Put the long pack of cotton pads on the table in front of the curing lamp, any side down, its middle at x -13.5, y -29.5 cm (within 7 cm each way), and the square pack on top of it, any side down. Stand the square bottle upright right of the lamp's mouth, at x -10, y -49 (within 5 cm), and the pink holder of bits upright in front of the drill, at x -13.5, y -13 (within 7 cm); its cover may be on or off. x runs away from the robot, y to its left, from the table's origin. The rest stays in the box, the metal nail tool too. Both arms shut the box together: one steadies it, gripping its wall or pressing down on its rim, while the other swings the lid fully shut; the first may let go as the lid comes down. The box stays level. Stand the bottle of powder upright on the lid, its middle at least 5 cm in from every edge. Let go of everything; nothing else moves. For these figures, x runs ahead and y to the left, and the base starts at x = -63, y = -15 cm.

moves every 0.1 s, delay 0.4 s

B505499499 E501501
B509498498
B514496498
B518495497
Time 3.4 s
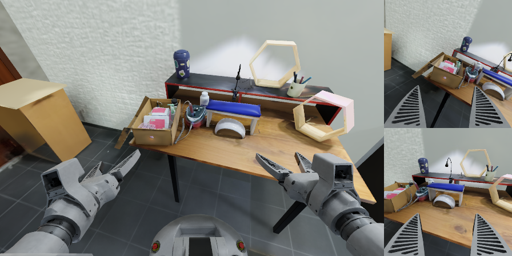C539 R567599338495534594600500505119e554560174 L442598334499533594595470511119e460558171 E500539

B520494496
B521494496
B521494496
B522494496
B522493496
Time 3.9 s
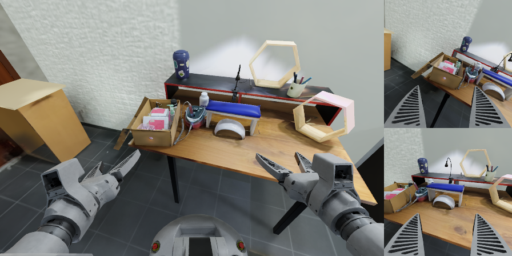C539 R567598337495534594600500506119e555560173 L442597332499534594595470512119e462557169 E500539

B522493497
B521493497
B521493497
B521494496
B521494496
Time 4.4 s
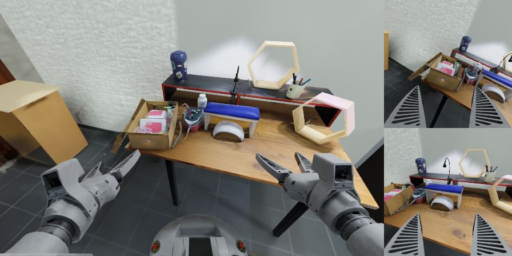C539 R564598332496534594600500504119e549559168 L439597329500533594595471510119e456556166 E500539

B521494496
B521494496
B521493496
B522493496
B522493497
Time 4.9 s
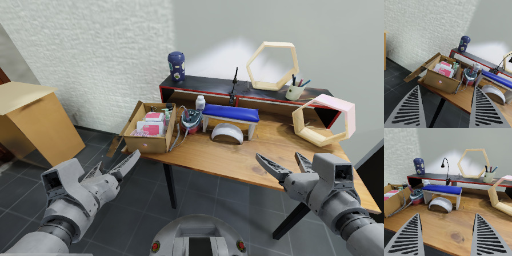C540 R567601337496534594600500504119e553562173 L443599334500533594595471511119e460559170 E500539

B522494497
B522494496
B521494496
B521494496
B521493496
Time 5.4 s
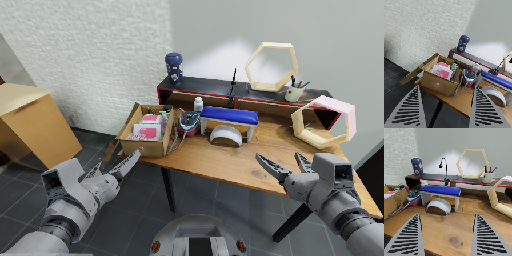C540 R565600339497534594600500503119e548561176 L440599337501533594595471509119e455558174 E500539

B521493496
B521493497
B521494496
B522494497
B522494496
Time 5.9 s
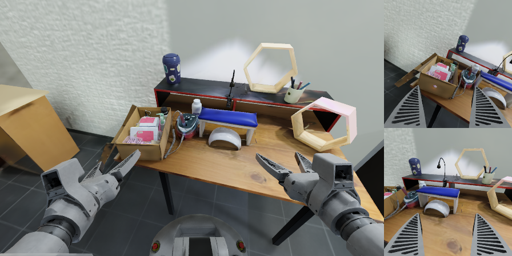C540 R567601336496534594600500504119e553562173 L443600333500533594595471511119e460560170 E500539

B522494496
B522493496
B521493496
B521493496
B521494496
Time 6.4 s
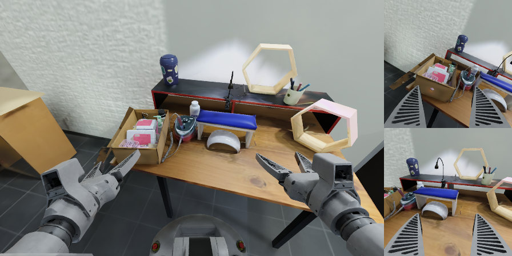C539 R569599335495534594600500505119e556560171 L444598331499533594595471512119e463557167 E500539

B521494497
B521494496
B521494497
B521494496
B522494496
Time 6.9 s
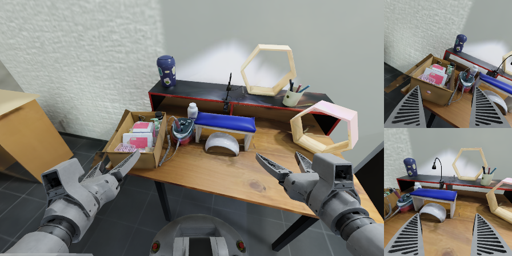C539 R562598333496534594600500504119e548559169 L437597329500533594595471511119e455557166 E500539

B522493496
B522493496
B522493497
B521493496
B521494496
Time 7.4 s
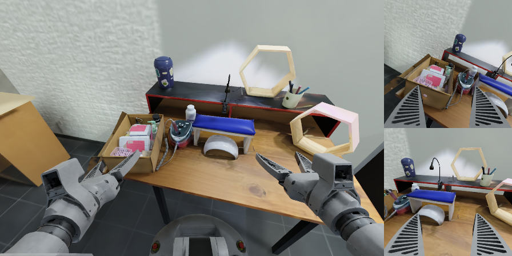C539 R569602339496534594600500504119e554564175 L444601336500533594595471511119e461561172 E500539

B521494496
B521494496
B521494497
B522494497
B522494496
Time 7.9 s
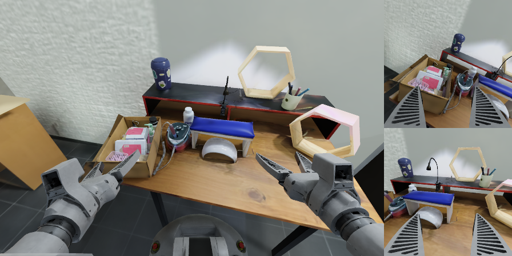C540 R566600337496534594600500505119e552561174 L441599334500533594595470511119e459558170 E500539

B522494496
B522493496
B521493496
B521493496
B521494496
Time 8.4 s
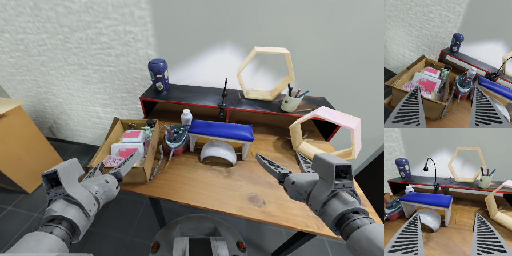C539 R569602338496534594600500504119e554563174 L444601335500533594595470510119e460561172 E500539

B521494497
B521494497
B522494496
B517495497
B512496498
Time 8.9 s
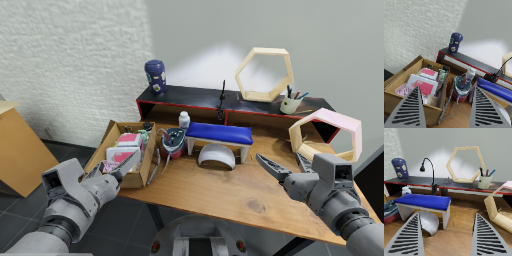C539 R567600336496534594600500504119e553561172 L442598332500533594595470511119e459558169 E500539

B508497499
hold
hold
hold
hold
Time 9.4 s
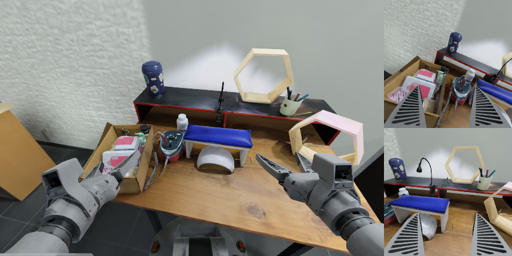C540 R567599336495534594600500505119e554560172 L443598332499533594595470511119e461557169 E500539

hold
L496506511498504503500
L493513521496507505500
L491519540495513508490e440567551
L488524552494517510490e418568572
L485524558493519513489
L484523558493519513494
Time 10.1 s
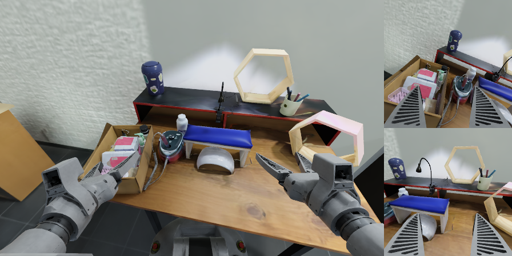C540 R568599336495534594600500505119e554560172 L441600334501536593596474509119e456563173 E500539

L483521552492518514490
L482520546491517515493
L485517538490516516490
L484514533490515516494
L485509526490514517491e451453561
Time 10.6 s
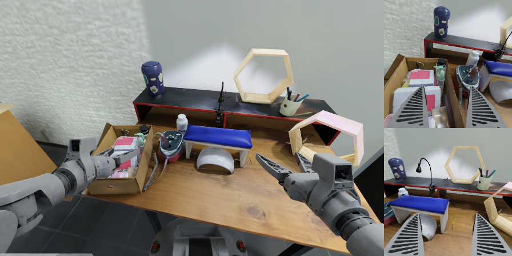C539 R568599336495534594600500505119e554560172 L434614357520550584598490483100e421584205 E500539

L485506521490513518494e460447558
L487501514490512518492
L489497510490512518495
L490494508490512518492
L488490508490512517495
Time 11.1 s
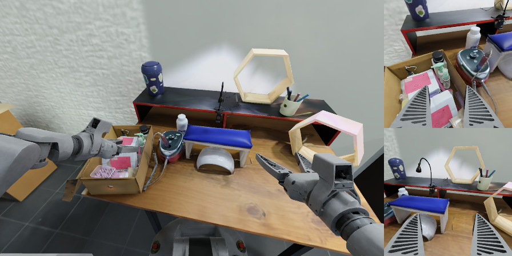C539 R568599336495534594600500505119e554560172 L431624370527568568591506458084e394573235 E500539

L485485510491512515494
L482481514492513515500
L483478516493515512500
L485475518493516510500
L484476518493516508500
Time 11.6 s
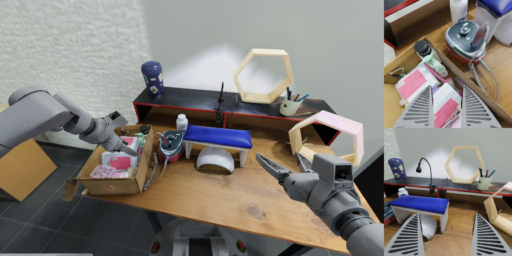C539 R567599336495534594600500505119e554560172 L431630370519588544573517434070e384548262 E500539

L488480515492517506500
L489485511490518505500
L489489508489519504500e516464531
L488486511490519503500
L487479516492518502500
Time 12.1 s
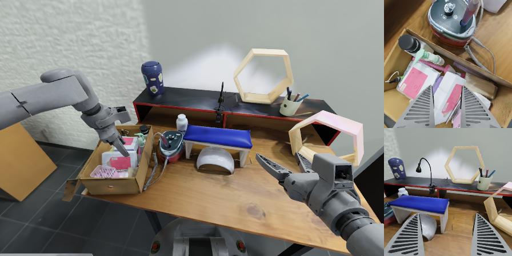C539 R567599336495534594600500505119e554560172 L424629369510598519548512413066e387529281 E500539

L489476520494517502500
L491479518494515502500
L496483515497511502500
L499486514499507501500
L501494505499503500500e513492508
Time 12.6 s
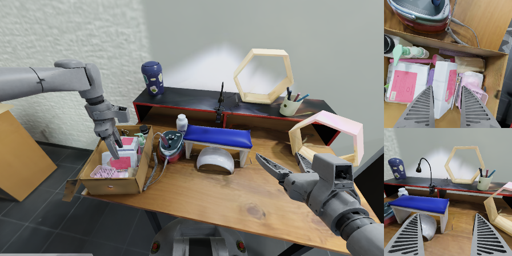C539 R567599336495534594600500505119e554560172 L416630366505599490514489402066e397513298 E500539

L501496505
L501497504
L500499503
L500499502
hold
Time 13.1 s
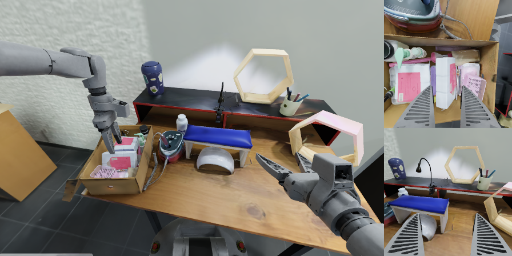C539 R568599336495534594600500505119e554560172 L414626369501598483501483402066e409504307 E500539

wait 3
L499509500
L498518500
L498528497494501500500
L499533495488501500500e566532538
L500530493491501500500e554524529
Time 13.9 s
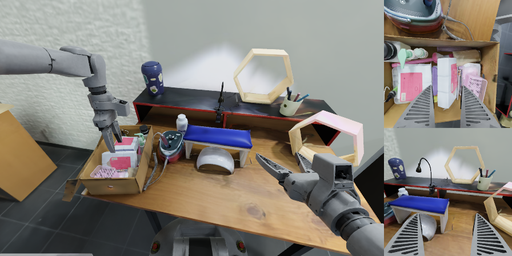C539 R568599336495534594600500505119e554560172 L414625370501599484501484401066e411504308 E500539

L503516504500503501500e524510511
L502513498
L502508496
L500504498500500500494
L499501498499499501494
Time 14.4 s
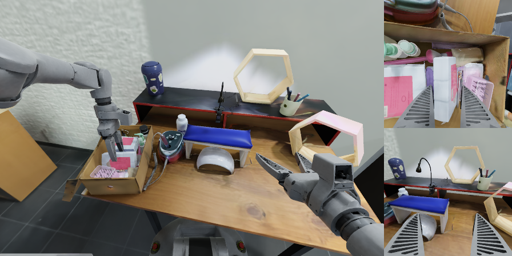C539 R568599336495534594600500505119e554560172 L413637367502596473501473404066e425513317 E500539

L499500499499499501488
L499501499500500501488
L499501499500500500488
L498500499500500500488
L498500499499500500488
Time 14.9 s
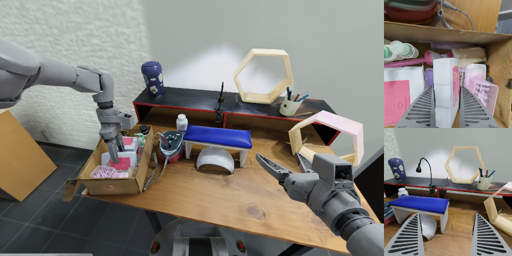C539 R568599336495534594600500505119e554560172 L414641367501597474500474403057e425513318 E500539

L500500499500500500488
L501501500500500500488
L500500500500500500488
L500500500500500500494
L501500500500500500494
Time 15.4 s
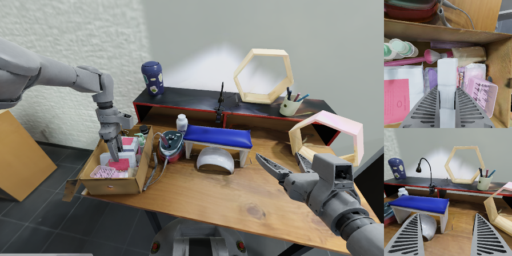C539 R568599336495534594600500505119e554560172 L414641366501596474500474404035e426514318 E500539

L501497501500500500494
L500495502500500500504
L500489503
L500484504
L500474504502500500500
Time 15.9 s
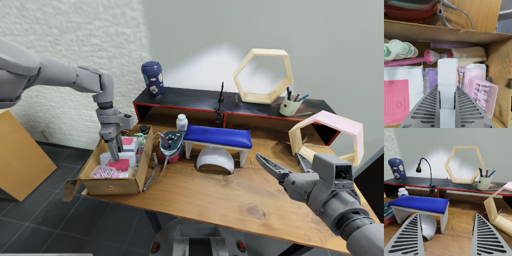C539 R568599336495534594600500505119e554560172 L414641366501596474500474404034e425513317 E500539

L500467503504500500500e492462490
L499455503509500500504e481443478
L503445505513500500500
L507443497515499500500
L509446489515499500500
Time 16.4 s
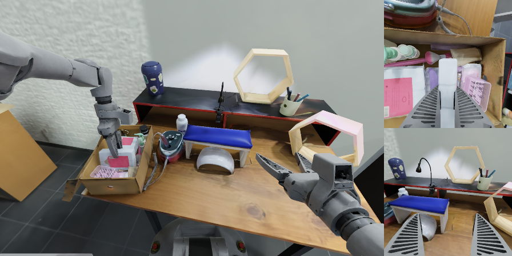C539 R568599336495534594600500505119e554560172 L414634367501597474500474403032e423507315 E500539

L510458487512500499500
L509470491509500499500
L504484496504500500500
L500492501
L498498501e496502498
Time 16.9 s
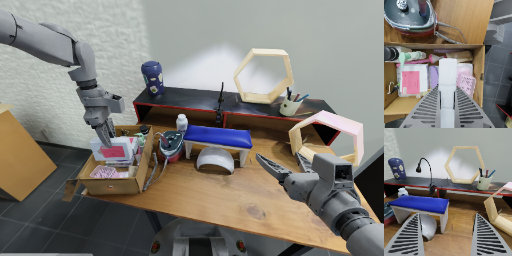C540 R568599336495534594600500505119e554560172 L416613363501600494500494400031e411481298 E500539

L498499502e496502498
hold
hold
hold
hold
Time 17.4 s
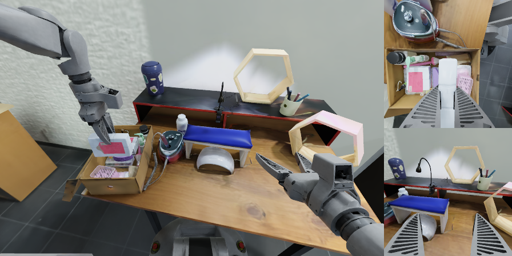C540 R567599336495534594600500505119e554560172 L418607361501600499499499400031e407476290 E500539

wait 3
L509498497499496499500
L519497493497492497500
L534497487493487495500
L543497484490483494500
L544497483489481495500
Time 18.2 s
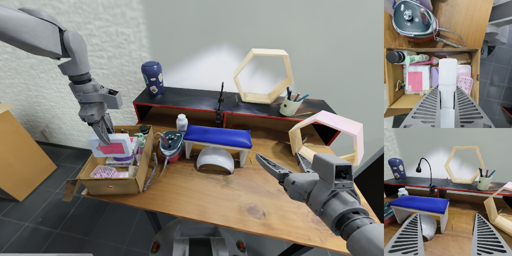C540 R567599336495534594600500505119e554560172 L418607361501600499501499400031e407476291 E500539

L544498482489481495500
L544500483490481494500
L543502485490481494500
L543506485489482493500
L543510485489482493500e500521514
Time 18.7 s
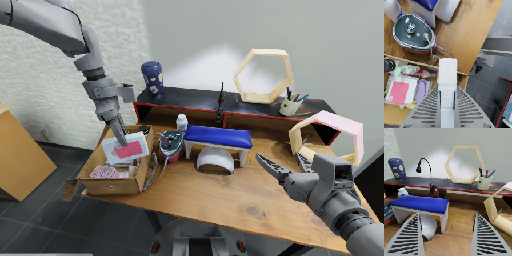C540 R567599336495534594600500505119e554560172 L438604355513598487527484405031e412476296 E500539

L543515486489482492500e496525513
L541520483488482491500
L541522485489483491500
L542523487489483491500
L542526487489483490500
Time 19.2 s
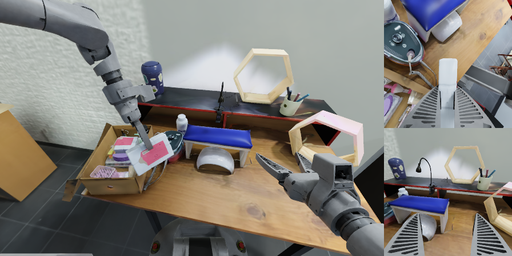C540 R567599336495534594600500505119e554560172 L462605348532592478551463422031e416482302 E500539

L542528488489483489500
L543529490490483489500
L543530491490483489500
L544530490490483489500
L544531489489484488500
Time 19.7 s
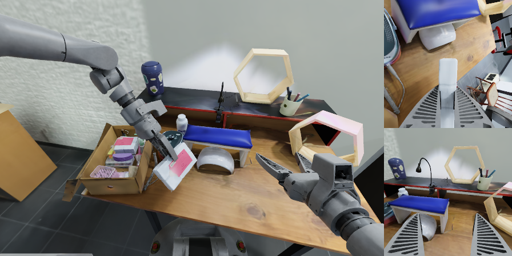C540 R567599336495534594600500505119e554560172 L485615342555580474563441449031e414495308 E500539

L538535490491486490500e496547502
L532539492492488492500e498548501
L517540493495492496500
L505539496498497499500
L502524501
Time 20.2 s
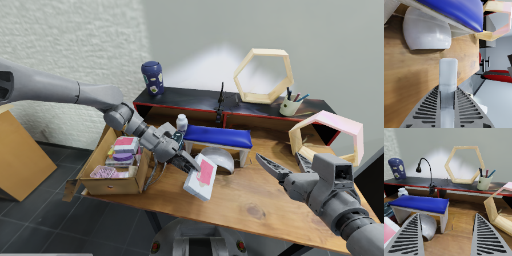C540 R567599336495534594600500505119e554560172 L507628338576562481559422479031e412513311 E500539

L501515501
L501507502
L501505502
L501503503500499500524
L501501503500499500524
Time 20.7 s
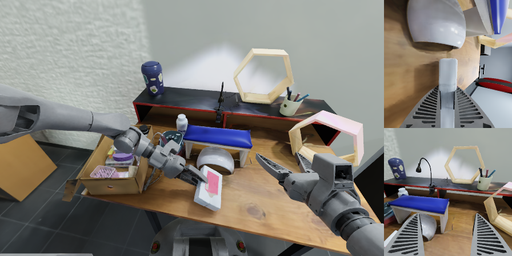C540 R567599336495534594600500505119e554560172 L513644336580557484556418489031e414528312 E500539

L501500502500500499515
L501500502
hold
hold
hold
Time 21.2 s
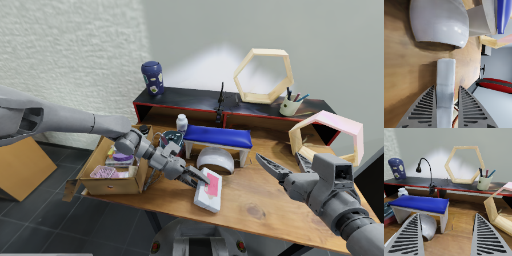C540 R567599336495534594600500505119e554560172 L513645336581557484556418489053e415529312 E500539

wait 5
L493499501
L486499503
L473496506
L464492508
L460471507504500503506
L461452504507500505506e456462469
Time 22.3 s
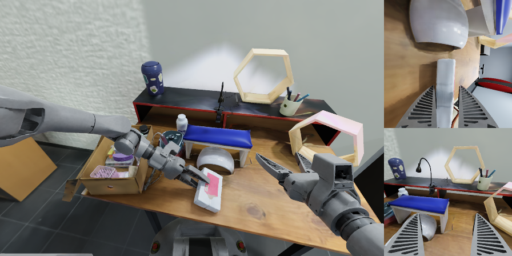C540 R567599336495534594600500505119e554560172 L513645336581556484555417489054e415529312 E500539

L465445498513502507518e447458453
L466451491518504510516
L469456490520505511522
L471458493520505511516
L467467501519508511519
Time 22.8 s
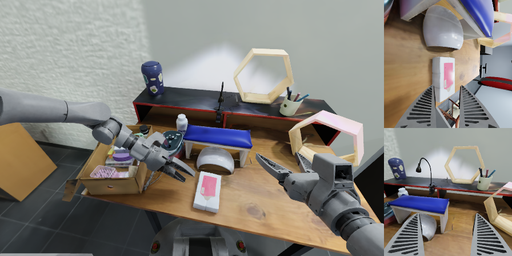C540 R567599336495534594600500505119e554560172 L497635338579560486558420485058e405520306 E500539

L465474509517511511512
L463483518514514512513
L462490523512516512509
L460497531510517512510
L460501534508517512506
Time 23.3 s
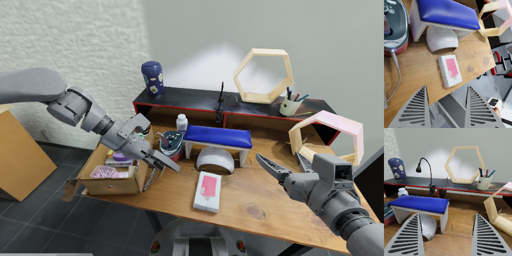C540 R567599336495534594600500505119e554560172 L481616333564577500569443456092e386506279 E500539

L460505538507518512506
L461507541506519512500
L463509543505520511505
L463510545505520511500e525500532
L463512545505520512500e526504532
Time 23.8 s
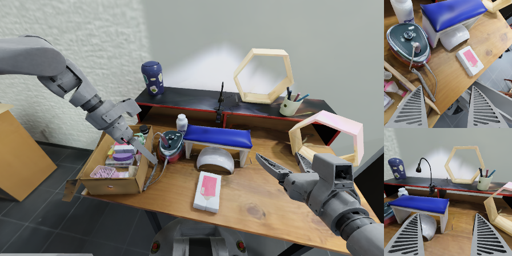C540 R567599336495534594600500505119e554560172 L457614347544590501560471425109e389500283 E500539

L463516543504520512500
L463516543504521512505
L462515544504521512505
L466514539503518510500
L470513534502516509500
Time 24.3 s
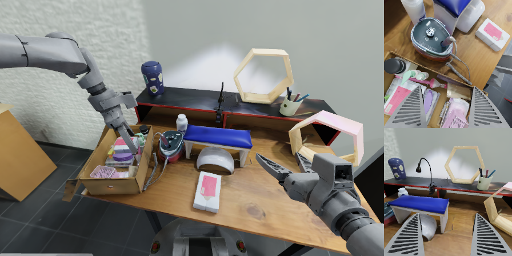C540 R567599336495534594600500505119e554560172 L435618369523597497535489407114e401498298 E500539

L480510523501512507500
L489507514501508504500
L495504506501504502500
L498502501e506499503
Le505498502
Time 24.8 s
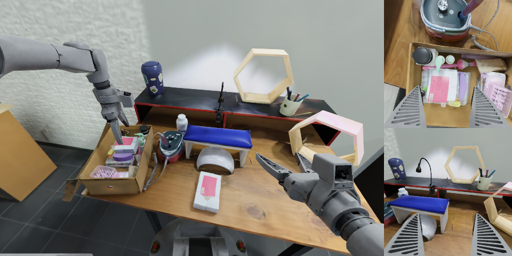C540 R568599336495534594600500505119e554560172 L417624389504600499507499400118e415504311 E500539

L504497503
L503499502
L502500501
hold
hold
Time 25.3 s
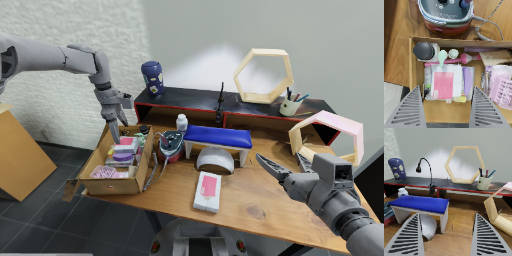C540 R568599336495534594600500505119e554560172 L414626391500600499503499400118e419505314 E500539

hold
hold
hold
L499510500
L498520500499500500500
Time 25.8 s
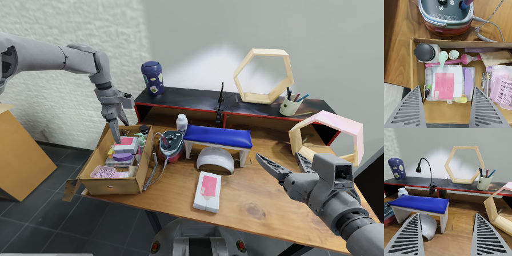C540 R568599336495534594600500505119e554560172 L414626391501600500502500400118e419506314 E500539

L498531498
L500536498
L500534498
L501529498
L501520499
L501513499
L501506500500500500495
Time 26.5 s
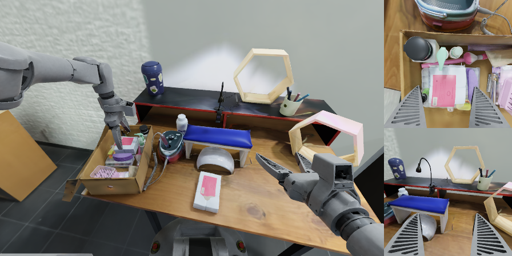C540 R568599336495534594600500505119e554560172 L413637392501600499502499400118e422513316 E500539

L501503500500500500495
L501501500500500500494
L501500500500500500494
L501500500500500500494
L501500500500500500494
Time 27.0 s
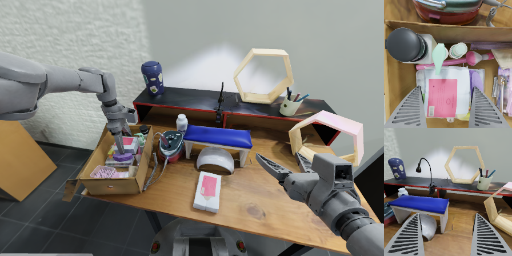C540 R568599336495534594600500505119e554560172 L413644391501600499502499400116e425519318 E500539

L500500500500500500494
L500500500500500500494
L500500500500500500494
L499500500500500500494
L499500500500500500494
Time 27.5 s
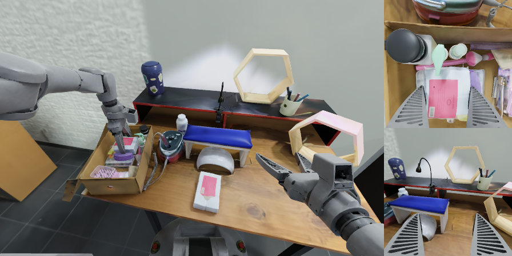C540 R568599336495534594600500505119e554560172 L414645391501600499501499400102e425519318 E500539

L499501500500500500494
L499501500500500500494
L500500499500500500495
L500500499500500500495
L498494498500500500507e501494500
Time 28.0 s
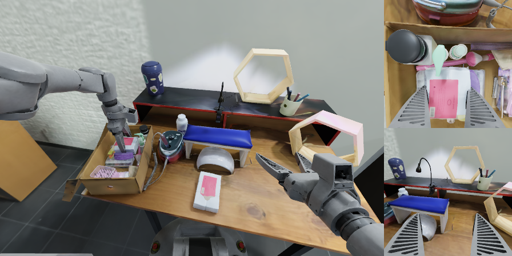C540 R568599336495534594600500505119e554560172 L414645391501600499502499400092e425519318 E500539

L496487498e498488499
L495468492
L492455484
L491446480
L497444479
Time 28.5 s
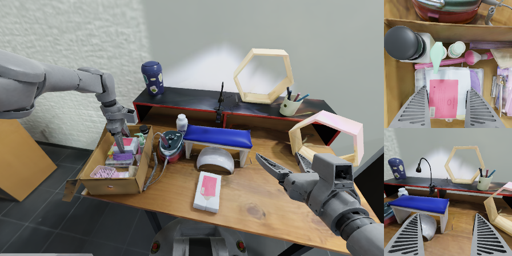C540 R568599336495534594600500505119e554560172 L413644390501600499502499400091e423516317 E500539

L500455484
L500466489
L499482494
L499492498
L499498499
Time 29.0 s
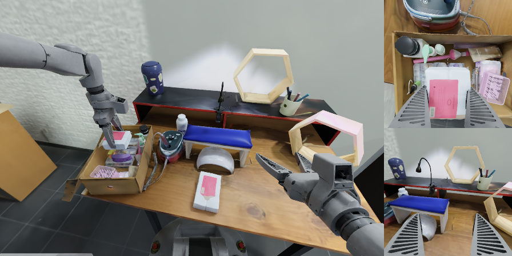C540 R568599336495534594600500505119e554560172 L411626381501600498501498400091e412499308 E500539

hold
hold
L508498490499501500500
L518497480498502499500
L532494467497503498500
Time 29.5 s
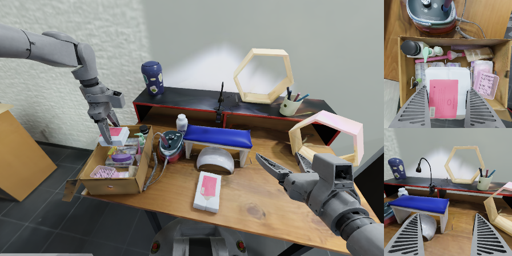C540 R568599336495534594600500505119e554560172 L411617379501600499501499400091e408493303 E500539

L542492458496503497500
L547491455496503496500
L547491455496504496500
L549494457497504497500e501483491
L552497459498504498500e506484496
L555499465499504499500
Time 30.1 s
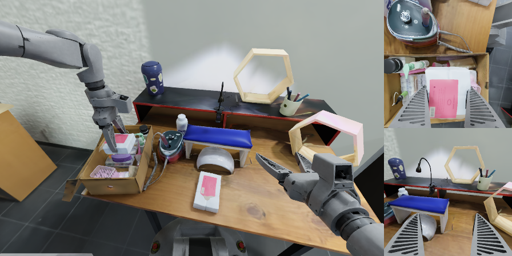C540 R567599336495534594600500505119e554560172 L425616364504600493497493400091e405489298 E500539

L557502469499504499500
L558509472500505501500
L560513475501505501500
L560517478501504502500e531513529
L560519482501504503500e536520533
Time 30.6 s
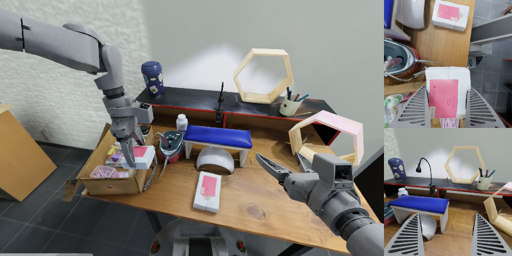C540 R567599336495534594600500505119e554560172 L448614346508599489491490401091e405483295 E500539

L559524482501504503500
L560525485502504503500
L561523488503504503500
L562523488503504503500
L552527489502503503500
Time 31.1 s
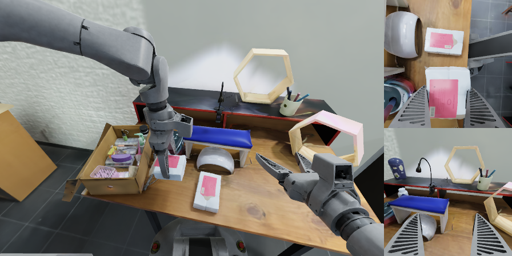C540 R567599336495534594600500505119e554560172 L482619337505600493483494402091e422487308 E500539

L542531489501503502500e553520508
L523533492e536515504
L512532497
L505523498
L504514498
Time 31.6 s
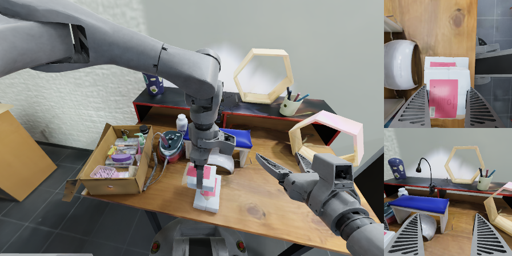C540 R567599336495534594600500505119e554560172 L510631334501600499478499402091e447498319 E500539

L503507499e508497499
L502505500e509493498
L504500502501500499524
L504499502500500500524
L502499500500500500514
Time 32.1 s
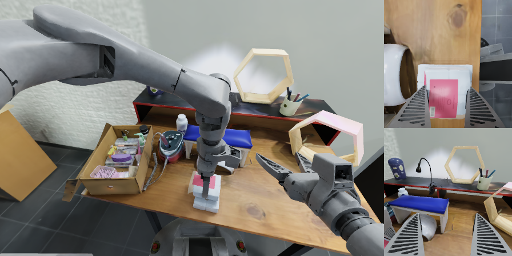C540 R567599336495534594600500505119e554560172 L514642332500600498477498403091e455504321 E500539

L502499501
hold
L502499499
L501500499
hold
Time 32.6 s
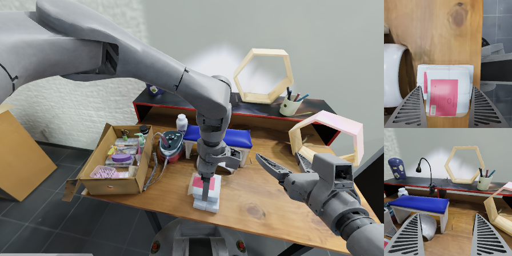C540 R567599336495534594600500505119e554560172 L514643333500600499477499403113e458502320 E500539

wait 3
L501487499
L501475499
L485461504
L471454506500499501500
L452465510500498501495
L439479511499497501495e452472485
L435486511499497500494
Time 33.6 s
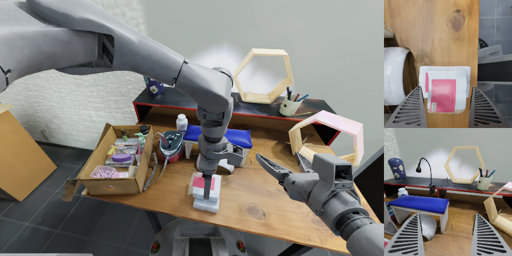C540 R567599336495534594600500505119e554560172 L516638332501600499477499403113e457499320 E500539

L438485512500498499494
L438486510499498499494
L438487510499498500494
L439488511500498500494e451496473
L439490511500499499494e452501471
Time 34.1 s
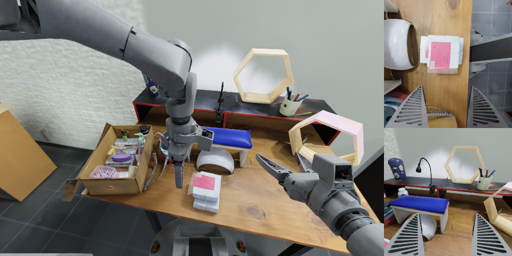C540 R567599336495534594600500505119e554560172 L488625335499600496480496402105e435484312 E500539

L437495508498498499494
L439494511498498499494
L438496514499498499494
L437500514499499499494e470511476
L437503513499499499494e474514480
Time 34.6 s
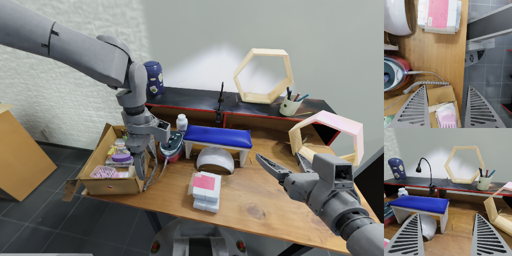C540 R567599336495534594600500505119e554560172 L458621338498600494482494402093e414481301 E500539

L436506510498498499494
L444505510499499500494
L450505509499499500494
L465504505499499500494
L476504502
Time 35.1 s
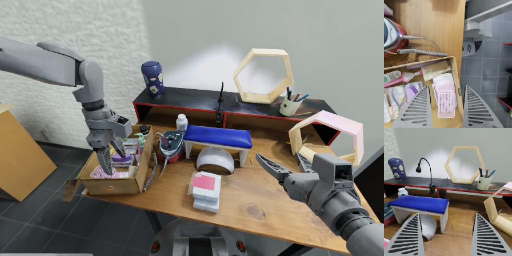C540 R567599336495534594600500505119e554560172 L423622342499599489483489402079e399485289 E500539

L488502500
L493501499
L496501498
L496501498
L497501499
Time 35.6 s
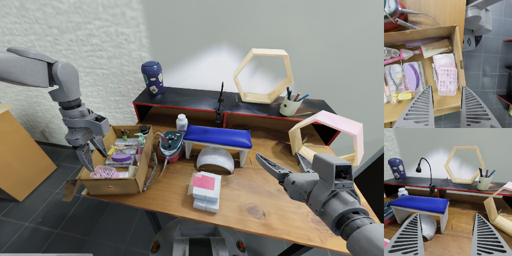C540 R568599336495534594600500505119e554560172 L406623345500599488485488402069e395489286 E500539

L497501499
L497500499
L498500499
hold
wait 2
L499510501500502500500
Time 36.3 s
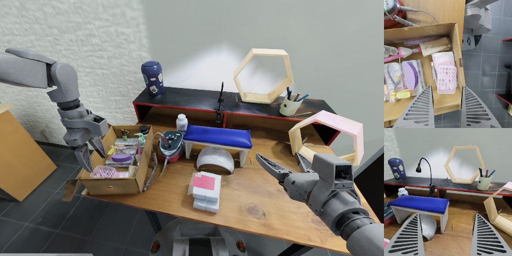C540 R568599336495534594600500505119e554560172 L405624345499599488485488402069e395489286 E500539

L498520501501504500500
L500529500501503500500
L501534498
L500529498501501500500
L501522499502501500500
L502514499
L501509498501500499500e494509496
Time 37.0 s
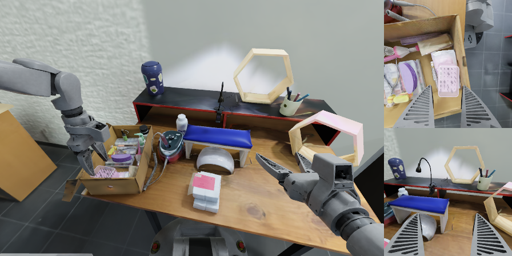C540 R568599336495534594600500505119e554560172 L404630345499599489481489402069e395492288 E500539

L500505499501500500495e494507495
L501503497500499500495
L501501498500499500494
L501500500500500500494
L501500500500500500494
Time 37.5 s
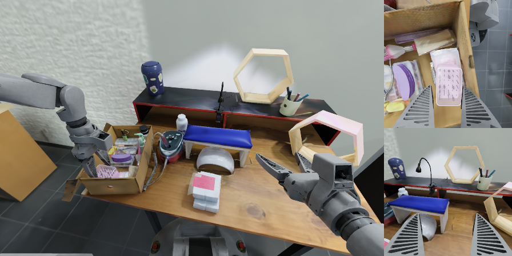C540 R568599336495534594600500505119e554560172 L404639346499600492480492402067e395496290 E500539

L501500501500500500494
L501500500500500500495
L500500500500500500507
L500492500
L501484501
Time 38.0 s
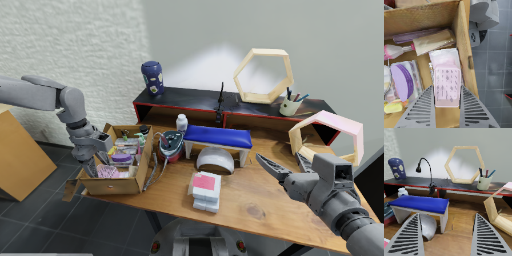C540 R568599336495534594600500505119e554560172 L404640345499600492480492402061e394497289 E500539

L501468504
L501456505
L502450507
L503449507
L503461506
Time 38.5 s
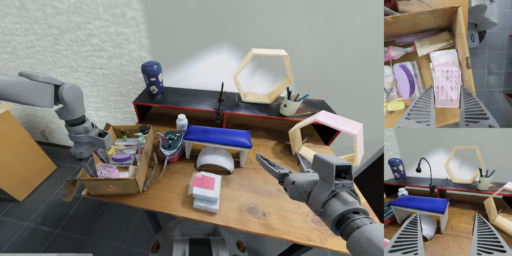C540 R568599336495534594600500505119e554560172 L405637345499600492480492402061e394496288 E500539

L503473504
L502486502
L502494502e504493500
L502499500e504494502
L500498502
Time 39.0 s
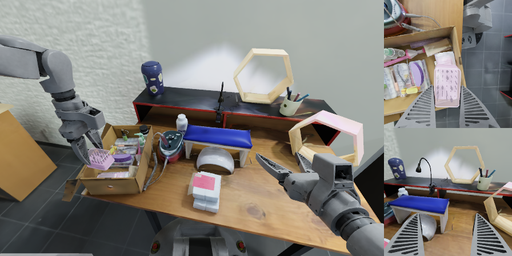C540 R568599336495534594600500505119e554560172 L405616347499600492480491402061e392488281 E500539

L501498502
hold
hold
hold
hold
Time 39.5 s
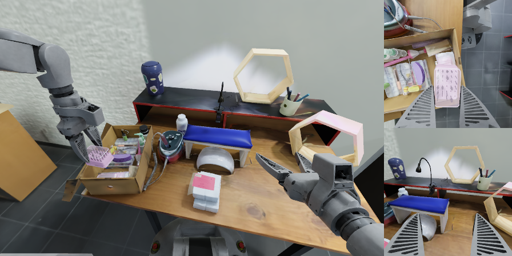C540 R568599336495534594600500505119e554560172 L405613347499600492481492402061e393485281 E500539

hold
L513499497
L526499494501501499500
L546497489
L559495487502501498500
L564496485502502498500
L563497484501502498500
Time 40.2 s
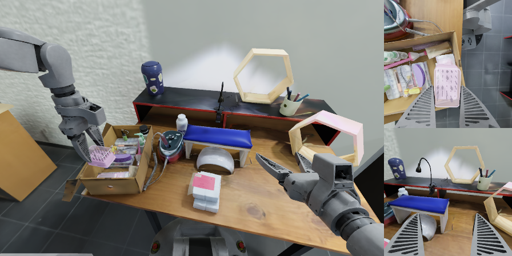C540 R568599336495534594600500505119e554560172 L409612347499600492480492402061e394484281 E500539

L562504482500502499500
L560511481
L556525480
L551535480498501503500
L542549479497499504500
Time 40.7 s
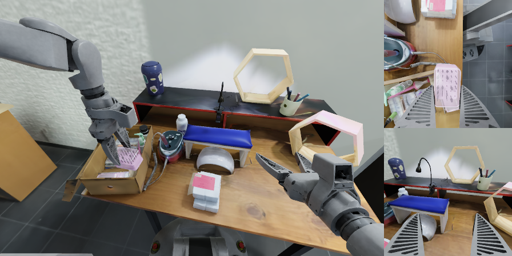C540 R567599336495534594600500505119e554560172 L439610342504600496477497403061e399481285 E500539

L534558480496498505500
L523558484496498504500
L516553487497499503500e521545530
L507545491498499502500e511540519
L500540493
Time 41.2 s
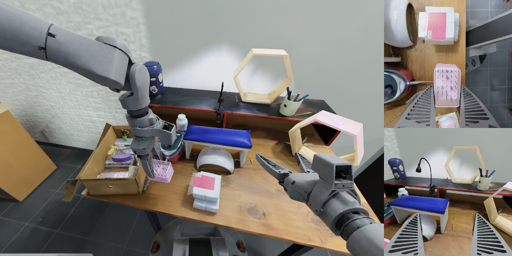C540 R567599336495534594600500505119e554560172 L466621337504600496478497403061e412482300 E500539

L498526497
L498516498
L500509500
L500506500
L499503500500501500524
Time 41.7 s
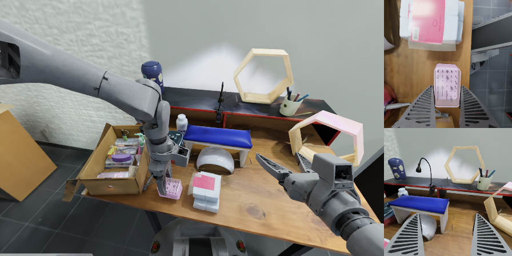C540 R567599336495534594600500505119e554560172 L473644332500600493480493402061e422500314 E500539

L499502500500501500524
L499501500500500500515
hold
hold
hold
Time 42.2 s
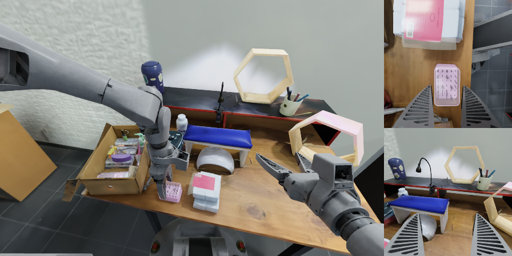C540 R567599336495534594600500505119e554560172 L473649332500600492480492402070e423503315 E500539

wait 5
L500486501
L500472501
L493454507501497499500
L485443512502493498500
L472453526504486495495
L463468536506481493495e451496464
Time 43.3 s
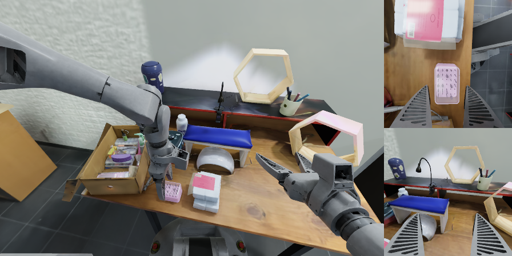C540 R567599336495534594600500505119e554560172 L473646332500600492480492402084e421501313 E500539

L459478539506478492494e452507463
L458480539505477492494
L460482542505478492494
L465484544506479491494
L472487546505479490494
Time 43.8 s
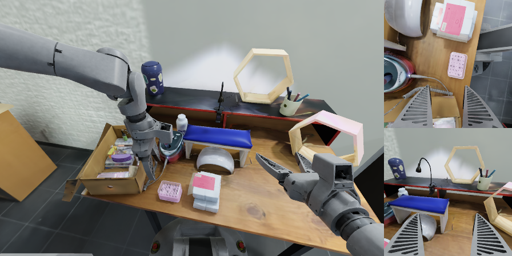C540 R567599336495534594600500505119e554560172 L463627341506600498496498400078e408492302 E500539

L475489549505479489494
L479493551505479489494e494516498
L483496553505479489500
L486504551503480489500
L489503554504481489500
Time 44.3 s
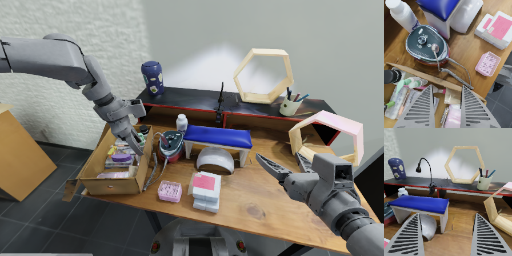C540 R567599336495534594600500505119e554560172 L444618365520597514537505407065e394496289 E500539

L492502551504483491500
L494502544503485492500
L497502530502490494500e505514510
L499502519502494496500e502512505
L498508504499497499500
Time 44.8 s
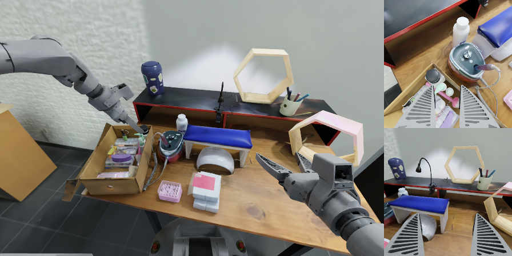C540 R567599336495534594600500505119e554560172 L436616392530590532568503427060e394502292 E500539

L501503501
L502500500
L502500499
L502500498
hold
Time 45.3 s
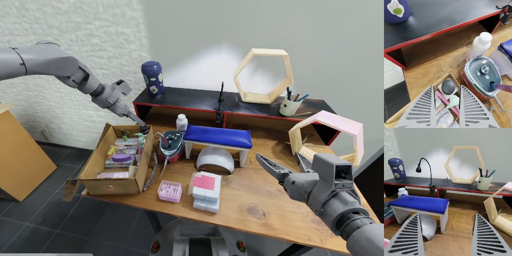C540 R567599336495534594600500505119e554560172 L434616404531587539577501437060e397506296 E500539

hold
hold
hold
L502506500501500499500
L503513500
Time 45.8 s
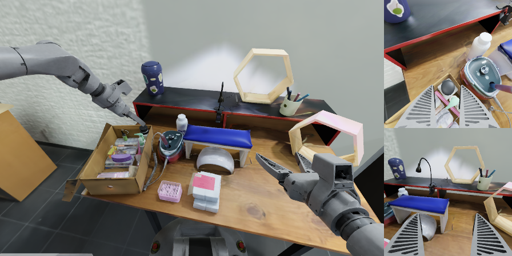C540 R567599336495534594600500505119e554560172 L434616404531587539577500437060e397506297 E500539

L504521503
L505525505
L504523506
L504519505
L503512504
L501508503
L500504502501500499495
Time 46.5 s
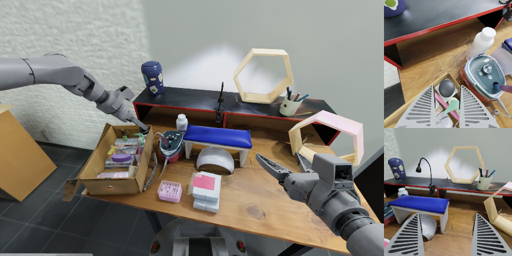C540 R567599336495534594600500505119e554560172 L436624405532586539577500437060e398510298 E500539

L500502502501500500495
L499501501500500500492
L501500501500500500492
L499500501500500500492
L499500501500500500492
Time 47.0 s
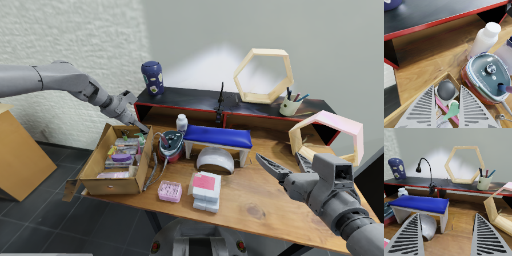C540 R567599336495534594600500505119e554560172 L437629406533586539577500437056e399513300 E500539

L499500501500500500492
L500500500500500500492
L500500500500500500495
L500500500500500500495
L500492500500500500506
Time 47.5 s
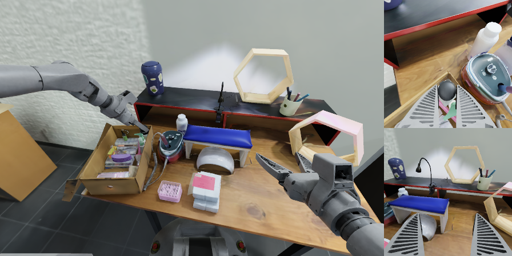C540 R567599336495534594600500505119e554560172 L437629406533586539578499437041e399513300 E500539

L500484500
L499467500
L499454501
L499447503e492484489
L499446502e493486489
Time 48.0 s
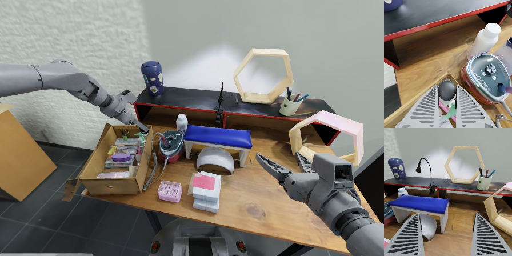C540 R567599336495534594600500505119e554560172 L437627406533586539577499437041e399512300 E500539

L497454498
L497452499
L499459502
L499470503
L499485501
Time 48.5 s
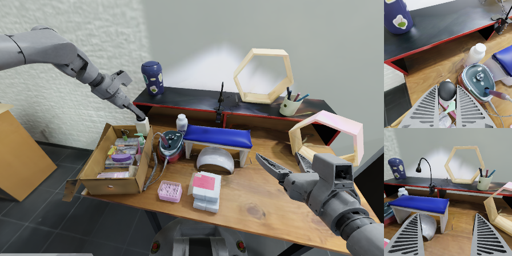C540 R567599336495534594600500505119e554560172 L436606406533586539577499437041e397505296 E500539

L499493501
L500497500
L500498500
hold
hold
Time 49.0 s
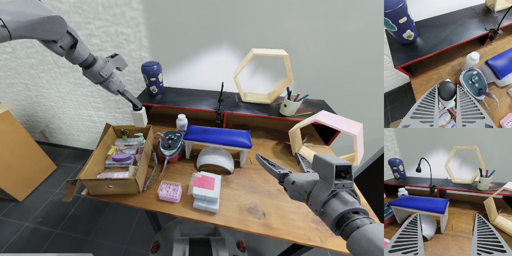C540 R567599336495534594600500505119e554560172 L436592406533586539577499437041e397499295 E500539

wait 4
R506506494497498500500 L511496497501501499500
R511512487495496499500 L524493494502502498500
R520522476490493498500 L544489488503503495500
R526531468486491498500 L555487483504503493500
R528534465485491498500 L559488479503504494500
R528534466486490498500e541499498 L559490478502505495500
R524530471488491498500e542496498 L560491475500507496500
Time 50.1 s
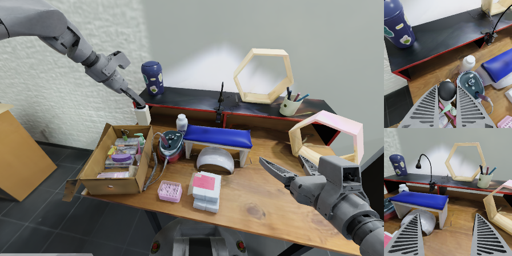C540 R570601334493536593600500507119e555560172 L441589406534585540577500436041e397498294 E500539

R520527474489492498500 L560493473499508496500e504507507
R513519481492494499500 L559496469498509498500e508506512
R509512488495496500500 L557505463495509500500
R503506494497499501500 L557504461494511501500
R501503497 L557502461494512502500
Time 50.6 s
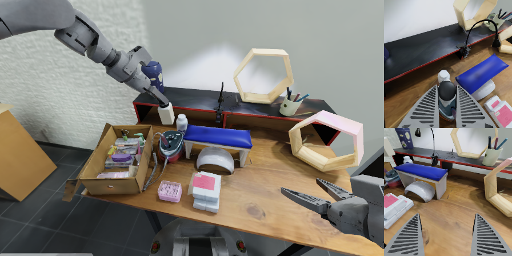C540 R585616318482557580597498524119e571560172 L470582397545579542572496430041e394499291 E500539

L555503460493512503500
L554504459492512503500
L553508460492512503500
Re504495498 L553510460493512504500
Re505495498 L554515462495511504500e543488521
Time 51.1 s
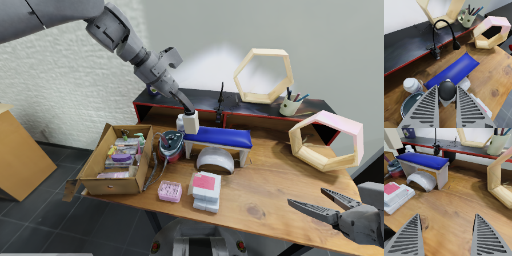C540 R589622312478564574596500529119e578559172 L501581378552581526557489419041e403499300 E500539

L555518464496510503500e545489518
L557519471500508502500
L557524474502506502500
L554535478504504501500
L552542483506502500500
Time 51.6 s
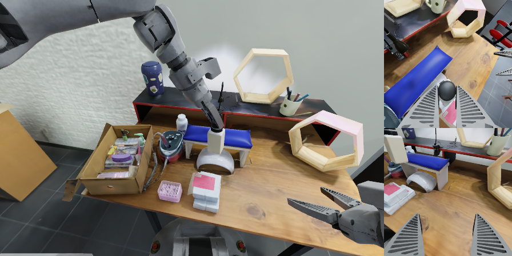C540 R588621312478564574596500529119e579559172 L526587359550587506541482411041e421495311 E500539

L550546485508501500500
L550547486509501499500
L540546487507500499500
L529544489505500499500
Re504495498 L516538493
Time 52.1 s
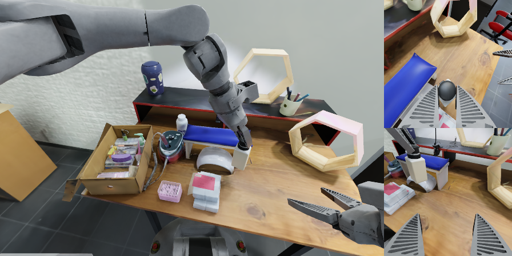C540 R589621312478564574596500529119e579558172 L551602351547588510536492407041e439500319 E500539

Re504495498 L507534496e506530502
L503524499e502523501
L501517496
L500509498
L500506499
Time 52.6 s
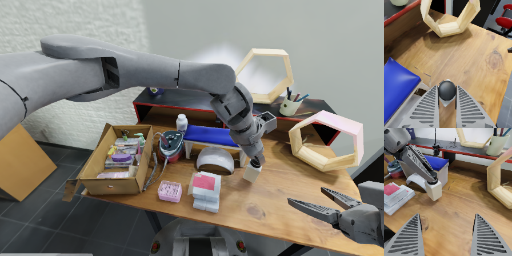C540 R589621312478564574596500529119e579558172 L565623348547586519535501406041e451513322 E500539

L501503500499500500532
L502502500499500500532
L501502500500500500519
hold
hold
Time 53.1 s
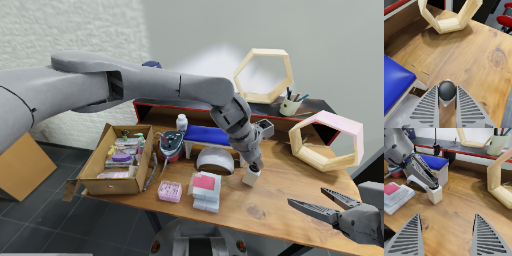C540 R589621312478564574596500529119e580557172 L565628347547586519535501406041e451518323 E500539

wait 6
L493487498
L486475495
L477470496501495491500
L470472497502491483500
L470483498502488479495
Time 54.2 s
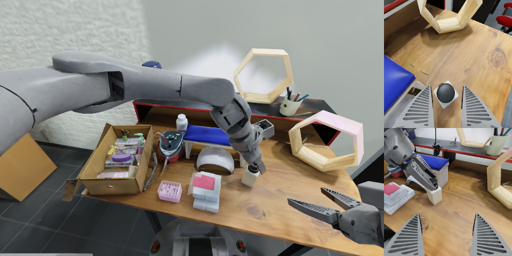C540 R589621312478564574596500529119e580557171 L566629347547586518535500406071e452518323 E500539

L474490500502488478495e424545468
L476495498501488478492e434548461
L475499495500488478500
L476499495501488478494
Re504495498 L476500496501488479500
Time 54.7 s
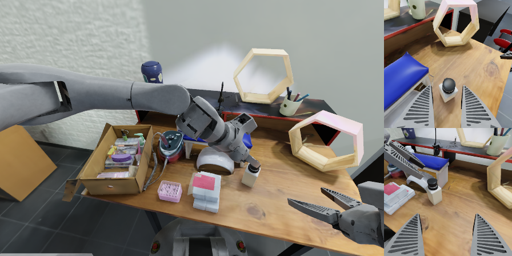C540 R589621312478564574596500529119e580557171 L555616346563572529545496411068e423524316 E500539

Re505494498 L477499496500488479495
L477499496500488478500
L476500496501488478495
L474502497501488479500
L472503496502487480493
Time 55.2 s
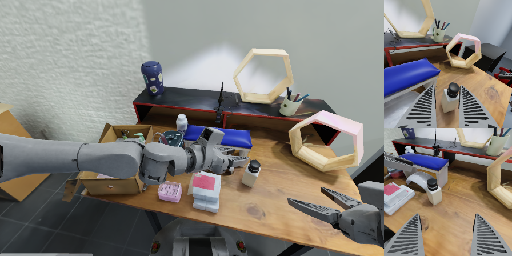C540 R589621312478564574596500529119e581557171 L545612346578542546557480420056e400544296 E500539

L469503494503486480495e507544467
L464506491504485482493e512546464
L460511486504483483495
R487501504501496503495 L451514483506481488492
R475502508501493506495 L444515481507479491494
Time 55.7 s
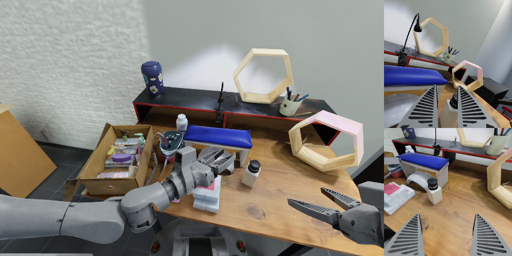C540 R589621312478564574596500529119e581556171 L533608346576508565562462431046e397561280 E500539

R454504514501488511485 L438521477507478498492
R440505519501484515488 L436526473506478504494e510524441
R436506521501482516483 L438531471504480510492e503514436
R437505522501482516489 L441536467502481513495
R436504522501482515483 L445535468501483516494
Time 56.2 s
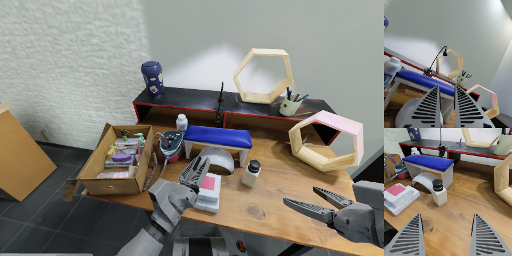C540 R585622313472563573594503533114e583557172 L512610341554484583571456445033e404580264 E500539

R436502523502482514490 L447532471501483517500e505500442
R435500522503482512485 L449532473500484519495e508498441
R435499522504483509490 L453537468498485519500
R434498520504483506487 L451534471498485519495
R435497519505483503493 L447531476498485520500e513496459
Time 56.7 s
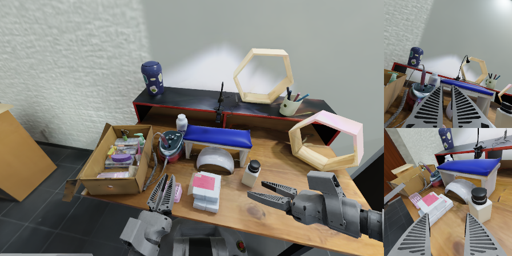C540 R550626320434549557574530560080e597572191 L478621329523478595594479472019e407586236 E500539

R437497518506483500490 L445530478497485520500e517496457
R437497517506484498494 L445534474495484519500
R436495516507484495492 L441532478494485519500
R436493516508485493500 L436532482493485519500
R436491516509486490494 L433531488491487518495e509494479
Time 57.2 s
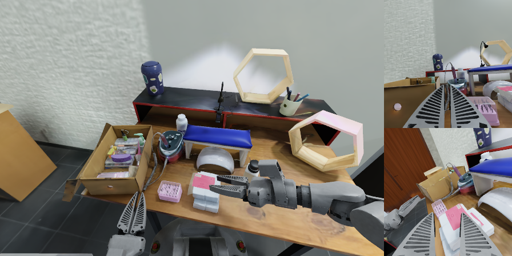C540 R515627326414536535548537580057e601586215 L452633318504481598599514498011e411584215 E500539

R436490515510486489500 L433531492488487516495
R434487515511486489500 L434529500483490512495
R434487516511487488500 L433526508480492508500
R434486516511487488495 L435522514478494504500e482466476
R433485516511486488495 L439521517476496502500e480464480
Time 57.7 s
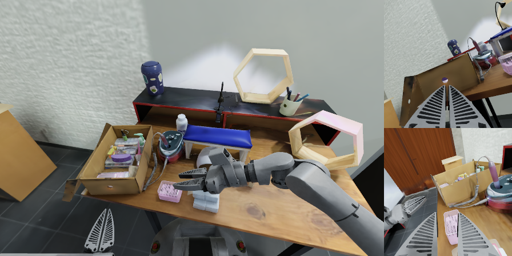C540 R485628328410542515528527592046e597594241 L423646311487489599589543517005e417582203 E500539

R439485515510488490500 L448519515477496500506
R445484513509489491500 L455517515480497500500
R461489509507493494500 L469512510486498500500
R475490508505495496500 L480508507491499500500
R489496504502498498500 L491505502495500500500
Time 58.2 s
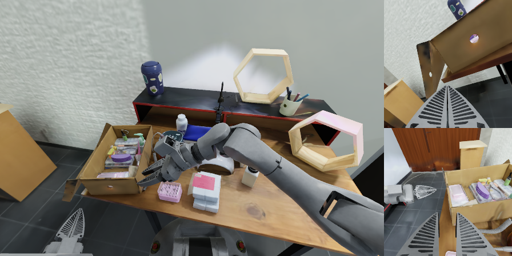C540 R449627329420560500506507600038e576593276 L387659316473524593581558509000e408568193 E500539

R496498503 L495501501
L498501499
R501501502 L497501499
R501500502 L498501499
R501500502 L498501500
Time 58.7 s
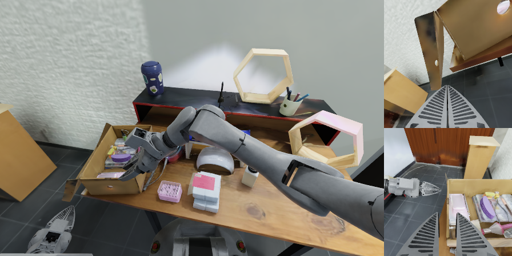C540 R435623331425566497496500600038e562586290 L376663320471540587581559500000e402561194 E500539

L498501500
hold
hold
hold
hold
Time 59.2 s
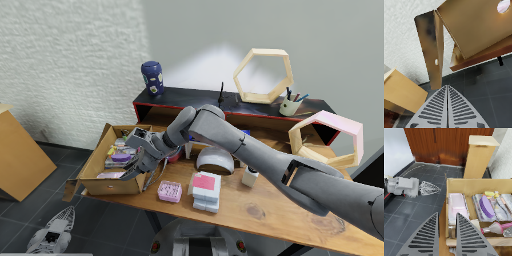C540 R436624332425566497496500600038e562586290 L375664320471541587581559499000e401560194 E500539

hold
R497509500 L496506512
R495517499 L493512525
R492525498 L492517539
R491529497500500499500 L490519546501499500500
R493523497 L492512538
R495515498 L494506527
R497508499500500500495 L498503512
R499505499500500500495 L500501504
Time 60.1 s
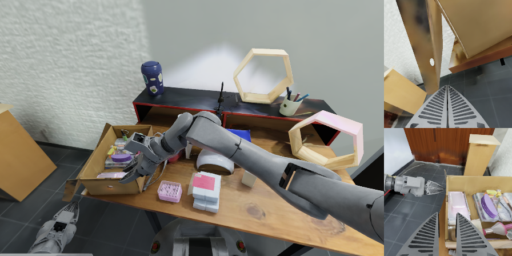C540 R433630332425566498496499600038e561587288 L372670330471542586581559499000e401566201 E500539

R500502500500500501494
R500502500499500500494
R501503500499501500494 L502501500
R501501500499501500494 L502501500
R500500500500500500494
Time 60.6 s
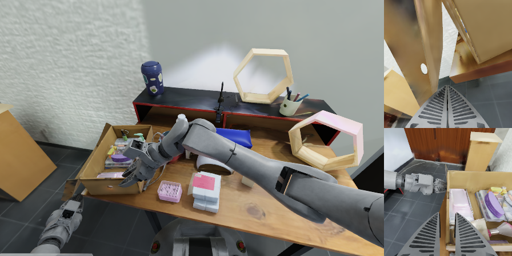C540 R432635331426567498496498600033e560588287 L370672339470541586581559501000e401572209 E500539

R500500501500500500494
R500500500500500500494
R500500500500500500494
R500500500500500500494
R500500500500500500495
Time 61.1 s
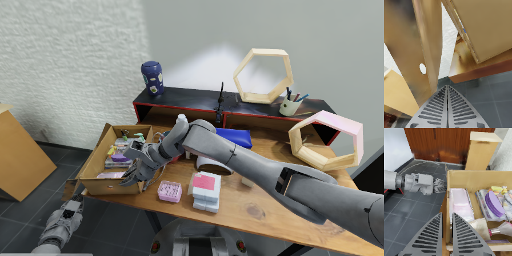C540 R432636331426567498496499600020e560588287 L370672339470541586581559500000e401572209 E500539

R500500500500500500495
R500500500500500500495
R500500500500500500495
R500500500500500500495
R500500500500500500507 L491490500502500501500
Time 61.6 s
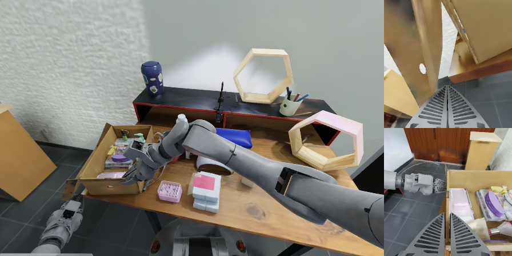C540 R432636331426567498496499600009e560588287 L370673339470541586581559500000e401572209 E500539

L483481500504500502500
L471466500506500502500
L464455499507501502500
L470447498507502502500
L478445497505503502500
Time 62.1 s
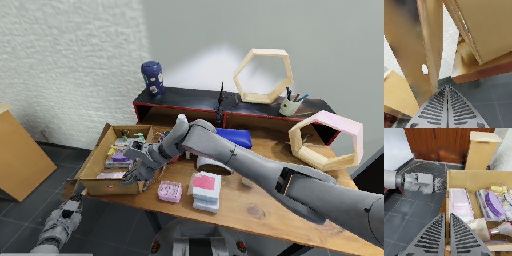C540 R432636331426567498496499600009e560588287 L368670339470539587580559501000e400571209 E500539

L491441499503505501500
L499440499502507500500e493464476
L510443498499509500500e495459475
L514444496496510499500
L526449496495511499500
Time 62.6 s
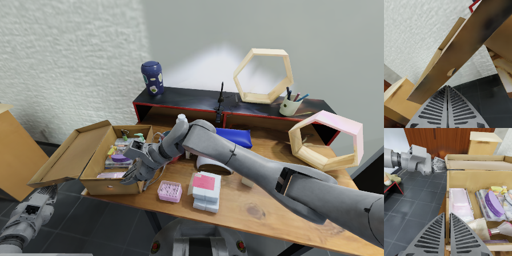C540 R432636331426567498496499600009e560588287 L354648339469528591578562507000e396562204 E500539

L535454496494512499500
L545461496494513499500
L550466496495514499500
L557476497495514499500e505477488
L561483498495513499500e506484490
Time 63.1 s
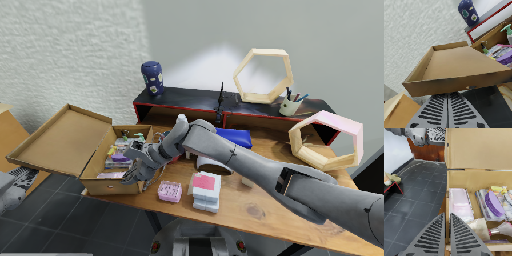C540 R432636331426567498496499600009e560588287 L357616340483528595578563495000e393541194 E500539

L563492499495511495500
L564499499495510491500
L557504499495507490500
L550506500495505490500e500506501
L541512500494503489500e500511501
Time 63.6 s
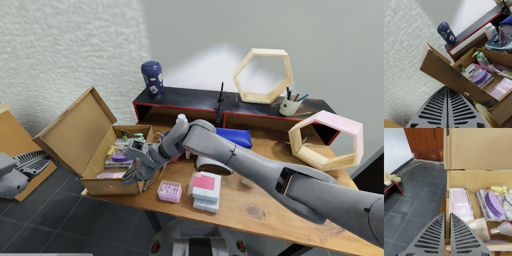C540 R432636331426567498496499600009e560588287 L385599339508536593575559471000e394526187 E500539

L532512501495500488500
L526514501496499489500
L523514501496499490500
R500500500500500500515 L518513501496500492500
R500500500500500500515 L515512501497500493500
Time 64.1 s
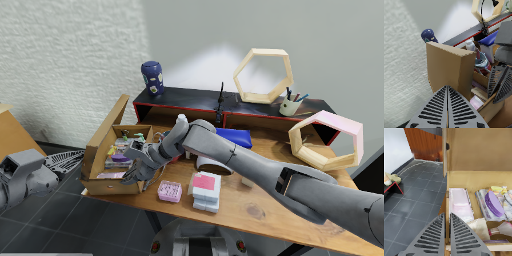C540 R432636331426567498496499600009e559588287 L409602339523541588581542459000e394526188 E500539

R514489500500500500510 L510510501497500495500
R528478500 L506507501498499497500
R542470500 L505507500498499497500
R549466499 L507507500498499497500
R546469500 L507508500497499496500
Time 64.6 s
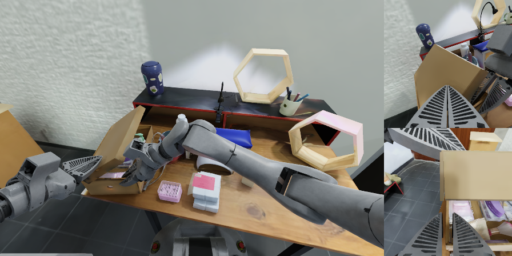C540 R432635331426567498496499600022e561588287 L419609340528543586587527458000e392530191 E500539

R540473500 L507509500497498496500
R528481499 L509513500496497495500
R519488499 L511515500495496493500
R509494498 L511519501495496492500
R504497499 L510521501494496492500
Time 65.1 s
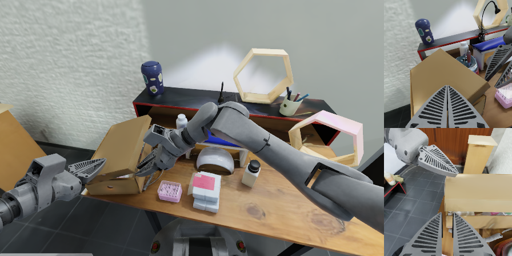C540 R450621332425566498496499600022e574587289 L421612340529544585589522459000e391531192 E500539

R501498498 L505519501495496493500
R500498499 L504515501496497495500e501512503
R500499498 L502510501497497497500
R500499498 L501506501498498497500
Re504497503 L502503500
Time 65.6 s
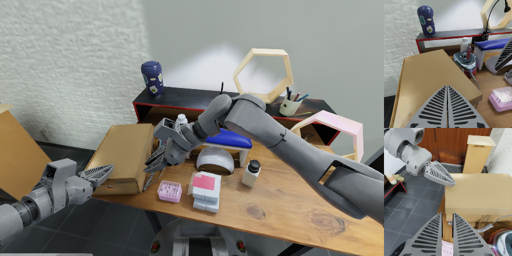C540 R459615333426567498496499600022e580585290 L426622340528548583593506465000e390536195 E500539

Re504497503
hold
hold
hold
hold
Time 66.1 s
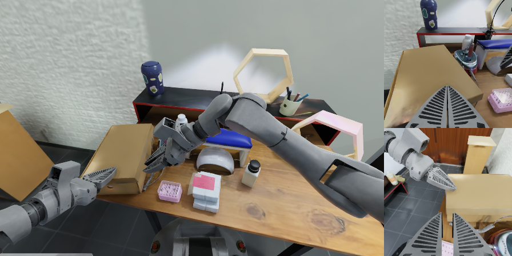C540 R459615332426567498496499600022e580584290 L426626340528549582595501468000e391539196 E500539

hold
hold
R501499503504501502505 L499493494
R503499505508501503505 L497487489
R508500510514503505510 L489478477501499500500
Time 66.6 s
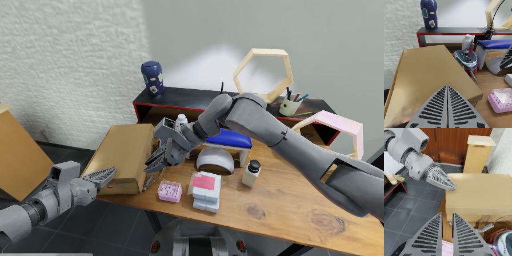C540 R459615332426567498496499600022e581584290 L426626340528549582595500468000e391539196 E500539

R510500514519504506508 L483472468501497500500
R513501513520505508512 L474476464502493500500
R515500515519506509509 L468483463502490499500
R523499523513510511514 L462487464503488500500
R529496532508512514510 L461489465504488500500e545495463
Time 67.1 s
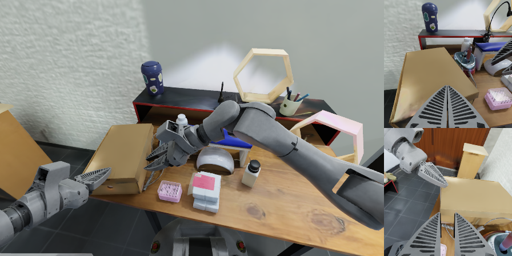C540 R459614336422562510499483599031e587587283 L423619334527549583595501468000e394534189 E500539

R532497536499513515512 L467491470504490500500e543503469
R532497536493513516508 L469491476504490500500
R532494540490513516509 L478494484503493500500
R530494539488513516506 L486497489502496501500
R527494541488514514507 L493498495e514507493
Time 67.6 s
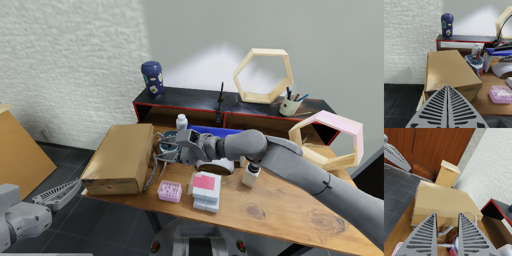C540 R468609350415539536521461590050e599591262 L408612317514545588599500484000e410525172 E500539

R525495541488515513505 L497498498e513509494
R522498542488517510506 L497498500
R519500542488518508500 L499498501
R512502540489519505500e460512506
R508502541491520502500e453510510
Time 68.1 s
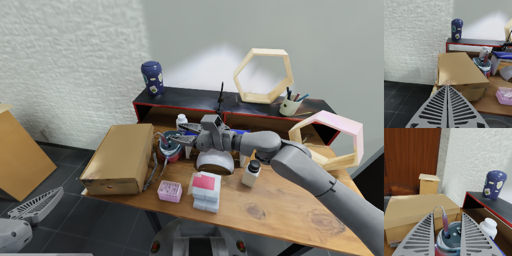C540 R482603371417523551549486586062e595594255 L401610310507541591600500492000e420526166 E500539

R501503536492521498500 Le507507497
R496505533493521495500 Le508508497
R492505530493520494500
R493506531493520494500
R492506527494517494500
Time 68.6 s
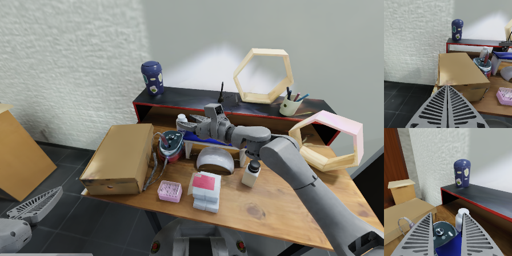C540 R489603390433527569573505568066e580599257 L401610310507541591600501492000e421527166 E500539

R491505522495515495500
R494503516496510497500
R494502509497506498500 Le506506498
R500501505499503498500 Le506505498
hold
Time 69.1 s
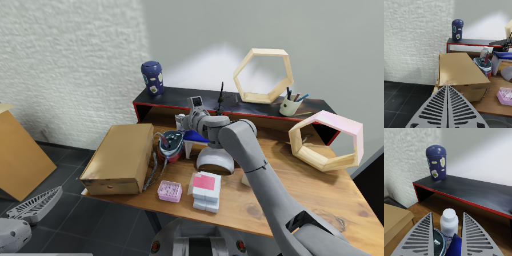C540 R487608406465541584592502538066e552597266 L401610311506541591600501493000e423529165 E500539

R503502501
R503502501
R502502501
R501502500
hold
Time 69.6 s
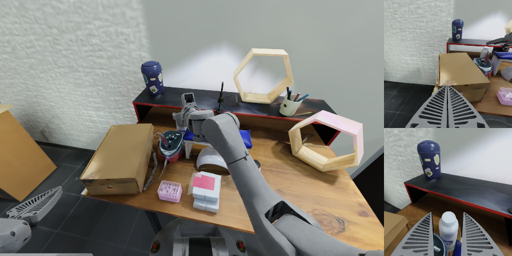C540 R485608411475545585596500528066e541592269 L401610311506541591600501493000e424530165 E500539

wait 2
R499505503
R498509507
R497515514
R496520519500501500500
R497519518
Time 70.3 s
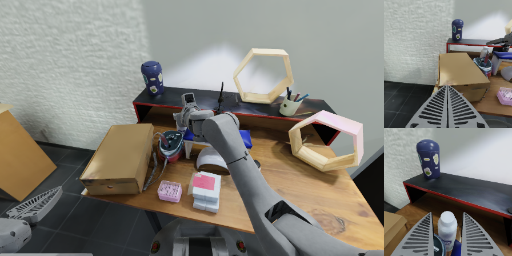C540 R485610411475546585596499528066e541592270 L401610311506541591600501493000e425531165 E500539

R495514516
R497509512
R498505508
R499500504500500501495
R499498502500500501495e504500504
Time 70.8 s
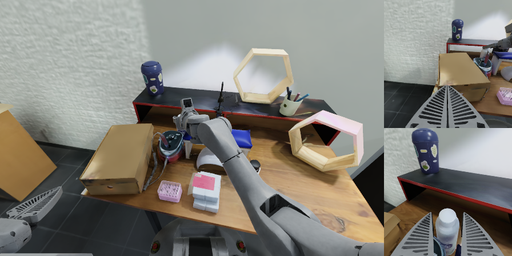C540 R483619418476547585596499527066e541591272 L401610311506541591600501492000e425531165 E500539

R500498501500501500490e504500503
R501498501500501500490
R499498501500500501490
R499499501500500501490
R501499501500500501490
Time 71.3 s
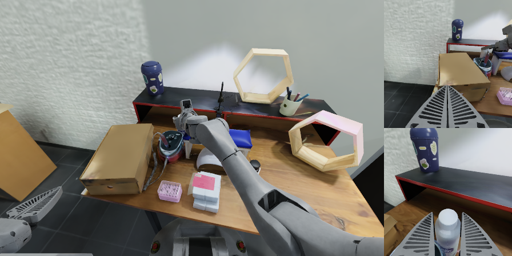C540 R483621420476547585596500527059e541590274 L401610311506541591600501492000e425531165 E500539

R501500500500500500490
R501500500500500500490
R500500500500500500495
R500500500500500500495
R500489500500500500495
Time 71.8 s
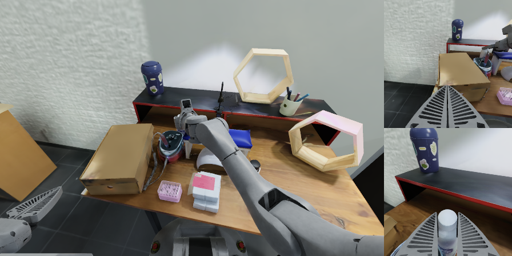C540 R482621420476547585596500527043e542590275 L401610311506541591600501492000e425531165 E500539

R500478500500500500505
R498457501
R496444501
R495436502
R496436502
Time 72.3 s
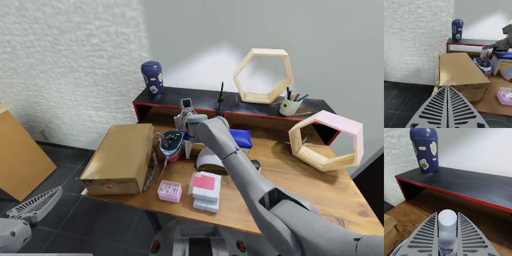C540 R483619420476547585596500527042e541590276 L401610311506541591600501492000e425531165 E500539

R496448501
R495461501e497487516
R497479500e502494511
R502489503
R500497500
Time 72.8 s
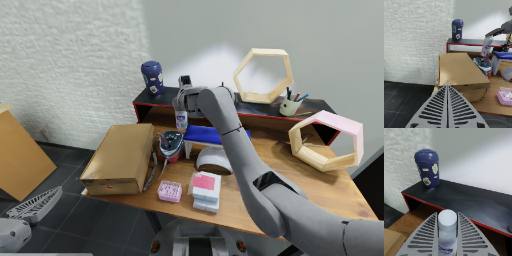C540 R482595420476547585596500527042e536583283 L401610311506541591600501492000e425531165 E500539

R499498500
hold
hold
hold
hold
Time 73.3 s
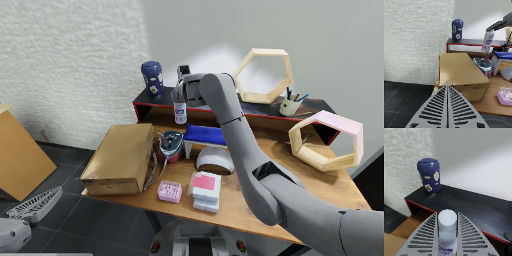C540 R482587421476547585596500527042e535581286 L401610311506541591600501492000e425531165 E500539

R488497494502498500500
R478495488503495501500
R463495479505491502500
R451495472506489502500
R446495469506488502500e514512492
R448494470506488502500e515509496
R452492472505488501500
R449490471503487500500
R447489468500486499500
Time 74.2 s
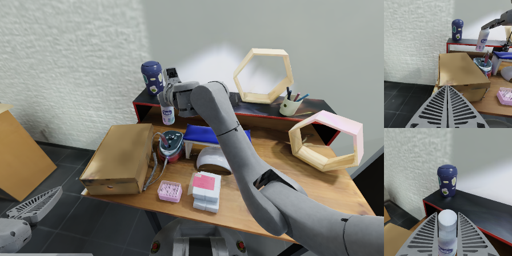C540 R467584412465540585592499538042e537584283 L401610311506541591600501492000e425531165 E500539

R447490467498486498500
R447490465495486497500
R447490463494485496500
R455498469494487497500e490478520
R464509476495490497500e499484519
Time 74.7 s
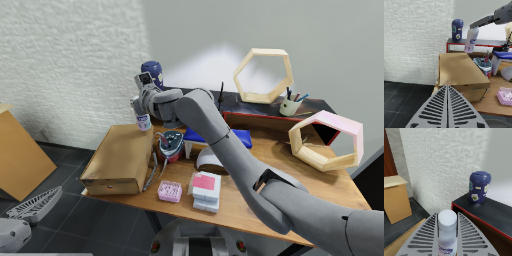C540 R438580393444536575580497560042e538584283 L401610311506541591600501492000e425531165 E500539

R486519494499496498500
R498524502
R503522503
R503516503
R501509502e509500506
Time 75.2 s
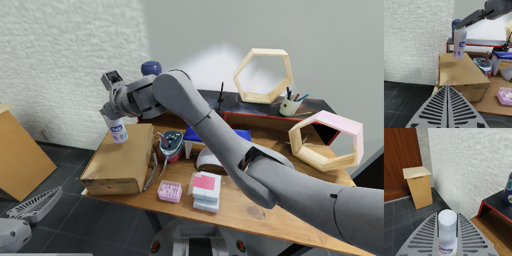C540 R416581377432546558565500576042e532576290 L401610311506541591600501492000e425531165 E500539

R501507502e509499507
R503502505
R502500504
hold
hold
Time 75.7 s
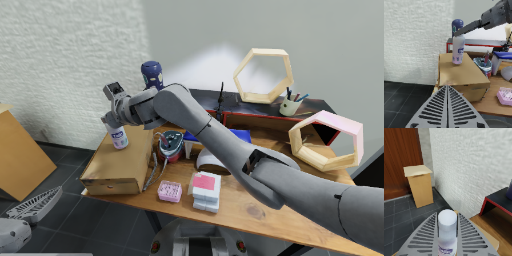C540 R415589376432546557564500577042e537578290 L401610311506541591600501492000e425531165 E500539

hold
hold
R500500500500500500536
R500500500500500500536
R501500500500500500523
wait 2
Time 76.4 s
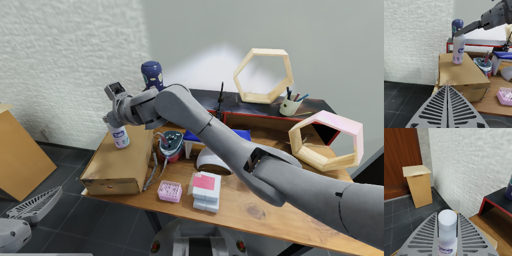C540 R416589377432546558564499576042e538578292 L401610311506541591600501492000e425531165 E500539

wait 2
R506496494
R513492489
R525489480
R534487472500500501500
R538491467502500503500e535524484
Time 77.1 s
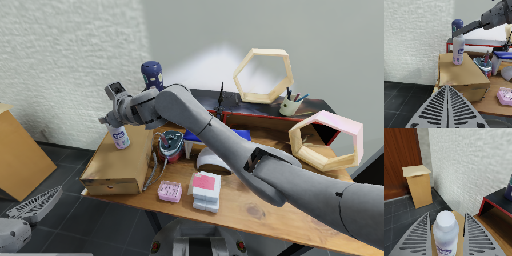C540 R416589377432545558564499576077e538578292 L401610311506541591600501492000e425531165 E500539

R540498466504500505500e548528480
R537503473505501505500
R531506475504501504500
R521506483502500503500
R514505490501500502500e526505493
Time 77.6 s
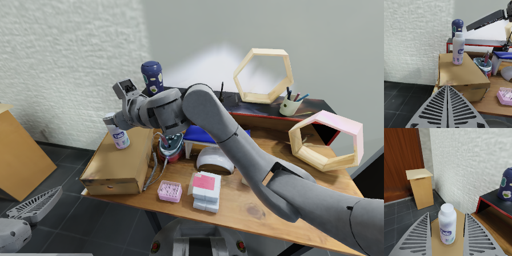C540 R430581365430541558564500577077e547585286 L401610311506541591600501492000e425531165 E500539

R508503497e515501499
R503502499
hold
hold
hold
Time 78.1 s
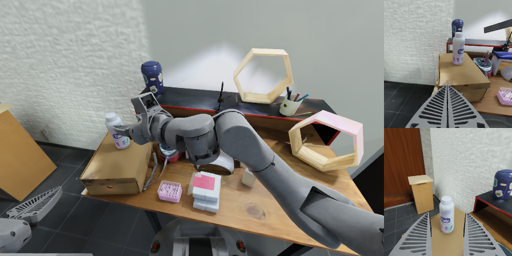C540 R441581356428534560564500577077e564593278 L401610311506541591600501492000e425531165 E500539

L500500500500500500540
L500500500500500500540
L500500500500500500540
L500500500500500500540
L500500500500500500532
L500500500500500500515
hold
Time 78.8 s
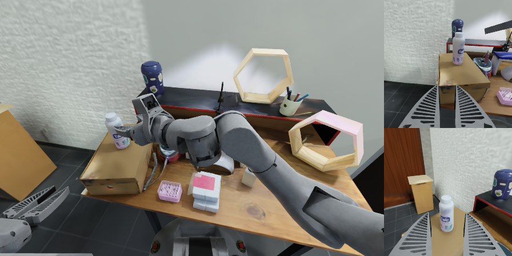C540 R441582356428534561564500577077e565593278 L401610311506541591600501492041e425531165 E500539

hold
hold
hold
hold
hold
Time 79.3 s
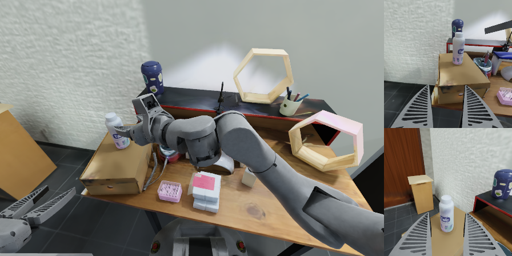C540 R441582356428534561564500577077e565593278 L401610311506541591600501492078e425531165 E500539

hold
hold
hold
hold
hold
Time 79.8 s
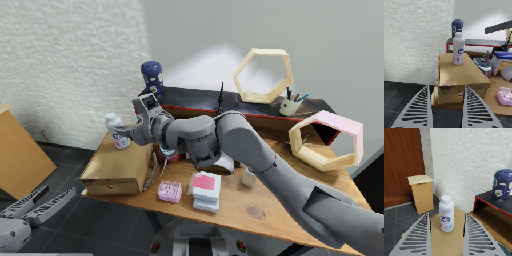C540 R441582356428534561564500577077e565593278 L401610311506541591600501492078e425531165 E500539

hold
hold
hold
hold
hold
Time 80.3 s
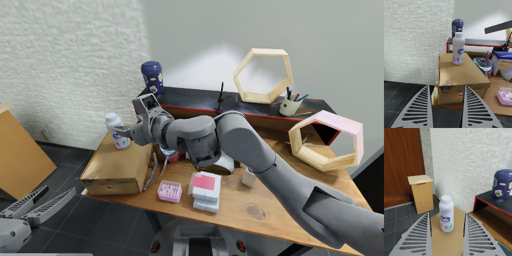C540 R441582356428534561564500577077e565593278 L401610311506541591600501492078e425531165 E500539

done
